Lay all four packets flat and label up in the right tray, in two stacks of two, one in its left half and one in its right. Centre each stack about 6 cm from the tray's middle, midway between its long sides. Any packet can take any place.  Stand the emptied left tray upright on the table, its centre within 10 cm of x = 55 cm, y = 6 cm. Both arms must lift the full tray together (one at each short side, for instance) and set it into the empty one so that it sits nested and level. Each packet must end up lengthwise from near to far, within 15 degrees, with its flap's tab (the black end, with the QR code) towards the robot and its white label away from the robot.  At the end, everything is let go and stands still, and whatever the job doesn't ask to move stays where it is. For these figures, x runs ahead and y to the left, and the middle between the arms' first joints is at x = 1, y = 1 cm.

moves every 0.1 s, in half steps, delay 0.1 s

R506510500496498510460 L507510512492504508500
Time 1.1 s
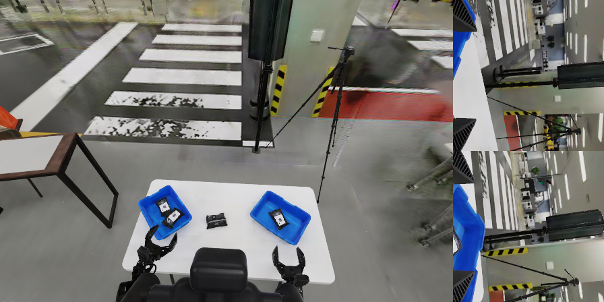C547 R577779353503498600599511498103e551745218 L428772370536506593593506464104e423750230

R510520500491498520460 L515522521485506517500
R528534509479498531460e576480489 L532530541475514531500e401492535
R545544516470498539463e608474493 L545544554464522542500e373496570
R553544530462500534478 L563544561462530548500
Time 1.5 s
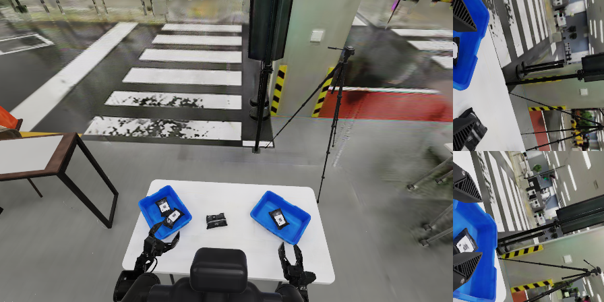C547 R582786354502510599595531495061e559744217 L431780376539529588589515456104e412750237

R568542541455506528488 L573542567462532544500
R577530553453510520500e604496551 L583542566464536542500
R579526556451514512500e606504575 L583540566466536540500
R573524559448514506500 L587548558464536538500
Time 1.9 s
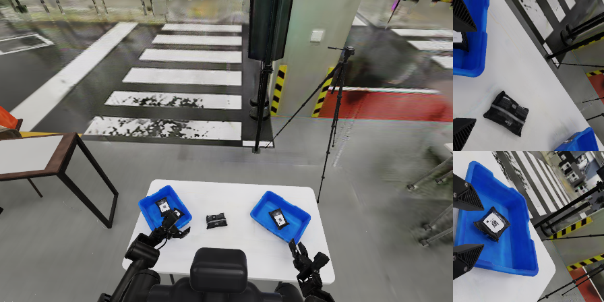C547 R596798361503546589585545474045e580742225 L445792388541565564569523431104e394751270

R571524559446518502500 L587548558466538538500
R563518555450518496500 L586552552466540536500
R548516552454516494500 L582556546464538538500
R530512539466512496500 L576556535466536536500
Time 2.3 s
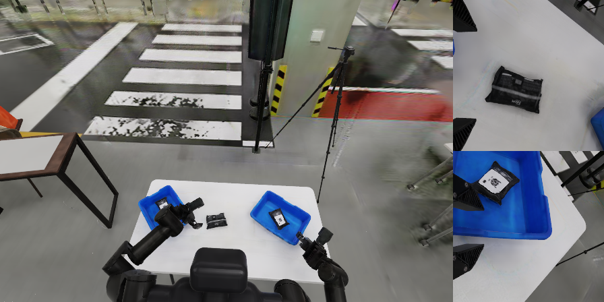C547 R610805370513578561579529446045e596745248 L463804397534589531541515410104e399744311

R517506529480506495500 L567554527468534534500
R507504514490502498500 L541540520477524527500
R500500508 L525524515487516519500
L504514508492506508500
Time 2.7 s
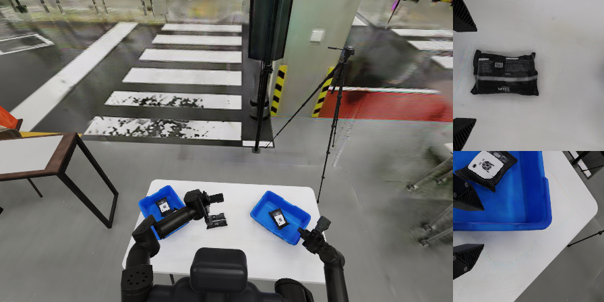C547 R613807374517585550577519439045e599745262 L477813401520598505518501402104e419734334

L500504504
hold
hold
hold
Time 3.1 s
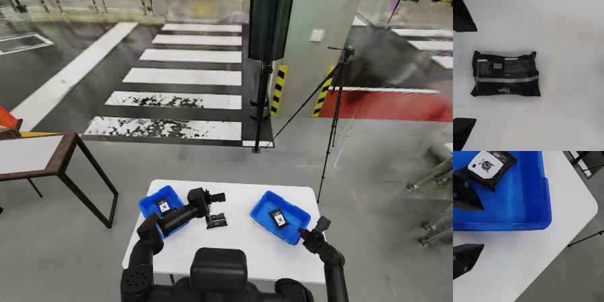C547 R613807374517585549577519439045e599745263 L477815402517598503517500401104e423733336

R502514510 L506522500
R507530520 L510542502500502500500
R509548530 L512570499
R510558538 L512586503500502502500
R505548530 L508572500
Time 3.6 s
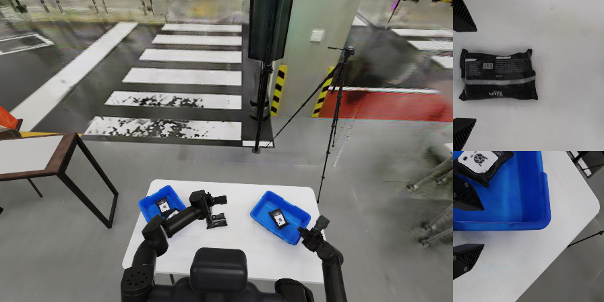C547 R615814379518585550577519440045e599746267 L480825403518598503515500401104e428735336

R503534522 L502550500
R505524516 L500536502
R503522514 L502532500
R500512508500500500460 L500518502500500500460
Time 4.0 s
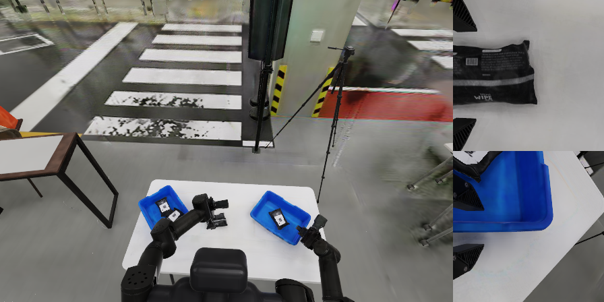C547 R616821383518585549577519440045e597747272 L481835403517599503515500401104e436737335

R498504504500500500460 L498506500500500500460
R498500502500500500466 L500500500500500500460
R500500500500500500485 L500498502500500500460
R500500500500500500485 L498502500500500500460
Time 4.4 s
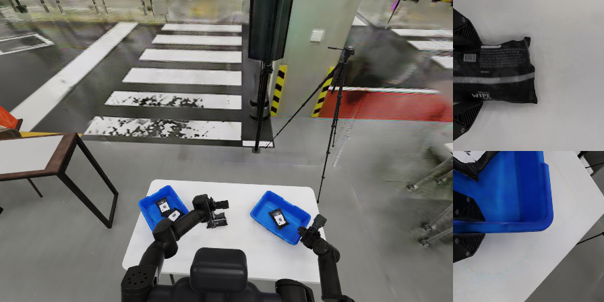C547 R616822384518585549577519440015e597747273 L481836403517598502514500401070e437737335

R500500500500500500485 L498502500500500500460
L498502500500500500460
L498502500500500500460
hold
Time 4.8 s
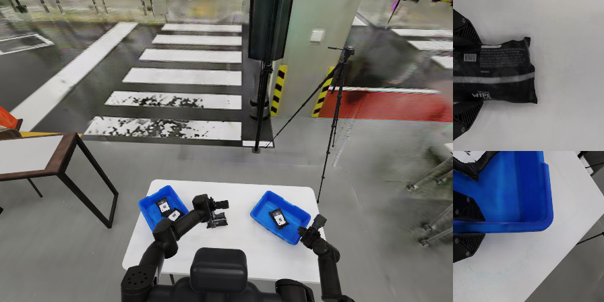C547 R616822384518585549577519440015e597747273 L481836404517598502514500401069e437737335

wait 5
R500484500 L498480498
R500466500 L498460498
R498448498 L496440498502500494490
R496442496502498500490 L494430496502498490490
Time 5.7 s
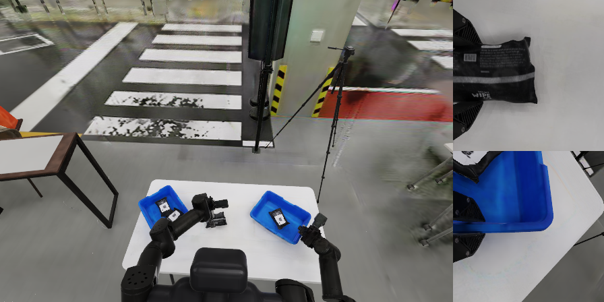C547 R616818383518586549577519439015e598747272 L480831403518598502515499401069e432737334

R467456487504488500490 L473428479497494474490
R443472475502480500490 L464424462494494460490
R418492460500476502490 L438424457492488456490
R414494460502474500490 L448420452492488454490
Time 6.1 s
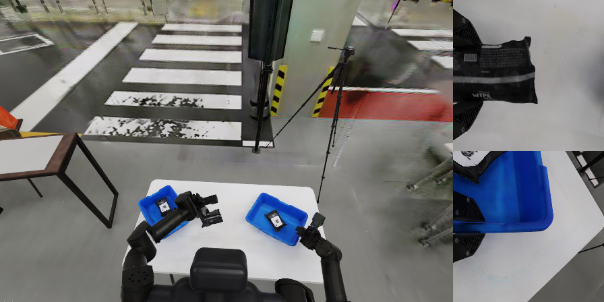C547 R608811379513585550583519448014e599745267 L473817397538593500519492402069e411738328

R408496458502472500490 L446422448492486454490
R406496458500472502490 L443426447490484456490
R404498458500472502490 L443426445488482455490
R404498460500472502490 L443426445488480455490
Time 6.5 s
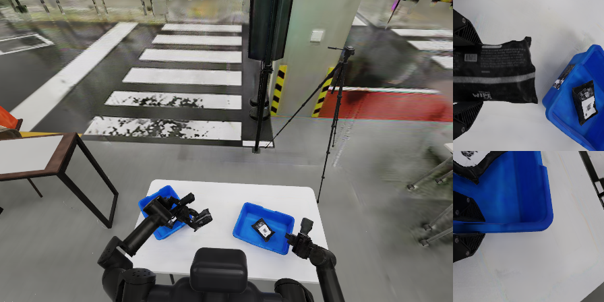C547 R590811370503585552592519465014e599745259 L463801386567574499525476406069e391738311

R402498460500474502490 L448432450488480457490
R404496462502474500490 L458434454490480456490
R404496464502474502490 L470452465493486468490
R404498466500476502490 L479470477495492480490e480488465
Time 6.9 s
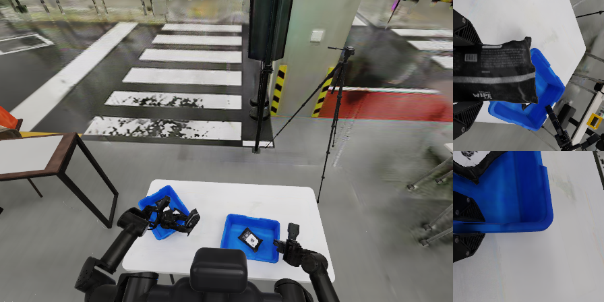C547 R571811362493585552597518483014e599744254 L453787376587550504527460413069e380737295

R427504475500482502490 L494480490498498490490
R445512483500488502490 L496498498
R469522489500494502490
R480526495
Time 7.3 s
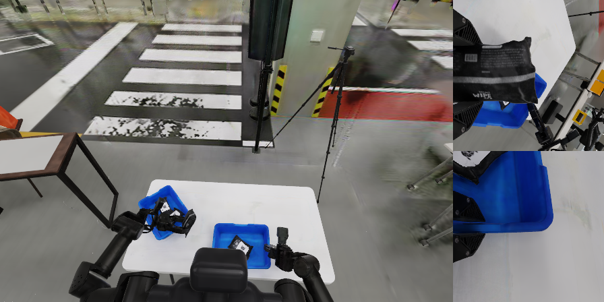C547 R559812358488586550598518493014e598745253 L452784374590544506527457414069e378735291

R492530498
R492532500
R494530500
R498530498
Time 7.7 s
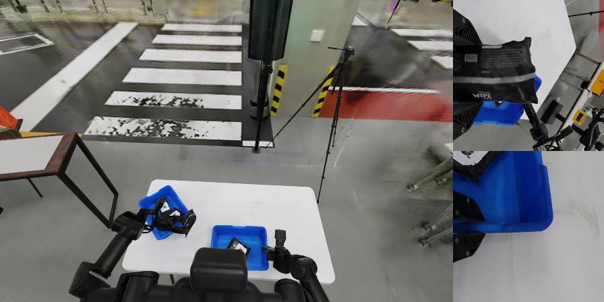C547 R557818357486585551598519495014e596746252 L452784374590544506527457414069e378735291

R500520496500498500530
R500508496500498500530
R498500498500500500524
R498500498500500500509
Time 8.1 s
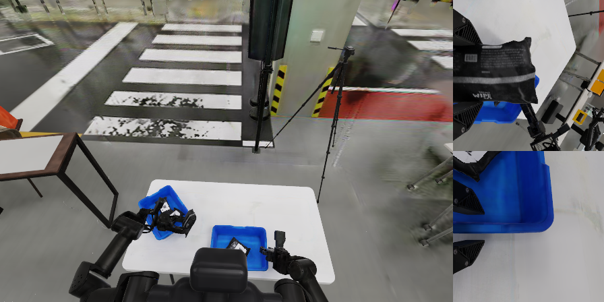C547 R557822357486585551598519495038e596746252 L452784374590544506527457414069e378735291

hold
hold
hold
hold
hold
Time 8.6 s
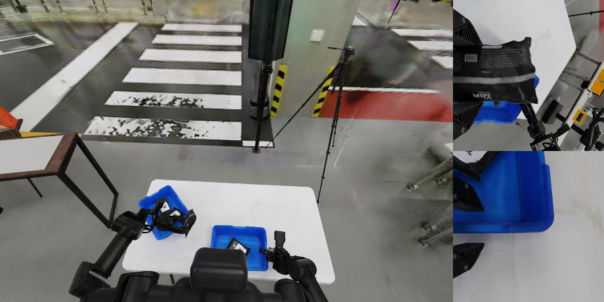C547 R557822357486585551598519495043e596746253 L452784374590544506527457414069e378735291

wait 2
Re523484511
Re543466522
R504502500e549458530
Re548458532
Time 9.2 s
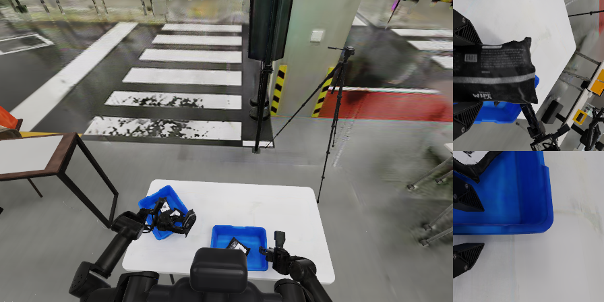C547 R556821357485585551598520495043e601741255 L452784374590544506527457414069e378735291

Re544456536
Re540456538
Re536454542
Re532454547
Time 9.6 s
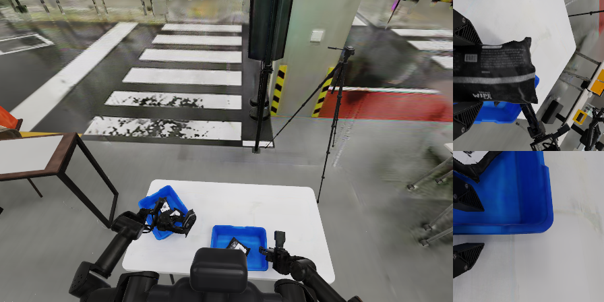C547 R556822357485585551598520495043e610732262 L452784374590544506527457414069e378735291

Re528454549
Re524454551
Re520456553
Re517456555
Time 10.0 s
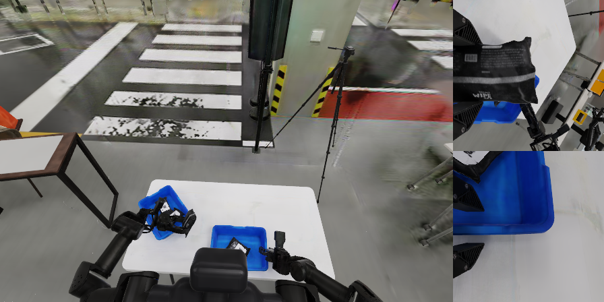C547 R556822357485585551598520495043e616722272 L452784374590544506527457414069e378735291

Re511456558
Re506460554
hold
hold
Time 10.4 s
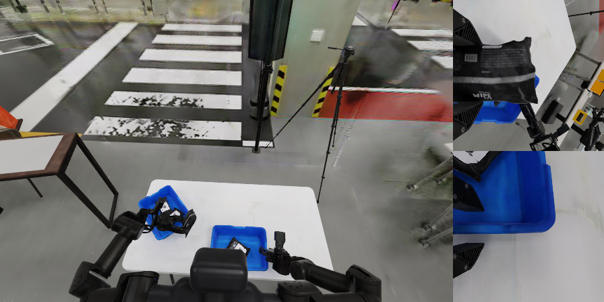C547 R556822357485585551598520495043e618715282 L452784374590544506527457414069e378735291

hold
hold
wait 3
R504482490
R505464478
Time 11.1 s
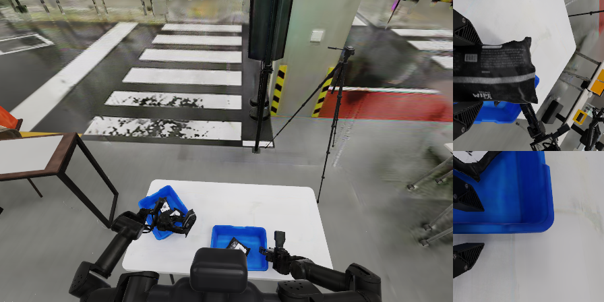C547 R557821357485585551598520496043e619713282 L452784374590544506527457414069e378735291

R509452472
R507444470
R479464483498476492540
R450486494495454486540
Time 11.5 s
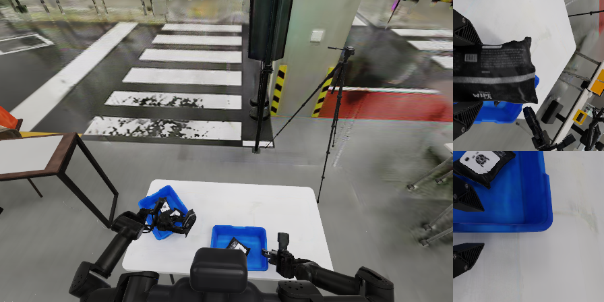C547 R557813350485586549598518499048e621707279 L452784374590544506527457414069e378735291

R423494516495442484540
R409502522491438480525
R401500533491436480513
R403500534489436480505
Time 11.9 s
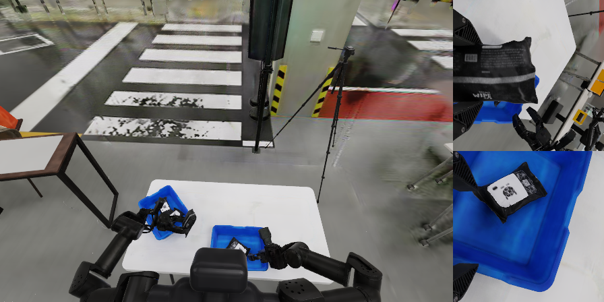C547 R541813350478591534591507540092e616712291 L452784374590544506527457414069e378735291

R419500532489442480500
R431500527489444478500
R457502520491458482500
R473500519495472488500
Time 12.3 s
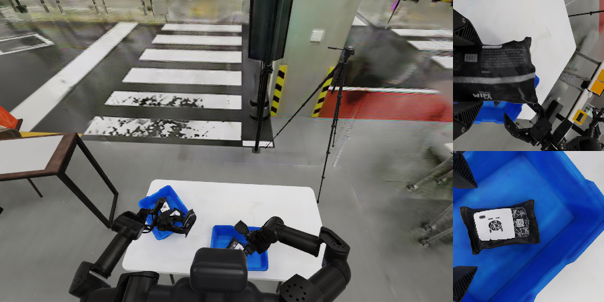C547 R525814354481597515567502574095e602718314 L452784374590544506527457414069e378735291

R494504510498488492500
R496500504
hold
hold
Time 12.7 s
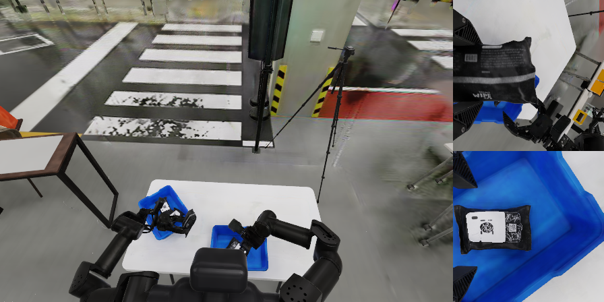C547 R523814355483598512561500579095e596718320 L452784374590544506527457414069e378735291

hold
R498522504
R494542508
R490568504
R488582507500498500500
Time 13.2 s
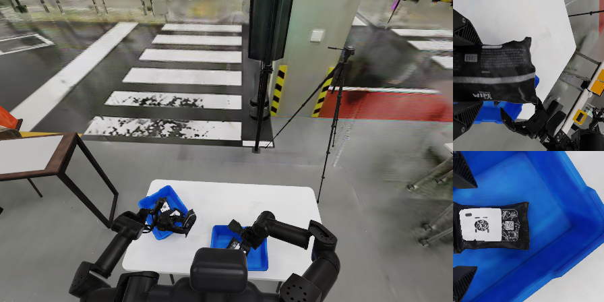C547 R522820357483598513561500580095e594720321 L452784374590544506527457414069e378735291

R490570502
R494550500
R496536502
R498532500
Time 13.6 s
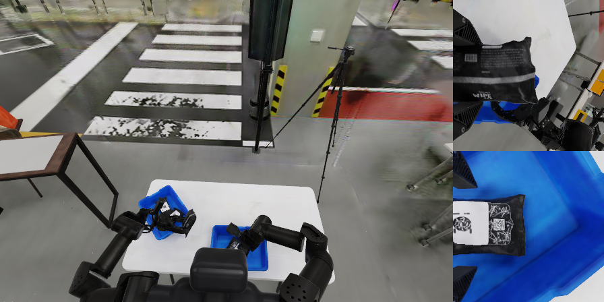C547 R520832359483598513560500580095e589725321 L452784374590544506527457414069e378735291

R498518498498500500460
R498506498498500500460
R500502500500500500460
R500500500500500500460
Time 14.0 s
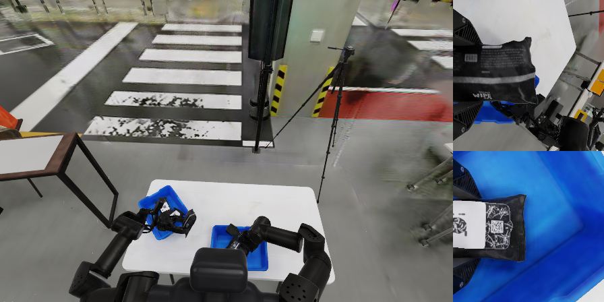C547 R520835359483598512560500580068e588726322 L452784374590544506527457414069e378735291

R500502500500500500460
R500502500500500500460
R500502500500500500460
hold
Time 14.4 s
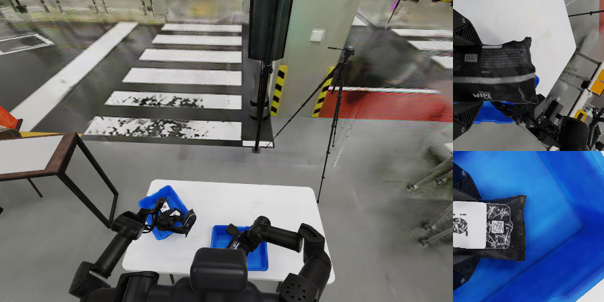C547 R520835359483598512560500580065e588726322 L452784374590544506527457414069e378735291

R500480500
R500458500
R498438508500488504490
R498434510500478506490
R503438516503456512490
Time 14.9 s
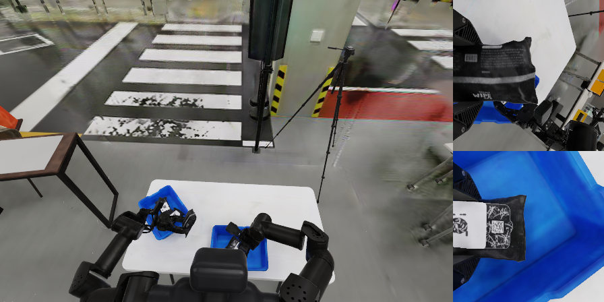C547 R519826358481598510555502583065e591721322 L452784374590544506527457414069e378735291

R505446514503438518490
R513450511505434516490
R512454507507434514490
R514460507509432512490
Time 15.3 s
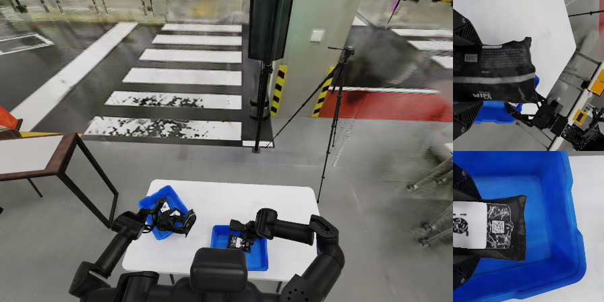C547 R519816361468595502520505598065e597710323 L452784374590544506527457414069e378735291

R518464509510434510490
R520472509510436508490
R522478509512434507490
R524488509514434503490
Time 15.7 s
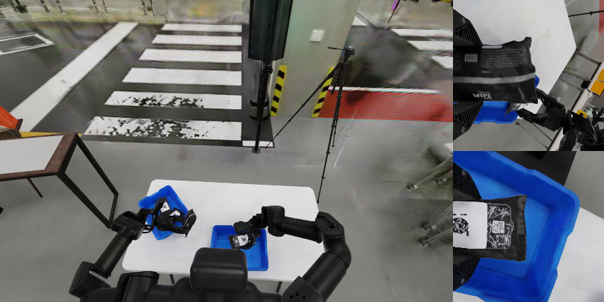C547 R522808361462592488462496592065e600702323 L452784374590544506527457414069e378735291

R524494507514436499490
R522504503512434495490
R526514503512434493490
R528532499512434489490
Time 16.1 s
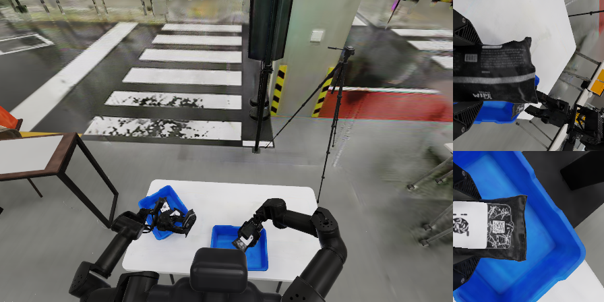C547 R527808361471593479422489561065e595701327 L452784374590544506527457414069e378735291

R530544495511436485490
R523556487509442486490
R523564485507448484490
R517564485503464488490
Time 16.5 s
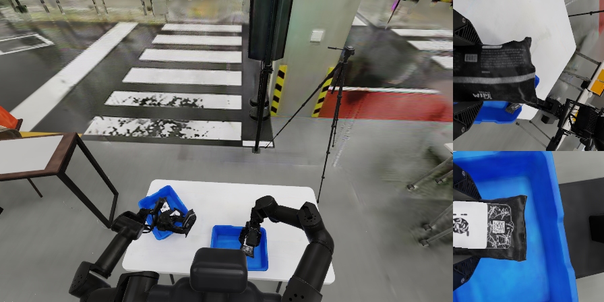C547 R533818360491597478402495519065e585704333 L452784374590544506527457414069e378735291

R508560490502478494490
R506552494502492496490
R500546494
R500536498
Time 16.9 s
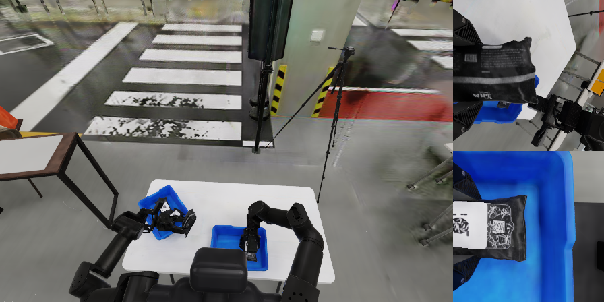C547 R534828359499598479400500505065e578709335 L452784374590544506527457414069e378735291

R500530498
R500514500500500500526
R500504498498500500526
R498500500500500500522
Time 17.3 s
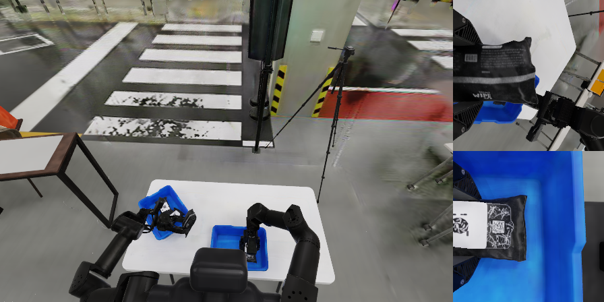C547 R535834358499598479400500505074e576713335 L452784374590544506527457414069e378735291

R498500498500500500509
R500500496
hold
hold
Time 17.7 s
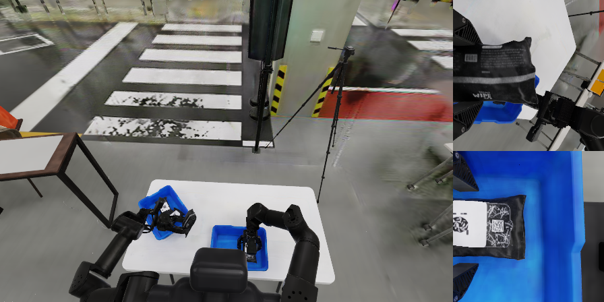C547 R534834358499598479400500505090e576712336 L452784374590544506527457414069e378735291

hold
R500478504
R500458510
R497440518502500504500
R493432518
R479430521501500524506
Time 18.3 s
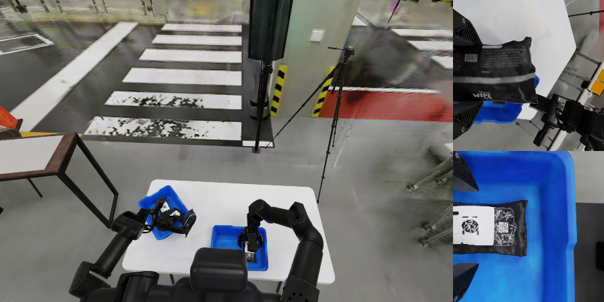C547 R535825360499598479400500505090e579708335 L452784374590544506527457414069e378736291

R463430524502500544506
R461430532507502558505 L514498501494496494490
R450428534509502568500 L528498503487494489490
R452432534513502567500 L554496504475490477490
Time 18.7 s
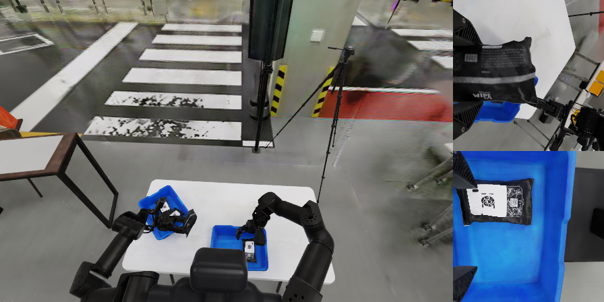C547 R526811364464592481407464504095e587703332 L454783374591542506527453416069e379737292

R452438534515504567500 L572496505467488470490
R451438532519504567500 L588496506458488466490
R454440536523506565500 L594496508452490462490
R454440536525508565500 L599494509452494460490
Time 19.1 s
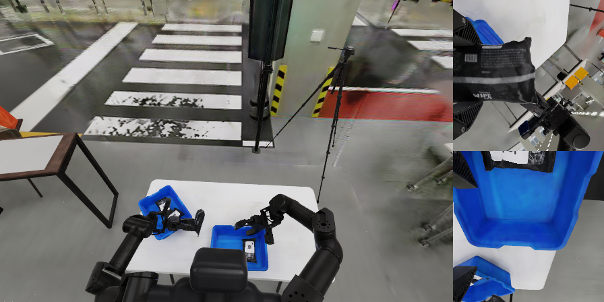C547 R516797372424564493436423497095e594707326 L469782375597522505520427434069e389745296

R456442534527508565500 L599496509450494460490
R464444534529508559500 L588494508456498466490
R468444534528510553500 L576498506463502470490
R477458527520510537500 L552496508473502479490
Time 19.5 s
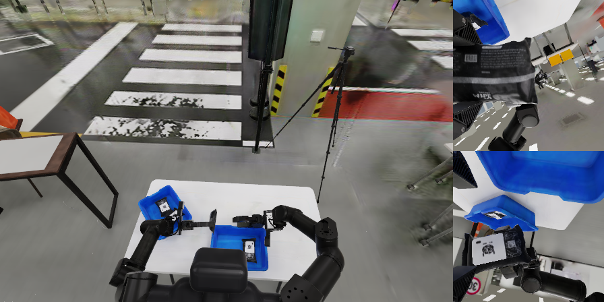C547 R507783380403523508476405481095e597714321 L488781376600497504499407463069e404753303

R485474515513506523500 L536498504481500487490
R492484508507502512500 L514498503492500492490
R496496502 L506500500
hold
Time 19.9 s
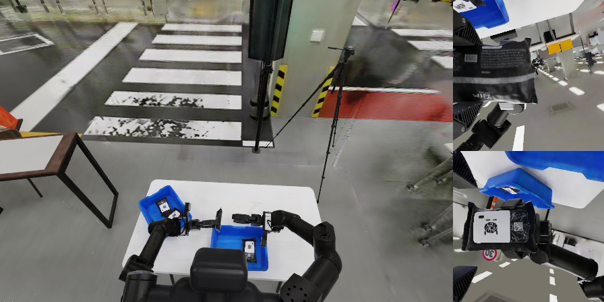C547 R504778383401507513489404474095e596718320 L495781377599489504490404473069e411754307

hold
hold
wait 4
R482502503
R464502506
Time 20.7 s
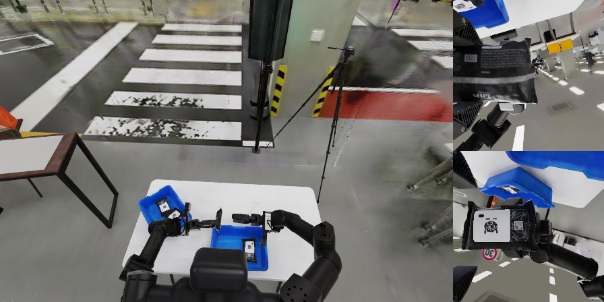C547 R503778384401507513490404474095e595719321 L495781377599488504490404473069e411754307

R440504507
R430506507
R440504505
R460504504
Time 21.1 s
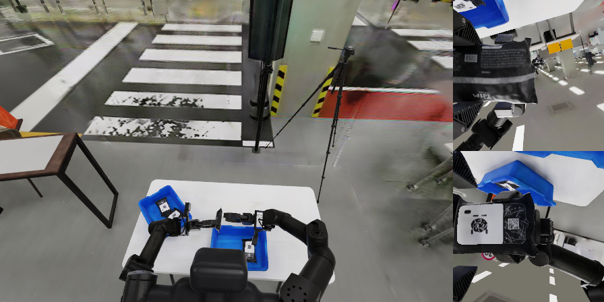C547 R491779385401507512490404473095e590721324 L495781377599488504490404473069e411754307

R474506505
R476504503
R486504503500502500460
R496502500500502500460
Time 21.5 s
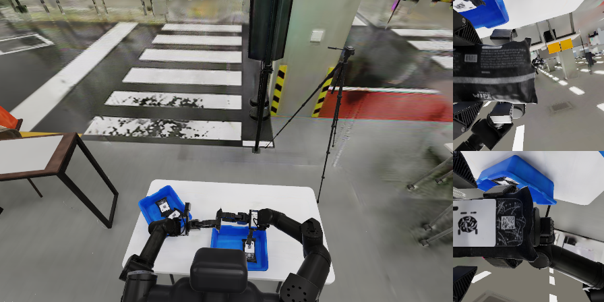C547 R486779386401507513490404473092e587722325 L495781377599488504490404473069e411754307

R500502498500500500460
R498498498500500500460
R498500500500500500460
R498500498500500500460
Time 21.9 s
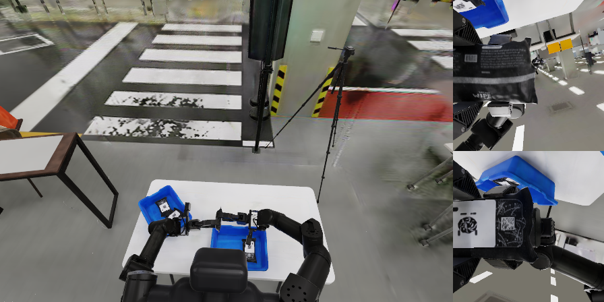C547 R486779386401507513490404473069e587722325 L495781377599488504490404473069e411754307

R498500498500500500460
hold
L500500500500500500529
L500500500500500500529
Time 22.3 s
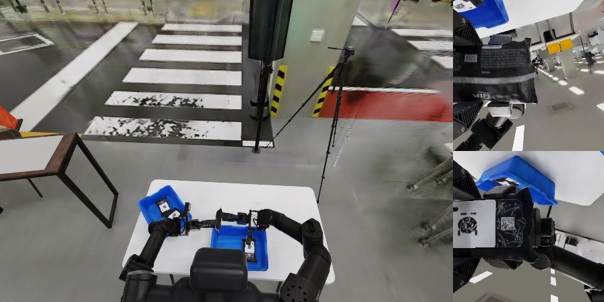C547 R486779386401507513490404473069e587722325 L495781377599488504490404473070e411754307

L498500500500500500525
L498500500500500500511
R522500497 L476504499
R544498494 L454506498
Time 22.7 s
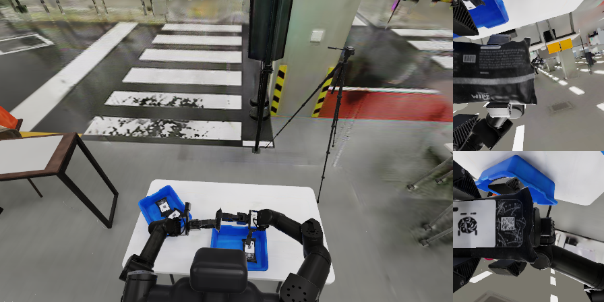C547 R486779386401507513490404473069e588721324 L494781376599488503489404473097e410754307

R560514493499504482490 L438514505504498510460
R560528493499506468490 L436516509509498518460
R559538485496508452490 L449516520522500537460
R559554481491512436490 L461518532533502555472
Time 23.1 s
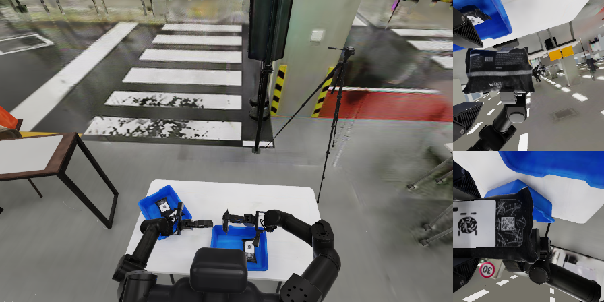C547 R498785384405525517472407476069e596716321 L483784377600499503500405468065e404751307

R559552473489510434490 L468508536539506558486
R561550467487508435490 L468510536541510556494
R564552463485508435490 L468510534541516556500
R564550461483508437490 L466512534539520556500
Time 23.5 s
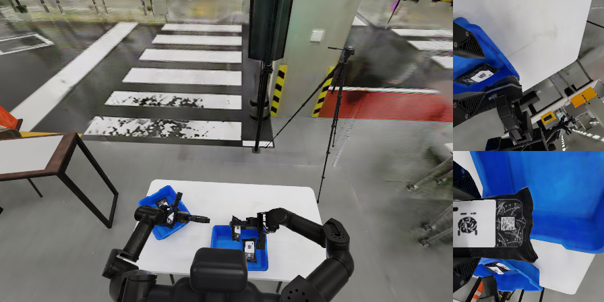C547 R512798379431570520428432489069e603708318 L476788385592540504535425443046e396744309

R566552457481506437490 L466510536539524554500
R566550455479506435490 L464514536538528552500
R558544459479504441490 L464512536536534550500
R550538464482504449490 L462514534534536550500
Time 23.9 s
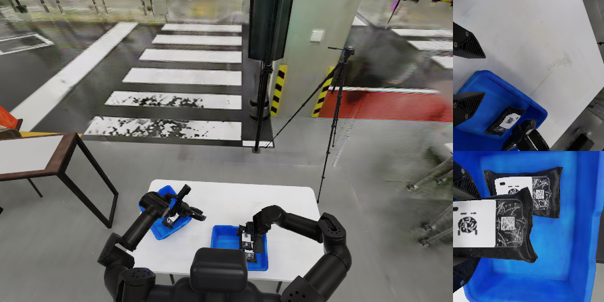C547 R527810369474596509404473501069e600705322 L468792392570572505545462419046e393735317

R541542474486504463490 L462512534532540549500
R529546481491502472490 L461514532528544549500
R520548489495502484490 L460516534524548547500
R506546494 L458516534522550545500
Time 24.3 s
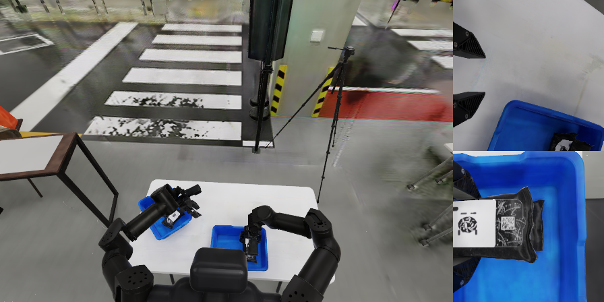C547 R534818364499600501400499505069e592707328 L460795400542591507524496403046e393725326

R506540500 L456518534518550543500
R504532500 L455518532514552541500
R502516500500500500522 L453518532510556540500
R502506500500500500522 L451518532506558540500
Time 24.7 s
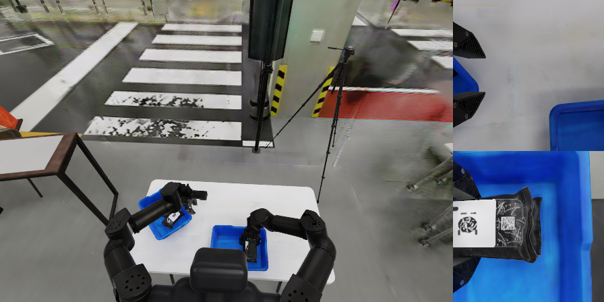C547 R534825364500600500400500505069e590710329 L452798407515598509483511402046e397719333

R502500502500500500519 L451520532504558538500
R502500502500500500508 L453520530500558534500
L453518528495558532500
L453516530493558530500
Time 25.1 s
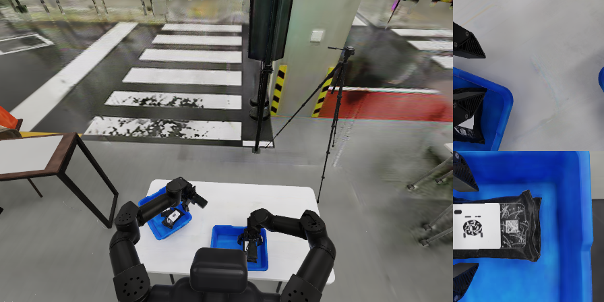C547 R534825364500600500400500505089e589710329 L444803413494599509439503421046e404714339

L461512524493542522500
L469506517495526516500
L480502511498512508500
L490500504
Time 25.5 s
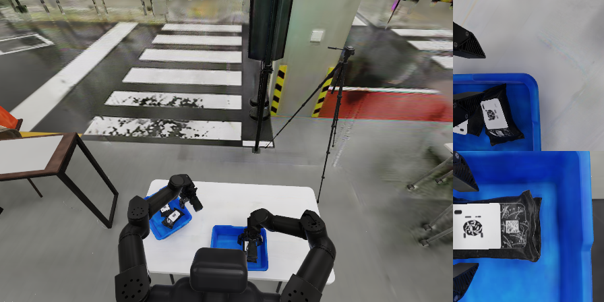C547 R534825364500600500400500505089e589710329 L439805416482598508420490441046e413712343

L492500502
L494500502
L494500500
L494500500
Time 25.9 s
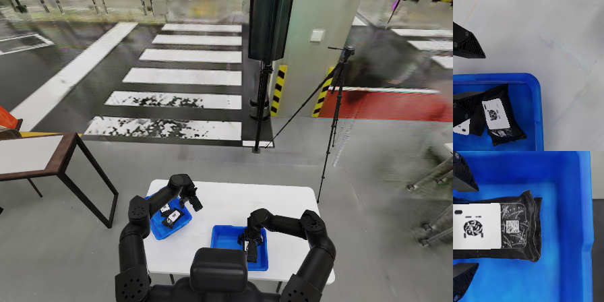C547 R534825364500600500400500505089e589710329 L438805417482598508419490442046e414712344

L494500500
L494500500
L494500500
L494500500
L494500500
L496500500
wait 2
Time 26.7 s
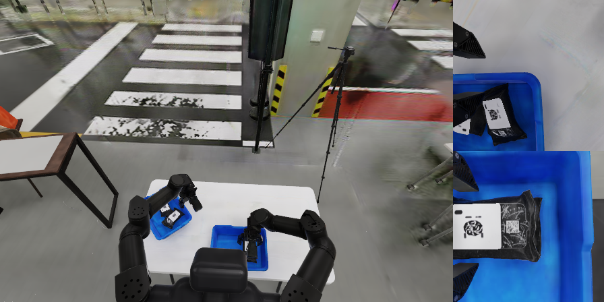C547 R534825364500600500400500505089e590710329 L438805417482598508419490442046e414713344

R500482500 L494516502
R500462500 L490534502
R500444502 L488556501
R498436502 L486566503
R518444491506500508460 L486554503
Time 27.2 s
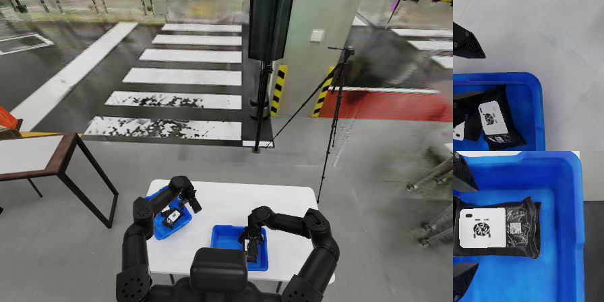C547 R535817364500600500400500505089e594706327 L436813418482598509419490442046e418715344

R537456478511502514460 L488538501
R566472461519504515462 L490528502
R578478454527504515480 L492528500e562518501
R584484448529504513492 L496516500500498502460
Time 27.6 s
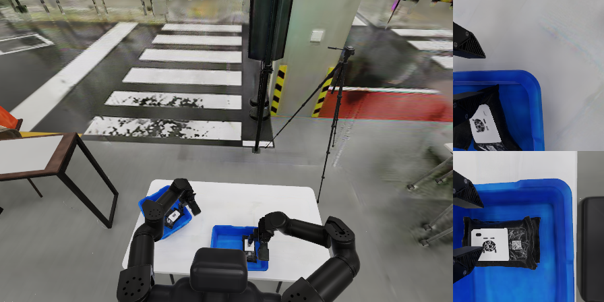C547 R545809360491599512401490505049e608701313 L434821419481598508419489442046e427719344

R574484453533504513500 L504506496498496498460e522502501
R550490464524504509500 L502498500500498500466e514496503
R531496471516502507500 L502498502500498498485
R512498489508500504500 L504498502500500498485e512496501
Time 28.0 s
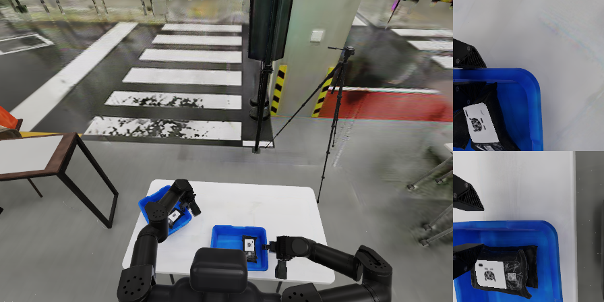C547 R559806353484593533402482504044e621698288 L434822418480598507420489441017e431721344

R506502490 L504498502500500498484
L504500502
L504500502
L504498502
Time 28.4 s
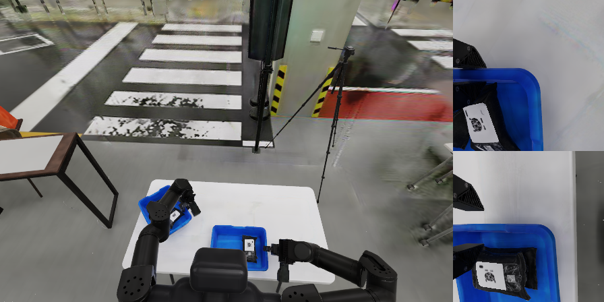C547 R560806352484592534402481504044e622698284 L434822418481598507420489441017e432721344

L504498502
L504498502
L504498502
L504500502
L504500502
L504498502
L504498502
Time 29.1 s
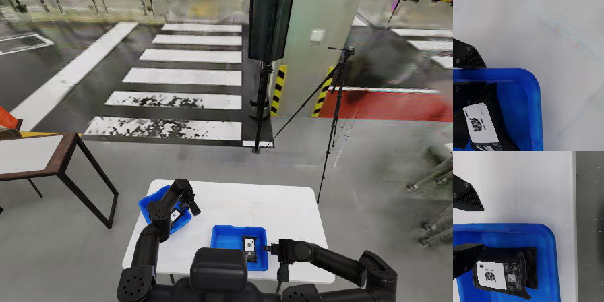C547 R560806352484592535402481504044e622698285 L434822418481598507420489441017e432721344

L504498502
L504480502
L504462502
L506446504
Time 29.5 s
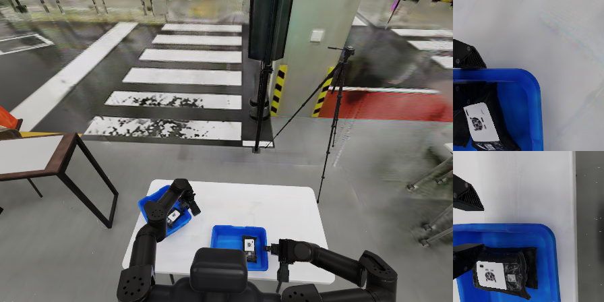C547 R560806352484592535402481504044e622698285 L433820418481598507420488441016e428720344

L510438504
L518444501502490498490
L518454501502478500490
L526478493500468500490
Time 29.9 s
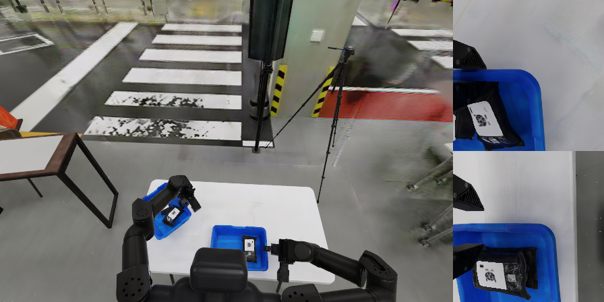C547 R560806352484592535402481504044e622698285 L435809418481598506424489436015e417716344

L526492491500462500490
L521500485500462500490
L521498485500462500490
L517498483500460500490
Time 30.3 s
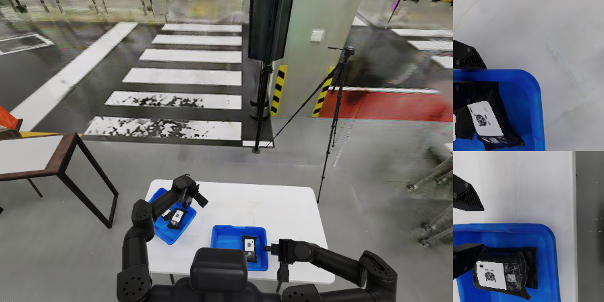C547 R560806352484592535402481504044e622698285 L438808415479598501445489417015e417718343

L515500481500460498490
L511500477500460498490
L507498476500460500490
L505502476500462500490
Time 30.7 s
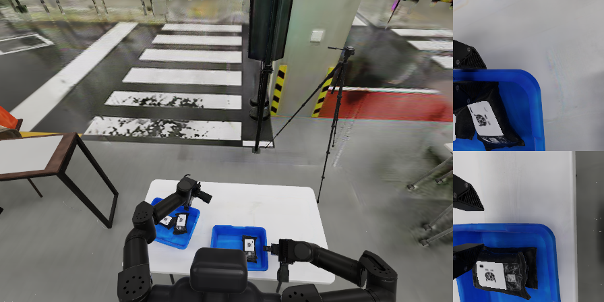C547 R560806352484592535402481504044e622698284 L440808411480598495472490404015e418720342

L505506476500464498490
L505518482498478498490
L504528490498492498490
L500534498
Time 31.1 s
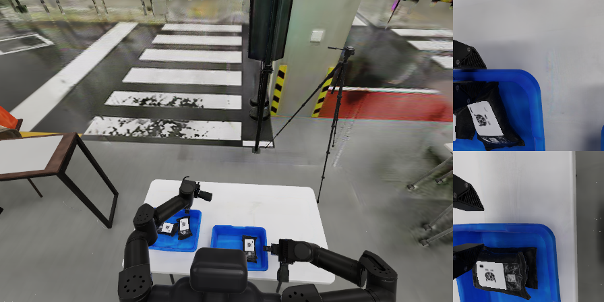C547 R560806352484592535402481504044e622698284 L441810407482598491492489401015e419723341

L500534498
L502534498
L502534498
L500534498
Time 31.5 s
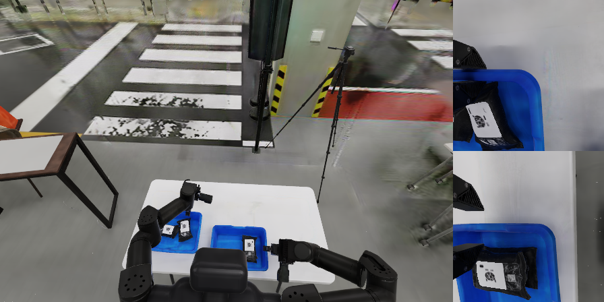C547 R560806352484592535402481504044e622698284 L441816407482598491493489401015e422725341

L500534496
L500522496500500500530
L500510496500500500529
L500502498498498500524
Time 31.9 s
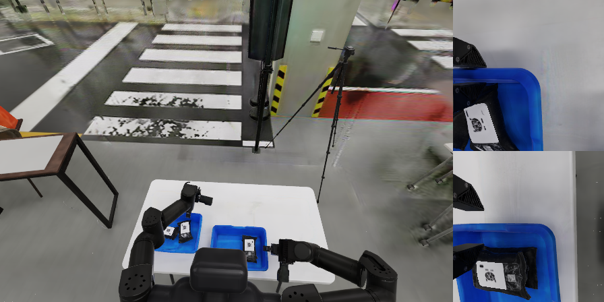C547 R560806352484592535402481504044e622698284 L441822407482598491493490401028e425727340

L500500500500498500509
hold
hold
hold
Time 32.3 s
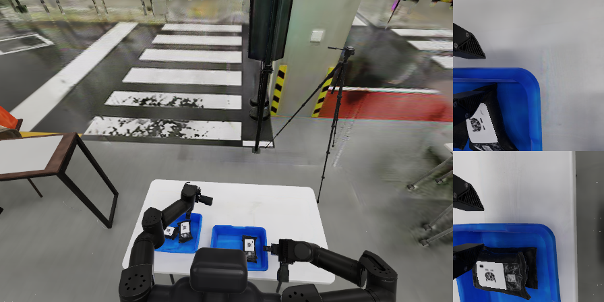C547 R560806352484592535402481504044e622698284 L441822407483598491493489401044e425727340

hold
L502480502
L506458504
L508440508
L510434508
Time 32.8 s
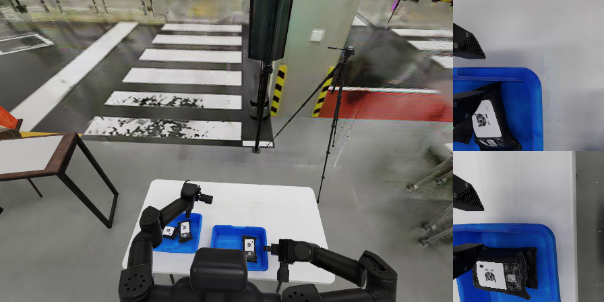C547 R560806352484592535402481504044e622698284 L441817407482598490494489401044e421726340

L472460497507504486540
L435486485515504471540
L400506465511502467540
L412512456508506464524
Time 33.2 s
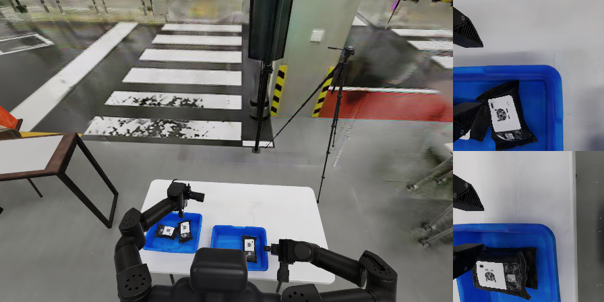C547 R560806352484592535402481504044e622698284 L433810406496600497491497400078e403723334

L410514448504504464512
L405514442500502464505
L417514440496502464500
L415516438492502466500
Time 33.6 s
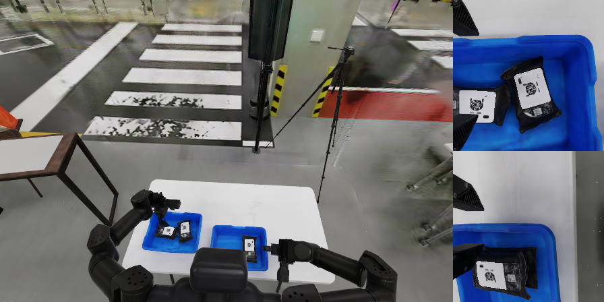C547 R560806352484592535402481504044e622698284 L415813395524597499487503401096e383721319

L438512453493502474500
L452510466493498484500
L483504485496500492500
L494504496e506512500
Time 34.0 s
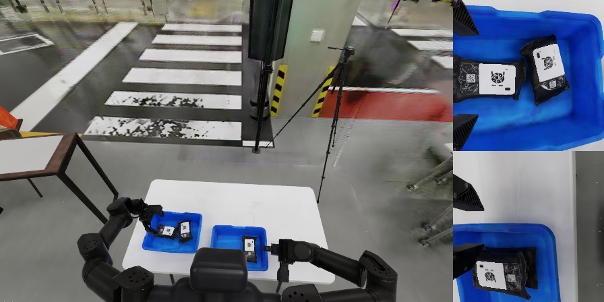C547 R560806352484592535402481504044e622698284 L405814387539592495486501401096e379721314

L506500502
hold
hold
hold
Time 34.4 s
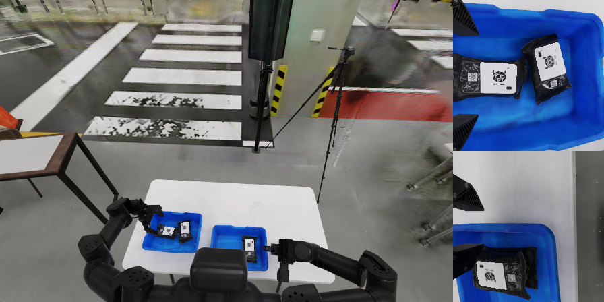C547 R560806352484592535402481504044e622698284 L404815386540591494486500401096e381723314

L500520498
L502540498500502500500
L516564495
L524576493
L524564491
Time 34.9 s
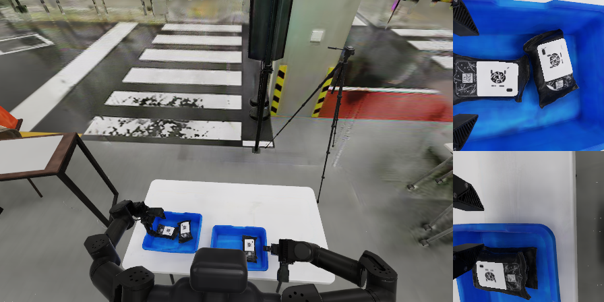C547 R560806352484592535402481504044e622698284 L406824386540591495485501401096e385727316

L516544493
L510532498
L512528495
L506516498500502500460
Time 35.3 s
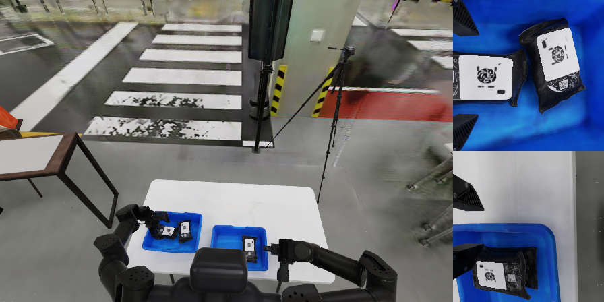C547 R560806352484592535402481504044e622698284 L409833385540591494485500401096e391731319

L502506498500502500460
L500500502500500500460
L500498502500500500460
L500500500500500500460
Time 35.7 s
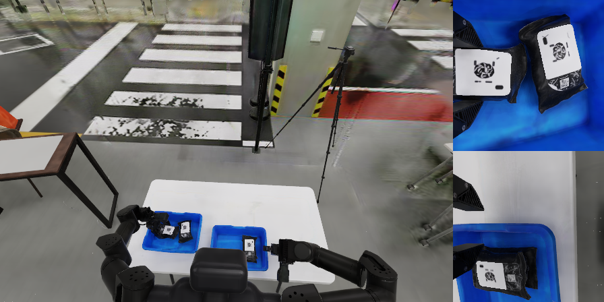C547 R560806352484592535402481504044e622698284 L410834385540591494484500401066e392732320

L500500500500500500460
L500500500500500500460
hold
L500478500
L500456500
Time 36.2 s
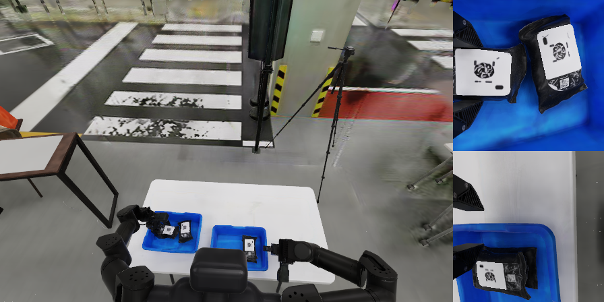C547 R560806352484592535402481504044e622698284 L410833385540591494484500401066e391731319

L512440497504496500490
L526436493508490500490
L551436486516482501490
L545458486512486501490
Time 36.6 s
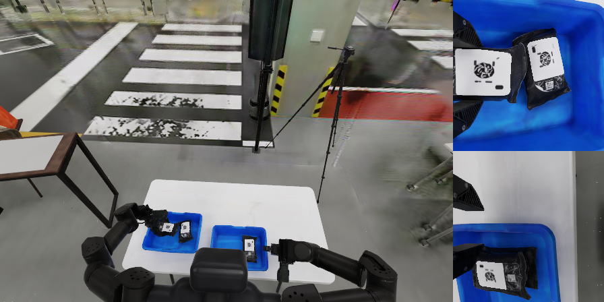C547 R560806352484592535402481504044e622698284 L412822385539592501493505400066e379724310

L565454471514484499490
L575442475524466499490
L594432462526466497490
L604440457522466495490
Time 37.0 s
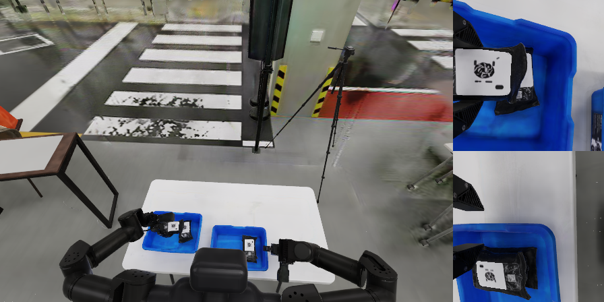C547 R560806352484592535402481504044e622698284 L424811382535591523514520403066e370716299

L604446459520464495490
L608452461518464491490e514544495
L612458463516464489490e532582499
L614470463511462485490
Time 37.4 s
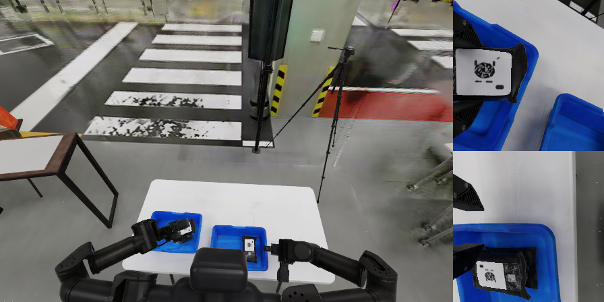C547 R560806352484592535402481504044e622698284 L444801375528584546543532415066e371720296

L617476467509462484490
L613490469505458482490
L613500471501458480490
L609518471493456480490
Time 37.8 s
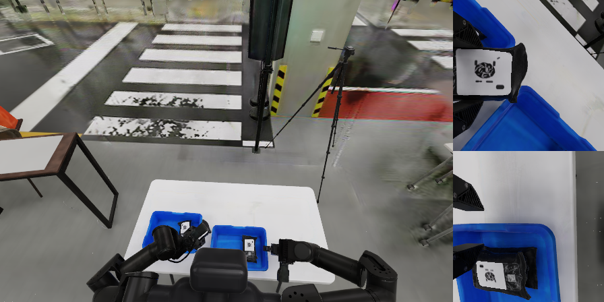C547 R560806352484592535402481504044e622698284 L466797368520578559569532435066e391747293

L609532471489454478490e652582451
L603550471483454479490e622546460
L593564470479456481490
L579564476477460483490
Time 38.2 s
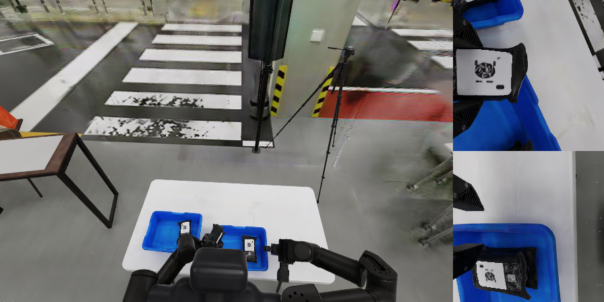C547 R560806352484592535402481504044e622698284 L488804364511580559591516461066e421764283

L563564479477466487490
L549562488478468491490e554502504
L545562488476468491490e545498514
L532560495484476495490
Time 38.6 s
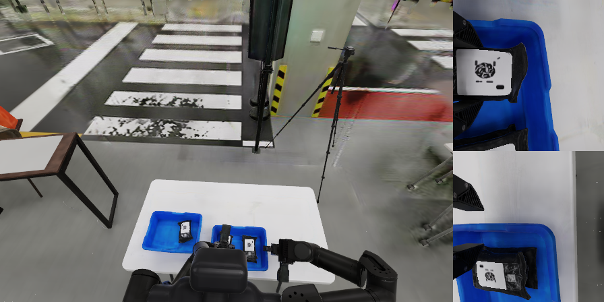C547 R560806352484592535402481504044e622698284 L500817360504588547599503485066e438766279

L526560493488484497490
L512556495492492500490
L506546500e475498527
L500534500e463498530
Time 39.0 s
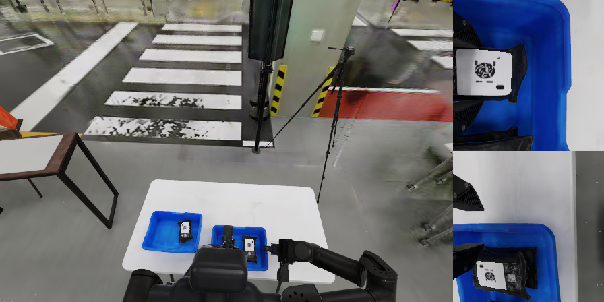C547 R560806352484592535402481504044e622698284 L505829359502592540600500496066e442766281

L494530500
L504514500500502498526
L500504500500500500526
L500498502502500500523e485498517
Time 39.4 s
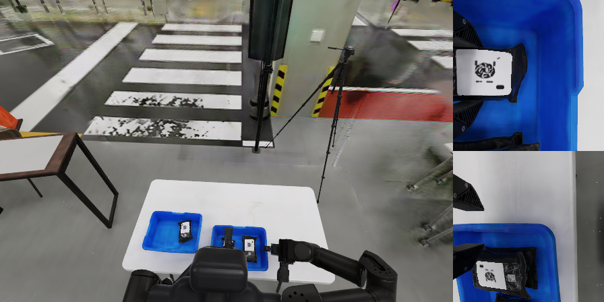C547 R560806352484592535402481504044e622698284 L504833359502592540600500495074e438766285

L502498502500500500510e485498517
hold
hold
hold
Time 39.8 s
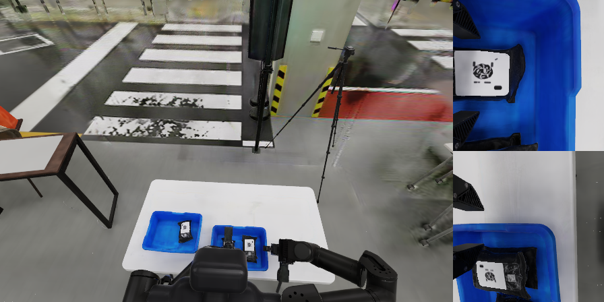C547 R560806352484592535402481504044e622698284 L504833360502591540600500495091e436766287

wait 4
L500480490
L499460482
L499444478502502498500
L495436476e474500495
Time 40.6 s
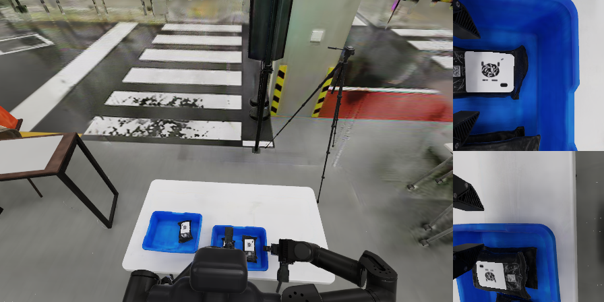C547 R560806352484592535402481504044e622698284 L504828357502592540600500495091e434766286

L489436488507524488500e427492515
L484438505513548479500
L461444518521558485500
L457444528526564489500
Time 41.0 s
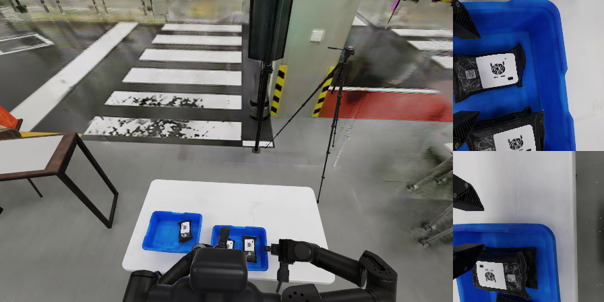C547 R560806352484592535402481504044e622698284 L503816354521588542595491470091e419762289

L443454531528564499500
L440460535532564507500
L437472531531564515500
L433478531531562519500
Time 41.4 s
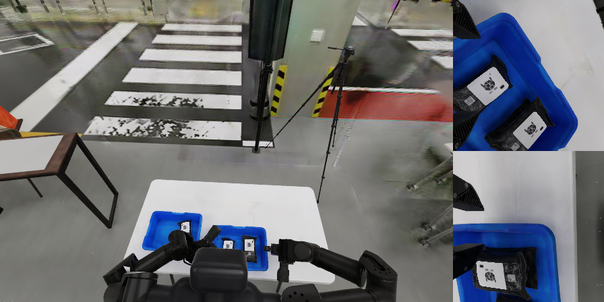C547 R560806352484592534402481504044e622698284 L492807360543579543570501428091e394748299

L431484533529562525500
L431492529527562531500
L435496531526560533500
L433502529522558535500
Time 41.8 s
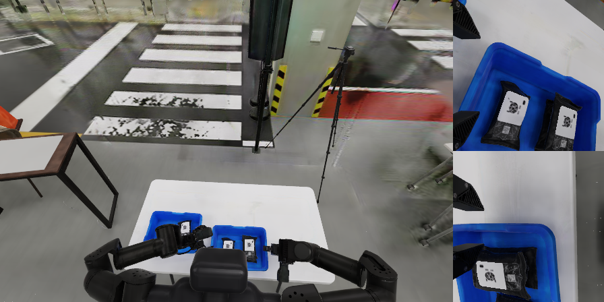C547 R560806352484592534402481504044e622698284 L478805367547580538527528408091e380729307

L433508531518558535500
L431512531516560537500
L431514533512560539500
L431516533510558540500e501482514
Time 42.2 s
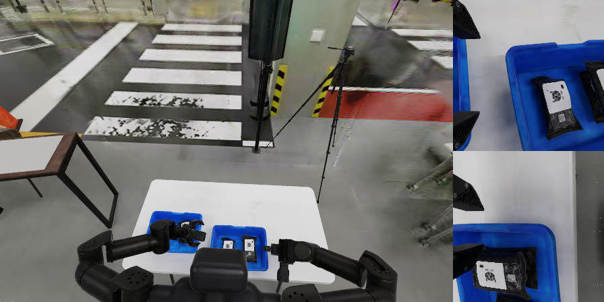C547 R560806352484592534402481504044e622698284 L467806372542586530482541410091e376719310

L436516535506558538500e509490520
L439518531502558538500
L440516537500560538500
L439518533494560538500
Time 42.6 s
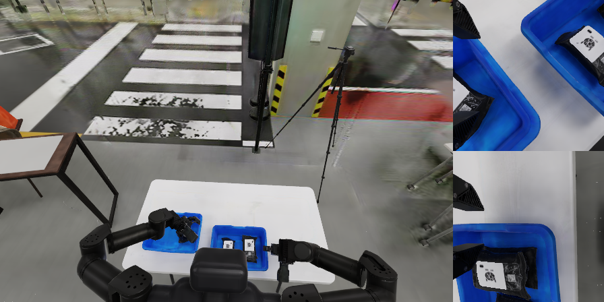C547 R560806352484592534402481504044e622698284 L452810378524596516429529436091e379715316

L442516535492558534500
L446516535489556533500
L455514528491540524500
L471508521493528516500
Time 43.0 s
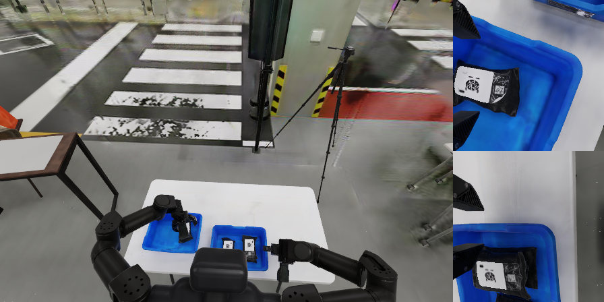C547 R560806352484592534402481504044e622698284 L442814384505600503405506471091e388714328

L480504509496514508500
L492500504e504508500
L494502500e500510496
hold
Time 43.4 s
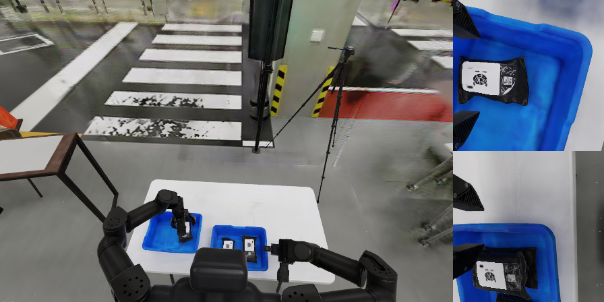C547 R560806352484592534402481504044e622698284 L439814386501600500402501479091e393714332

hold
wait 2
L494520500500504502506
L492540502500506502506
L494566498498506500505
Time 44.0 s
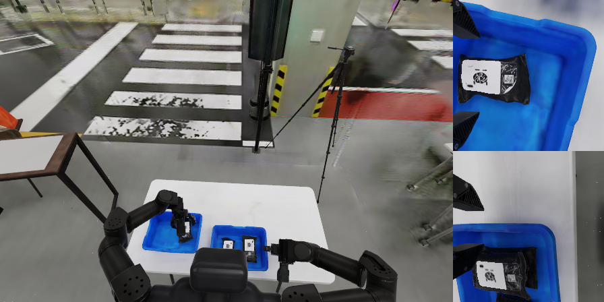C547 R560806352484592534402481504044e622698284 L439817386500600501402500481093e394715332

L494582498
L494570496
L496552494
L498536498
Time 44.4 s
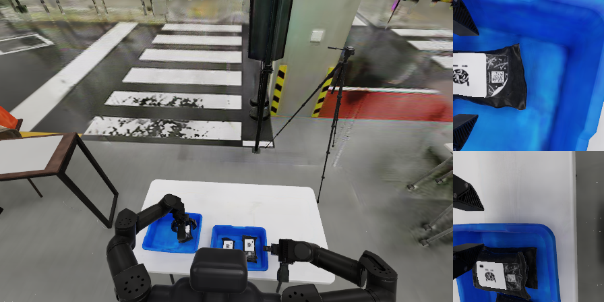C547 R560806352484592534402481504044e622698284 L438831387500600500401500483097e400720334

L498532496
L500518498500500500460
L500506498500500500460
L500500500500500500460
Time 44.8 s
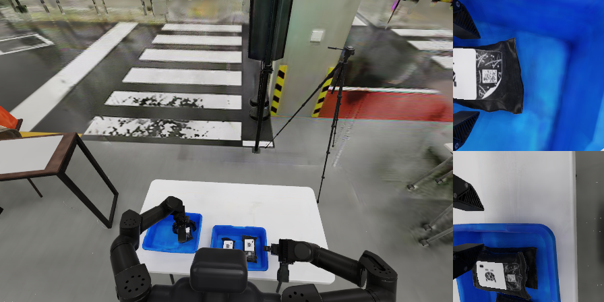C547 R560806352484592534402481504044e622698284 L438836386500600500401500483082e403723334

L500500500500500500460
L500500500500500500460
L500500500500500500460
L500500500500500500460
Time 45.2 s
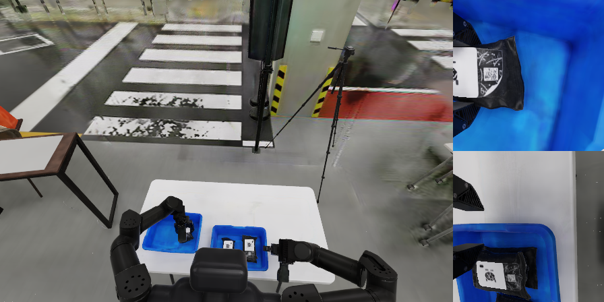C547 R560806352484592534402481504044e622698284 L438835386500600500401500483063e402722334

hold
L500480500
L500458500
L506438500500500496490
L512428495500502494490
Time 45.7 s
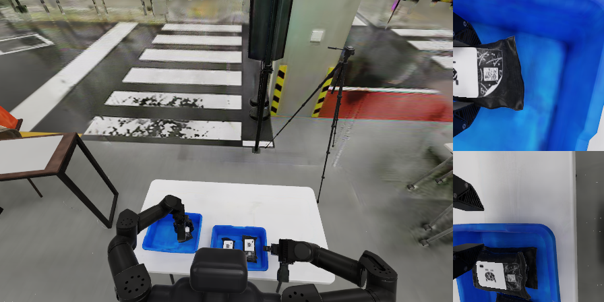C547 R560806352484592534402481504044e622698284 L437830386500600499401500483063e399720333

L527416483497504486490
L541406470497506480490
L552410464497508480490
L566418459495508480490
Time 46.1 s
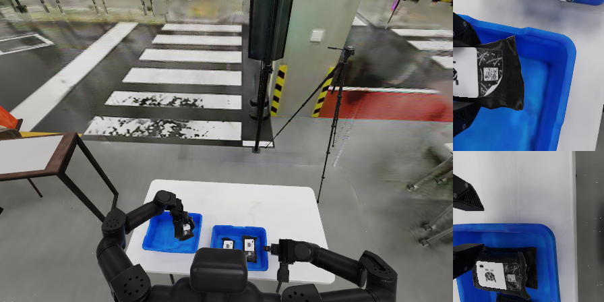C547 R560806352484592534402481504044e622698284 L443813381510599497402509485063e391714330

L580432456495508484490e490500490
L584442458495508488490e498508496
L596458454494508490490
L600468457496508494490
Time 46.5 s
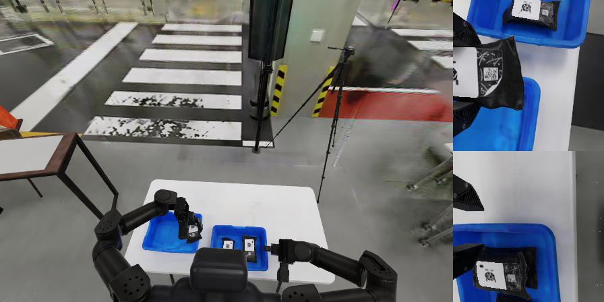C547 R560806352484592534402481504044e622698284 L459800372519598492402518490063e389713329

L604482457498508496490
L604492457498508500490
L606510459500510504490
L604524463502510508490e577548524
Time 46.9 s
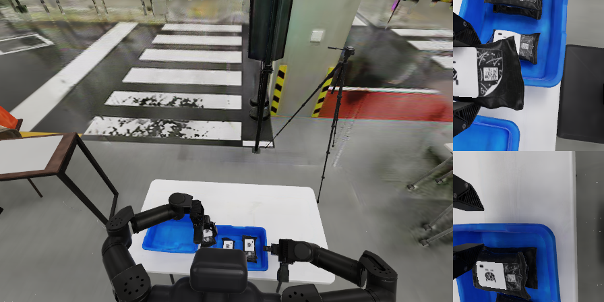C547 R560806352484592534402481504044e622698284 L480797364519598490402519494063e398717334

L593542472507508512490e587552520
L585552482509506514490
L560558491509508518490
L544560498511508518490
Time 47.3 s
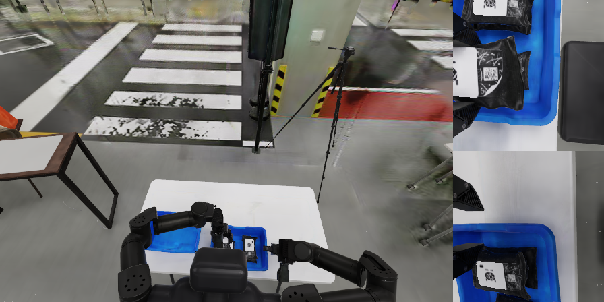C547 R560806352484592534402481504044e622698284 L499806359509599494400510501063e415725338

L524562503511502514490
L518562499506502510490
L506556500502500506490
L502546500
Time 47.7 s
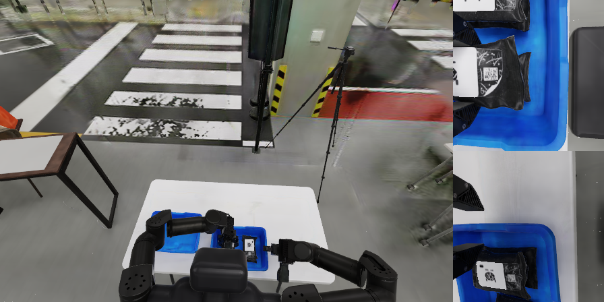C547 R560806352484592534402481504044e622698284 L504818360501600500400501504063e427729339

L496536500
L498528498
L500514498500502500528
L500504498500502500528e502510494
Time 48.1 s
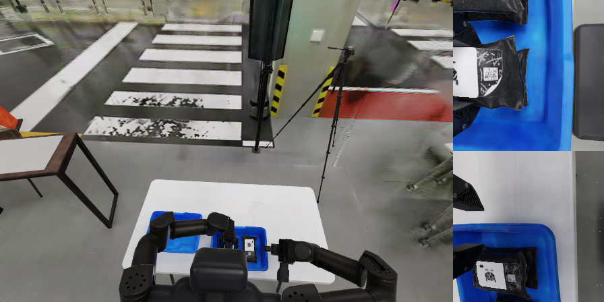C547 R560806352484592534402481504044e622698284 L504825360500600500400500504065e429732338

L502500500500500500524e502510494
L502500500498498500510
hold
hold
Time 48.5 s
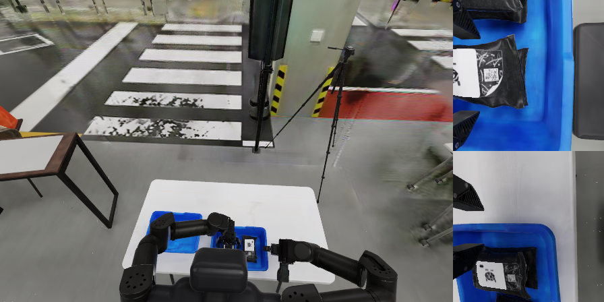C547 R560806352484592534402481504044e622698284 L504826360500600500400500504090e429733338

hold
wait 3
L500478500
L500458500
L500440504
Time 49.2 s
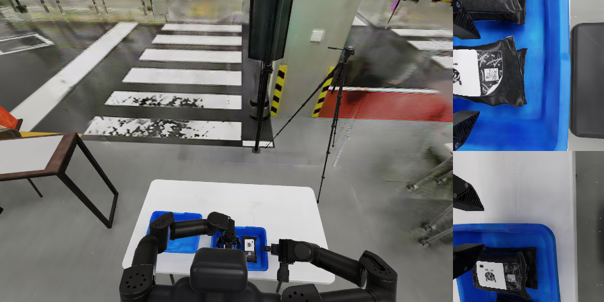C547 R560806352484592534402481504044e622698284 L504823359499600499400499505090e428732338

L496434504502498498500
L466450508499484488460
L436470507495470480460
L402486505493462484462
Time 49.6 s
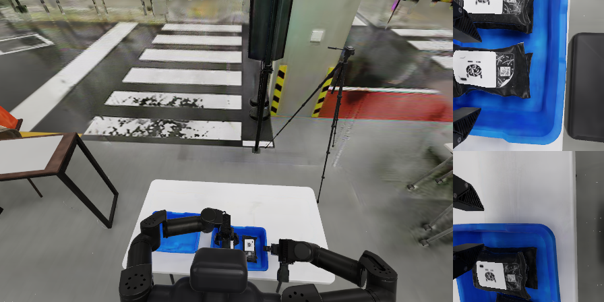C547 R560806352484592534402481504044e622698284 L499812360505600499400505496074e419729337

L400488499493462486480
L394492497496460490493e393500433
L392492497498462494500e403496428
L393494491498462498500
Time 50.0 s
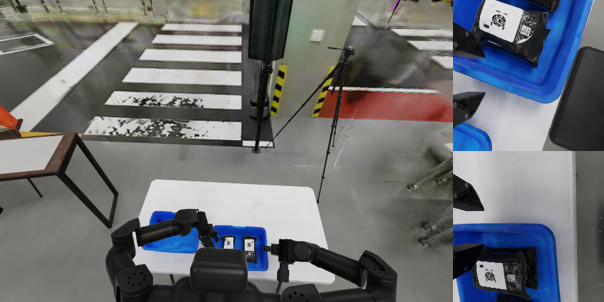C547 R560806352484592534402481504044e622698284 L480810361514599497405512471046e397729327

L394492493500462500500
L393492489502462500500
L391492489502462502500
L393494487502462504500
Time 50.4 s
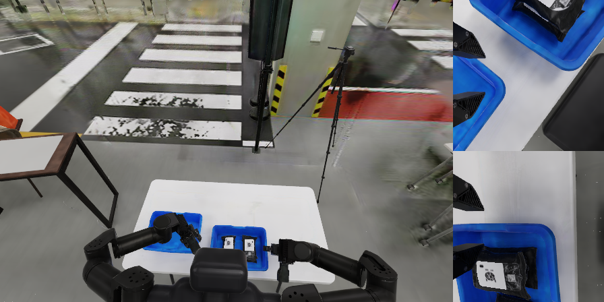C547 R560806352484592534402481504044e622698284 L455808359514599502419513443046e379722311

L393494487502460504500
L391494483502456504500
L391492483504454504500
L393492481506450504500
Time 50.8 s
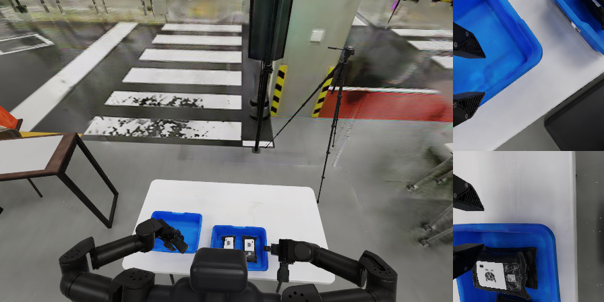C547 R560806352484592534402481504044e622698284 L432807357510599508441512420046e368711299

L393492479508448504500
L403492476508448504500
L411492476508446502500
L439496481506462500500
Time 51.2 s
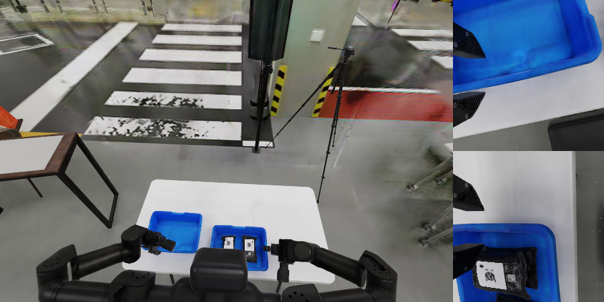C547 R560806352484592534402481504044e622698284 L410806353504599517476517404046e363699288

L457498486502476500500
L482498493502488500500
L492498500
hold
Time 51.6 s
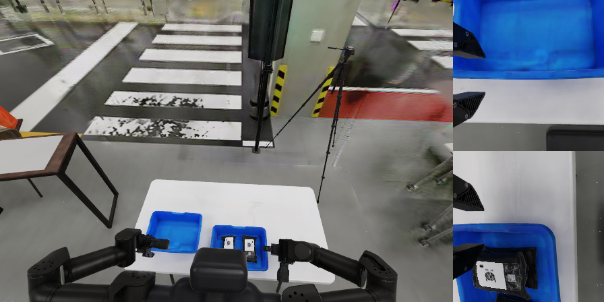C547 R560806352484592534402481504044e622698284 L403805351501598519492519402046e362694285

hold
hold
L498516504
L500534508
L498554508
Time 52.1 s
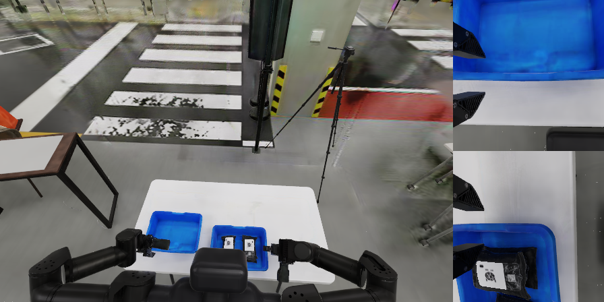C547 R560806352484592534402481504044e622698284 L403807352501598520492520402046e362696286

L496564510
L496554506
L496538504
L498528504
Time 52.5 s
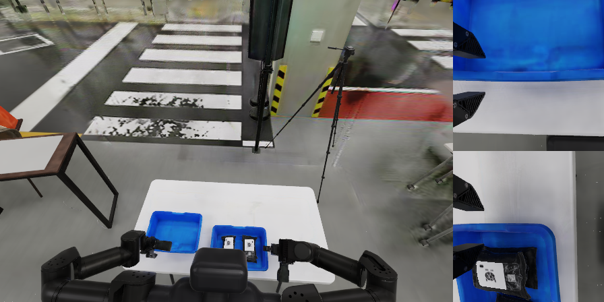C547 R560806352484592534402481504044e622698284 L403818354501598520492520402046e364703289

L498526504
L500516502498500500460
L500506500498500500460
L498500500500502500466
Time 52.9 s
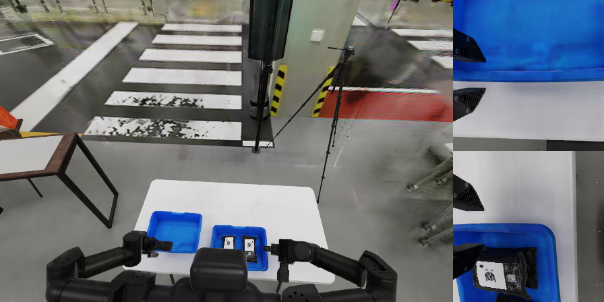C547 R560806352484592534402481504044e622698284 L403822355501598519492519402025e365706291

L498498500500502500486
L498500498500500500487
L498500500500500500487
L498500500500500500487
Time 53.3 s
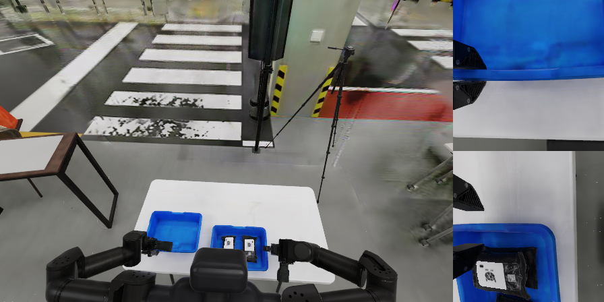C547 R560806352484592534402481504044e622698284 L403822355501598519491519402015e364705291

hold
L500482500
L500464500
L503458530
L507460558
L512476588
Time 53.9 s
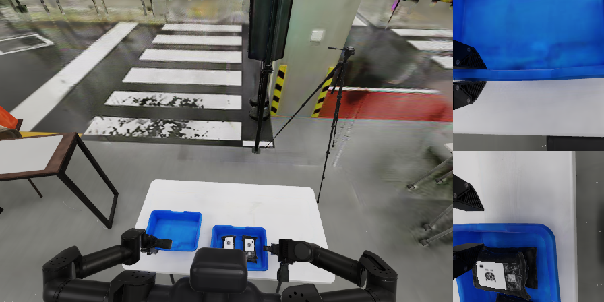C547 R560806352484592534402481504044e622698284 L403817356501599517491517402015e365704291

L517488603
L525494609
L527492609
L539492602
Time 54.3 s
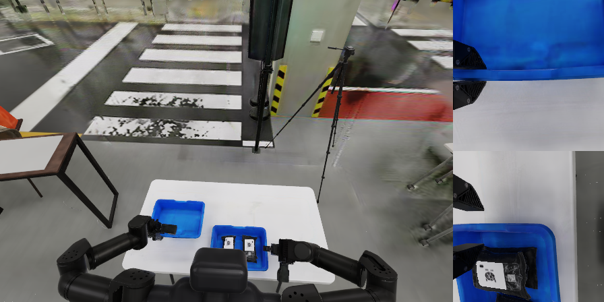C547 R560806352484592534402481504044e622698284 L407815375501598517491517402015e370713301

L547492600
L560494589504498500490e557552559
L568494581e563548557
L581496562
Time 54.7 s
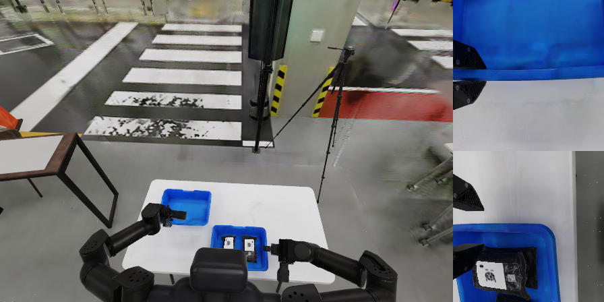C547 R560806352484592534402481504044e622698284 L418815393501598518491518402015e380722313

L587494554
L594494538
L597494526
L599494513
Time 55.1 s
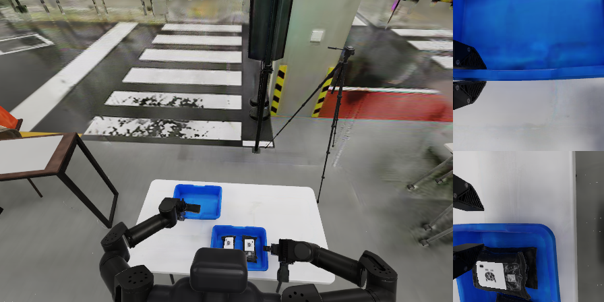C547 R560806352484592534402481504044e622698284 L437815402501598519492519402015e393729323

L600496503500498500490
L600496493
L600494487
L578500488e550524508
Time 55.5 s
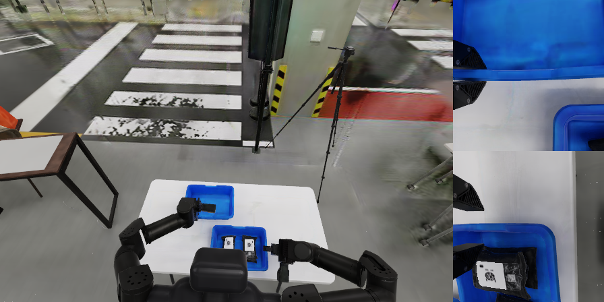C547 R560806352484592534402481504044e622698284 L457815401500598518493518402015e406733329

L562506491e542522502
L530522495
L514526499
L502528502
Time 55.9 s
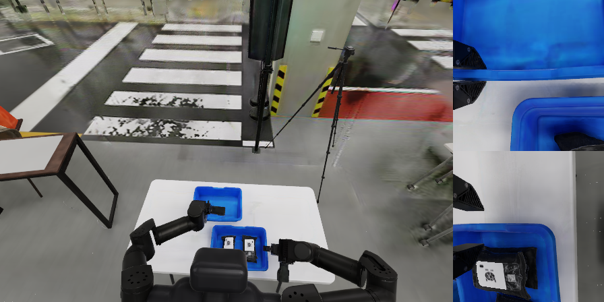C547 R560806352484592534402481504044e622698284 L468818399501598518493518402015e414737331

L504528502
L502514502502500500531
L500504500500500500531
L500500500500500500526
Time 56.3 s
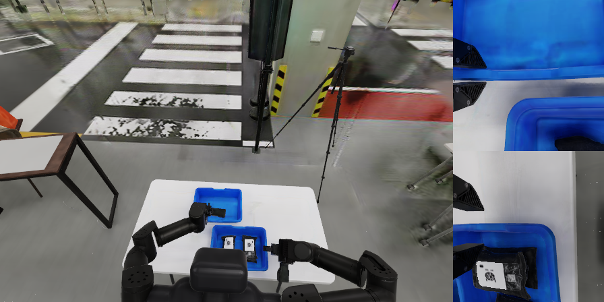C547 R560806352484592534402481504044e622698284 L468822399500598519493519402027e416739330

L500500500500500500510
hold
hold
hold
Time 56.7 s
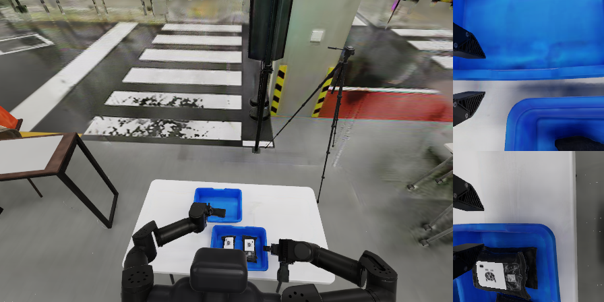C547 R560806352484592534402481504044e622698284 L468822399500598519493519402045e415738330

L500480496
L500460492
L500442492
L499438488
L507452474504524500500
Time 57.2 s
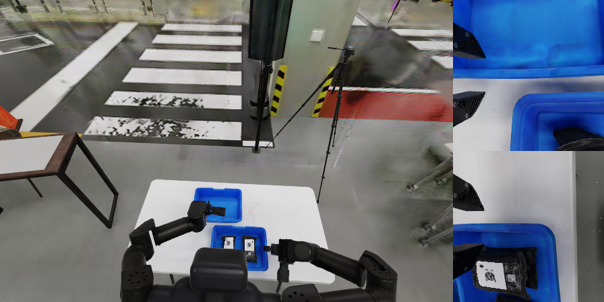C547 R560806352484592534402481504044e622698284 L468814397500598518493518402045e412736330

L510470457506544502500
L509488440508556506500
L515492435510564508500
L515498429510566508500
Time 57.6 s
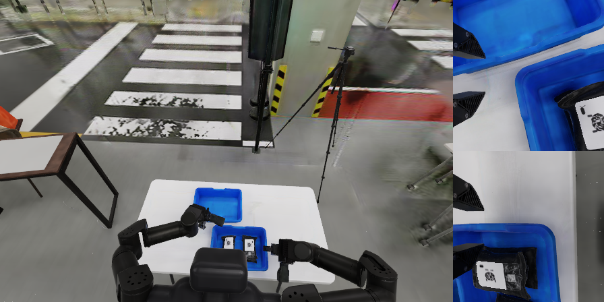C547 R560806352484592534402481504044e622698284 L470808388505597523461523411045e401732328

L515496433510566508500
L513496431512566509500
L513494435514564509500
L513498431513564511500e471488481
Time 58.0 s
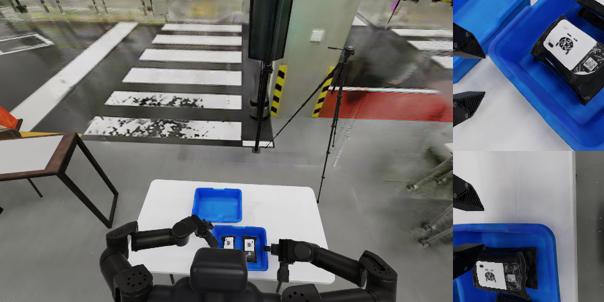C547 R560806352484592534402481504044e622698284 L474807374512595528422526443045e392726324

L515496433515564511500e475490483
L513498433515558511500
L511498439515556511500
L510498455510542510500
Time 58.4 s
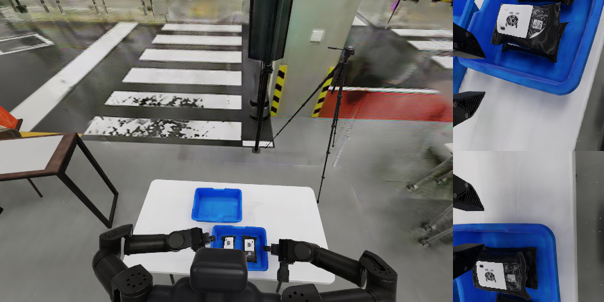C547 R560806352484592534402481504044e622698284 L477806361517593532403522487045e387724321

L505498472508526506500
L501498486504512502500
L500500492
hold
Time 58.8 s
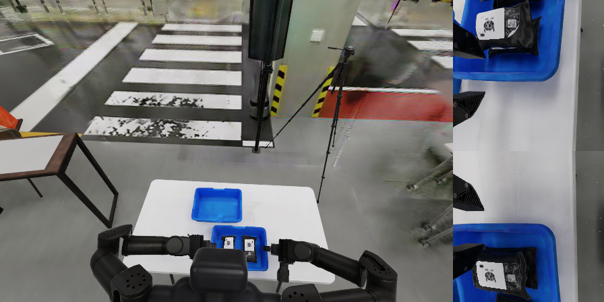C547 R560806352484592534402481504044e622698285 L478806356520592534402519504045e386722321

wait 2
R496516506 L502516506
R494532510 L505534514
R491552514 L507554518
R489562517500502500500 L509564522
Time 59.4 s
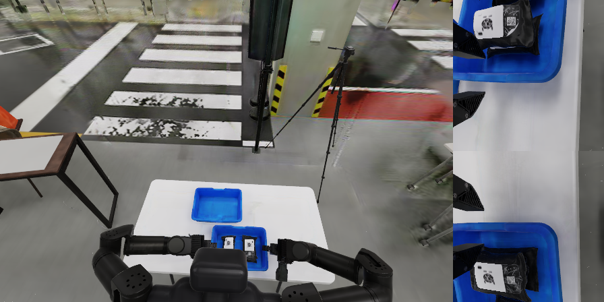C547 R559810354484592535402481505044e621699288 L479810358520592534402520504045e387724322

R491552512 L507552516500502502500
R494540506 L503538512
R496528508 L504530508
R496526506 L502526508
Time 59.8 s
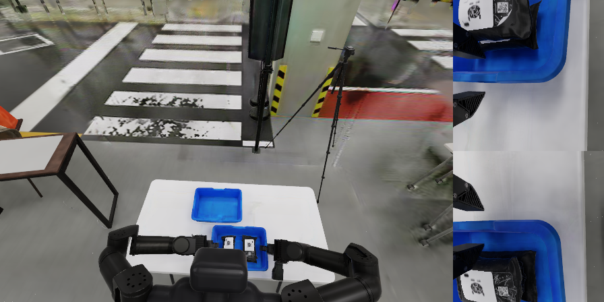C547 R557819357484592535402481506044e618704295 L481819361520592534402519505045e392727323

R498514504500500500460 L502514504498500500460
R498506500500500500460 L500506500498500500460
R500502500500500500467 L500502500500500500467
R498500500500500500486 L502500500500500500486
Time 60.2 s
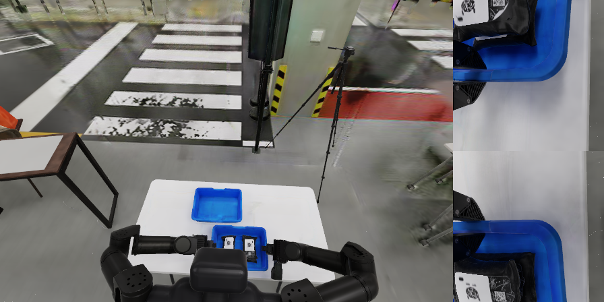C547 R557822358484592535402481506015e617705297 L481822362519592533402519505016e393728324

R498500500500498500485 L502500500500500500486
R498500500500498500485 L502500500500500500486
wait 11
R498482498 L500482500
R498464498 L500464500
R498438502 L500436506
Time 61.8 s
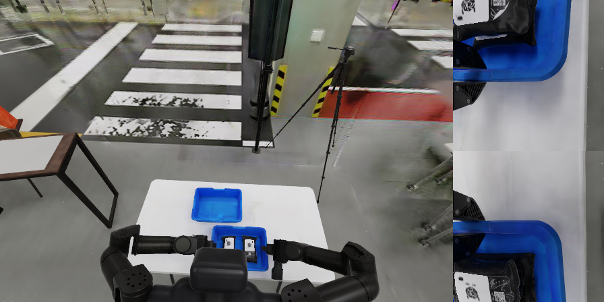C547 R557820357484592535402481505015e617704296 L481820361519593533402519505016e392727324

R498422506 L500420508
R496416510 L501414512
R497414512 L499412514
R484428539 L488428541
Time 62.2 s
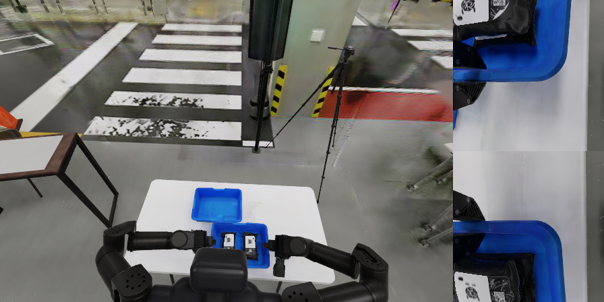C547 R557808357484593534402481505015e620699291 L481808361519593532402518505016e390723325

R471444565 L475444565e482472499
R460468590 L462468588e488478499
R456486598 L458486596
R455494600 L456492598
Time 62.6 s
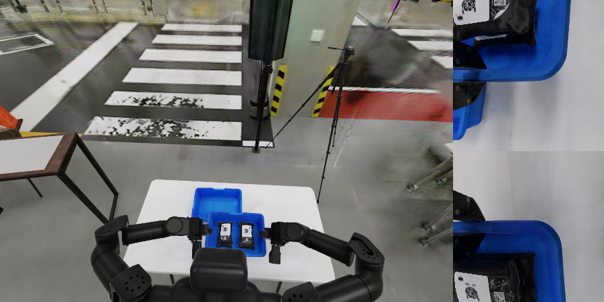C547 R551797370484593534402482505015e616697300 L475797374519593532402518505016e387716325

R455494602 L457492600
R455494604 L457492600502496498490
R455492602502500502490 L456492598
R457492602 L457492600
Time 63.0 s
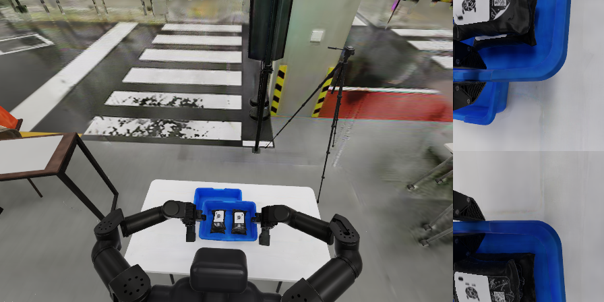C547 R541797390484593534402482504015e605699318 L465797393519593533402519504016e389713329

R457492602 L459490600e531496529
R455492604500500500490 L457492600e539498530
R455492602 L457494600
R460492592 L460492590
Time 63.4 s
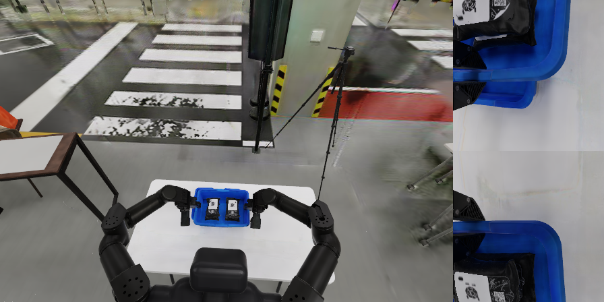C547 R532797410484593534402482503015e588699332 L456797413520592533402519504016e395711335

R464494582 L466492580
R475496559 L477494559
R482496541 L484492541502498502490
R493498520 L495494518
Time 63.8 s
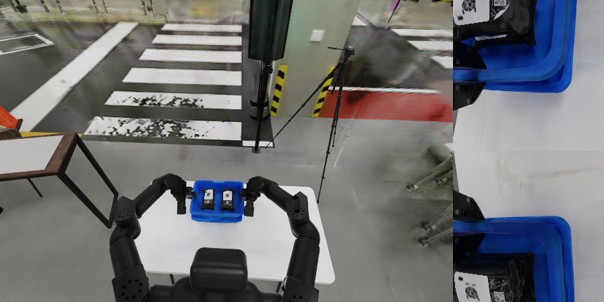C547 R525797424484593534402482503015e571700340 L450797427519592533402519503016e405708341

R496498508 L498496508
L500496502
L500496502
L500496502
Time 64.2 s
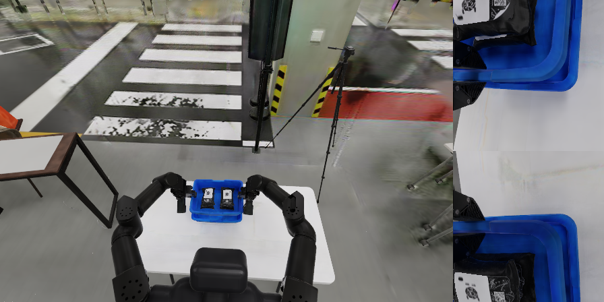C547 R525797426484593534402482503015e568700341 L449797428519592534402519503016e406708342

L500496502
L500496502
L500496502
L502496502
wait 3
R498512500 L502512500
R500526500 L502526500
R500544498 L502544498
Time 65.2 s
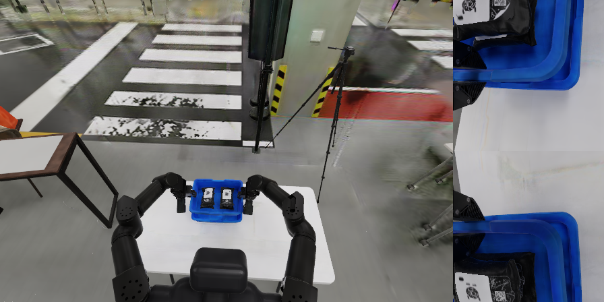C547 R525798426483592535402481504015e568701341 L449798429519592534402518503016e407708342

R500554498 L502554498
R500550496 L502550496
R502540498 L504540496
R502530500 L504530498
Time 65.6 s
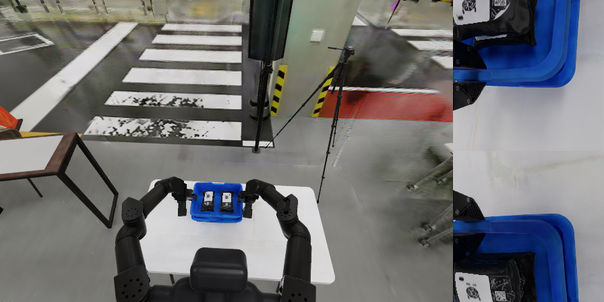C547 R525807426483592534402480504015e564706341 L449807429519592534402518503016e410712342

R502524498 L504524498
R500522500 L504522500
R500520500 L502520500
R502512498500498498527 L502512498498500498527
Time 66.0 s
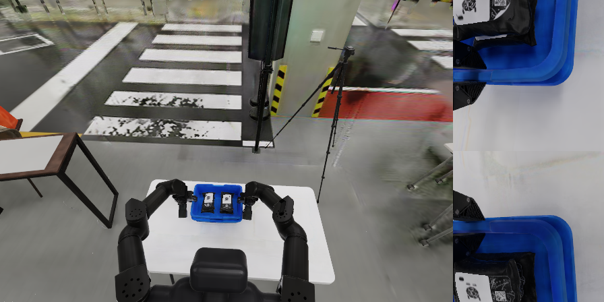C547 R525812426483592534402481504015e561709341 L449812429518592534402518503016e412714343

R502504500502498498527 L504504498500500498527
R502502500502498498522 L502502500500500500522
R510502502500500498508 L494504498500498502508
R514502503 L492504498
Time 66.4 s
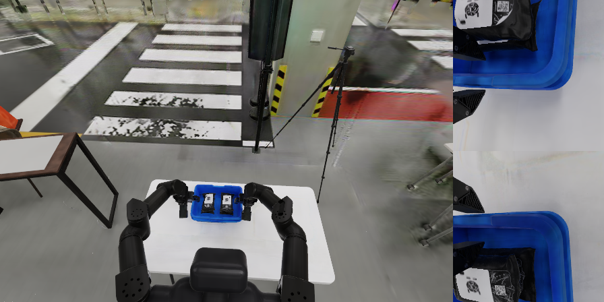C547 R523812426482592535402480503039e560710341 L450812429520592534402519504040e413714343

R512502501 L494504498
R510504498 L492504498
R510504500 L492504498
R512504501 L492504498
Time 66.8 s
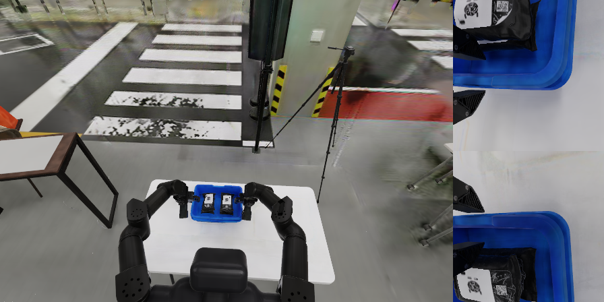C547 R523812426482592535402479503040e560710341 L450812429519592534402519504041e413714343

R512504499 L492504498
R510504498 L494504498
R512504499 L496502498
R512504499
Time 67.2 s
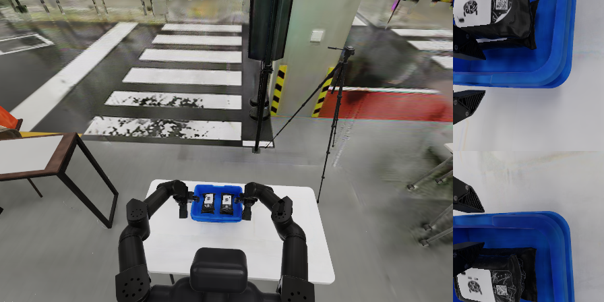C547 R523812426482592535402479503040e560710341 L450812429519592534402519503041e413714343

R512504499
R512504499
R512504499
R512504499
R512504499
R514504499
R516486493 L496482494
R515466487 L491466488
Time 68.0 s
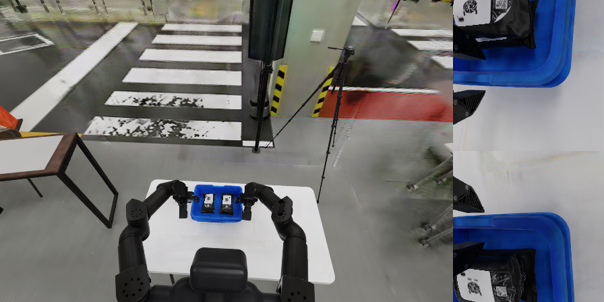C547 R523812426482592535402480503040e560710341 L449813429519592534402519503041e412714343

R515448485 L489450484
R513442481 L491442478
R527448469 L477446471
R538454460 L462454464
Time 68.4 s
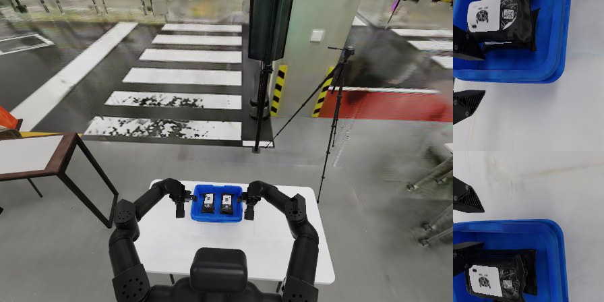C547 R527803421483592534402480504040e574702338 L446802424518592534402519502041e401711338

R558464447 L444464453
R563468441 L435466447
R554478453 L446476458
R539486468 L467484472
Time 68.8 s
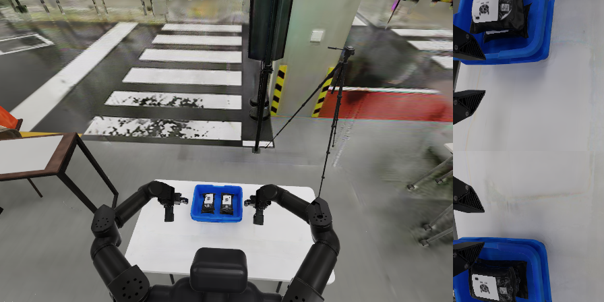C547 R537796412482592535402480504040e589697332 L435796416519592534402519503041e388707330

R519492485 L489492484
R512500495 L496496494
R504502500
R506502500
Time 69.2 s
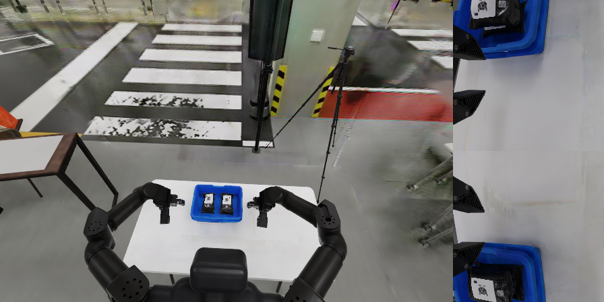C547 R540794408482592535402480503040e595695328 L431794412519592534402519503041e384706327

R506502500
R508502500
R508502500
R508502500
R508502502
R508502502
R508502500
R506502500
R506502500
R508502502
R508502502
R508502502
R506502500
R506502500
R504502500
R504502500
R504502500
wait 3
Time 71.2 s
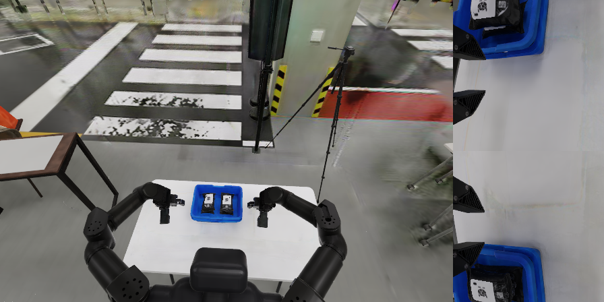C547 R541794408483592535402480503040e595695328 L431794412519592534402519503041e384706327

hold
hold
hold
hold
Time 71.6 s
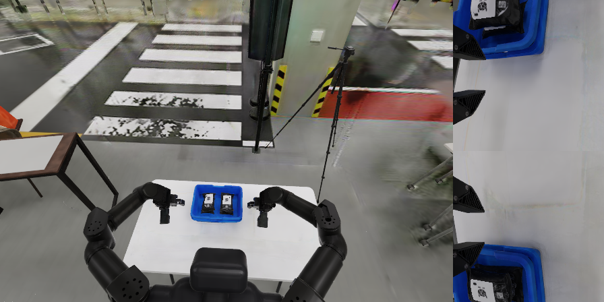C547 R541794408483592535402481503040e595695328 L431794412519592534402519503041e384706327

done
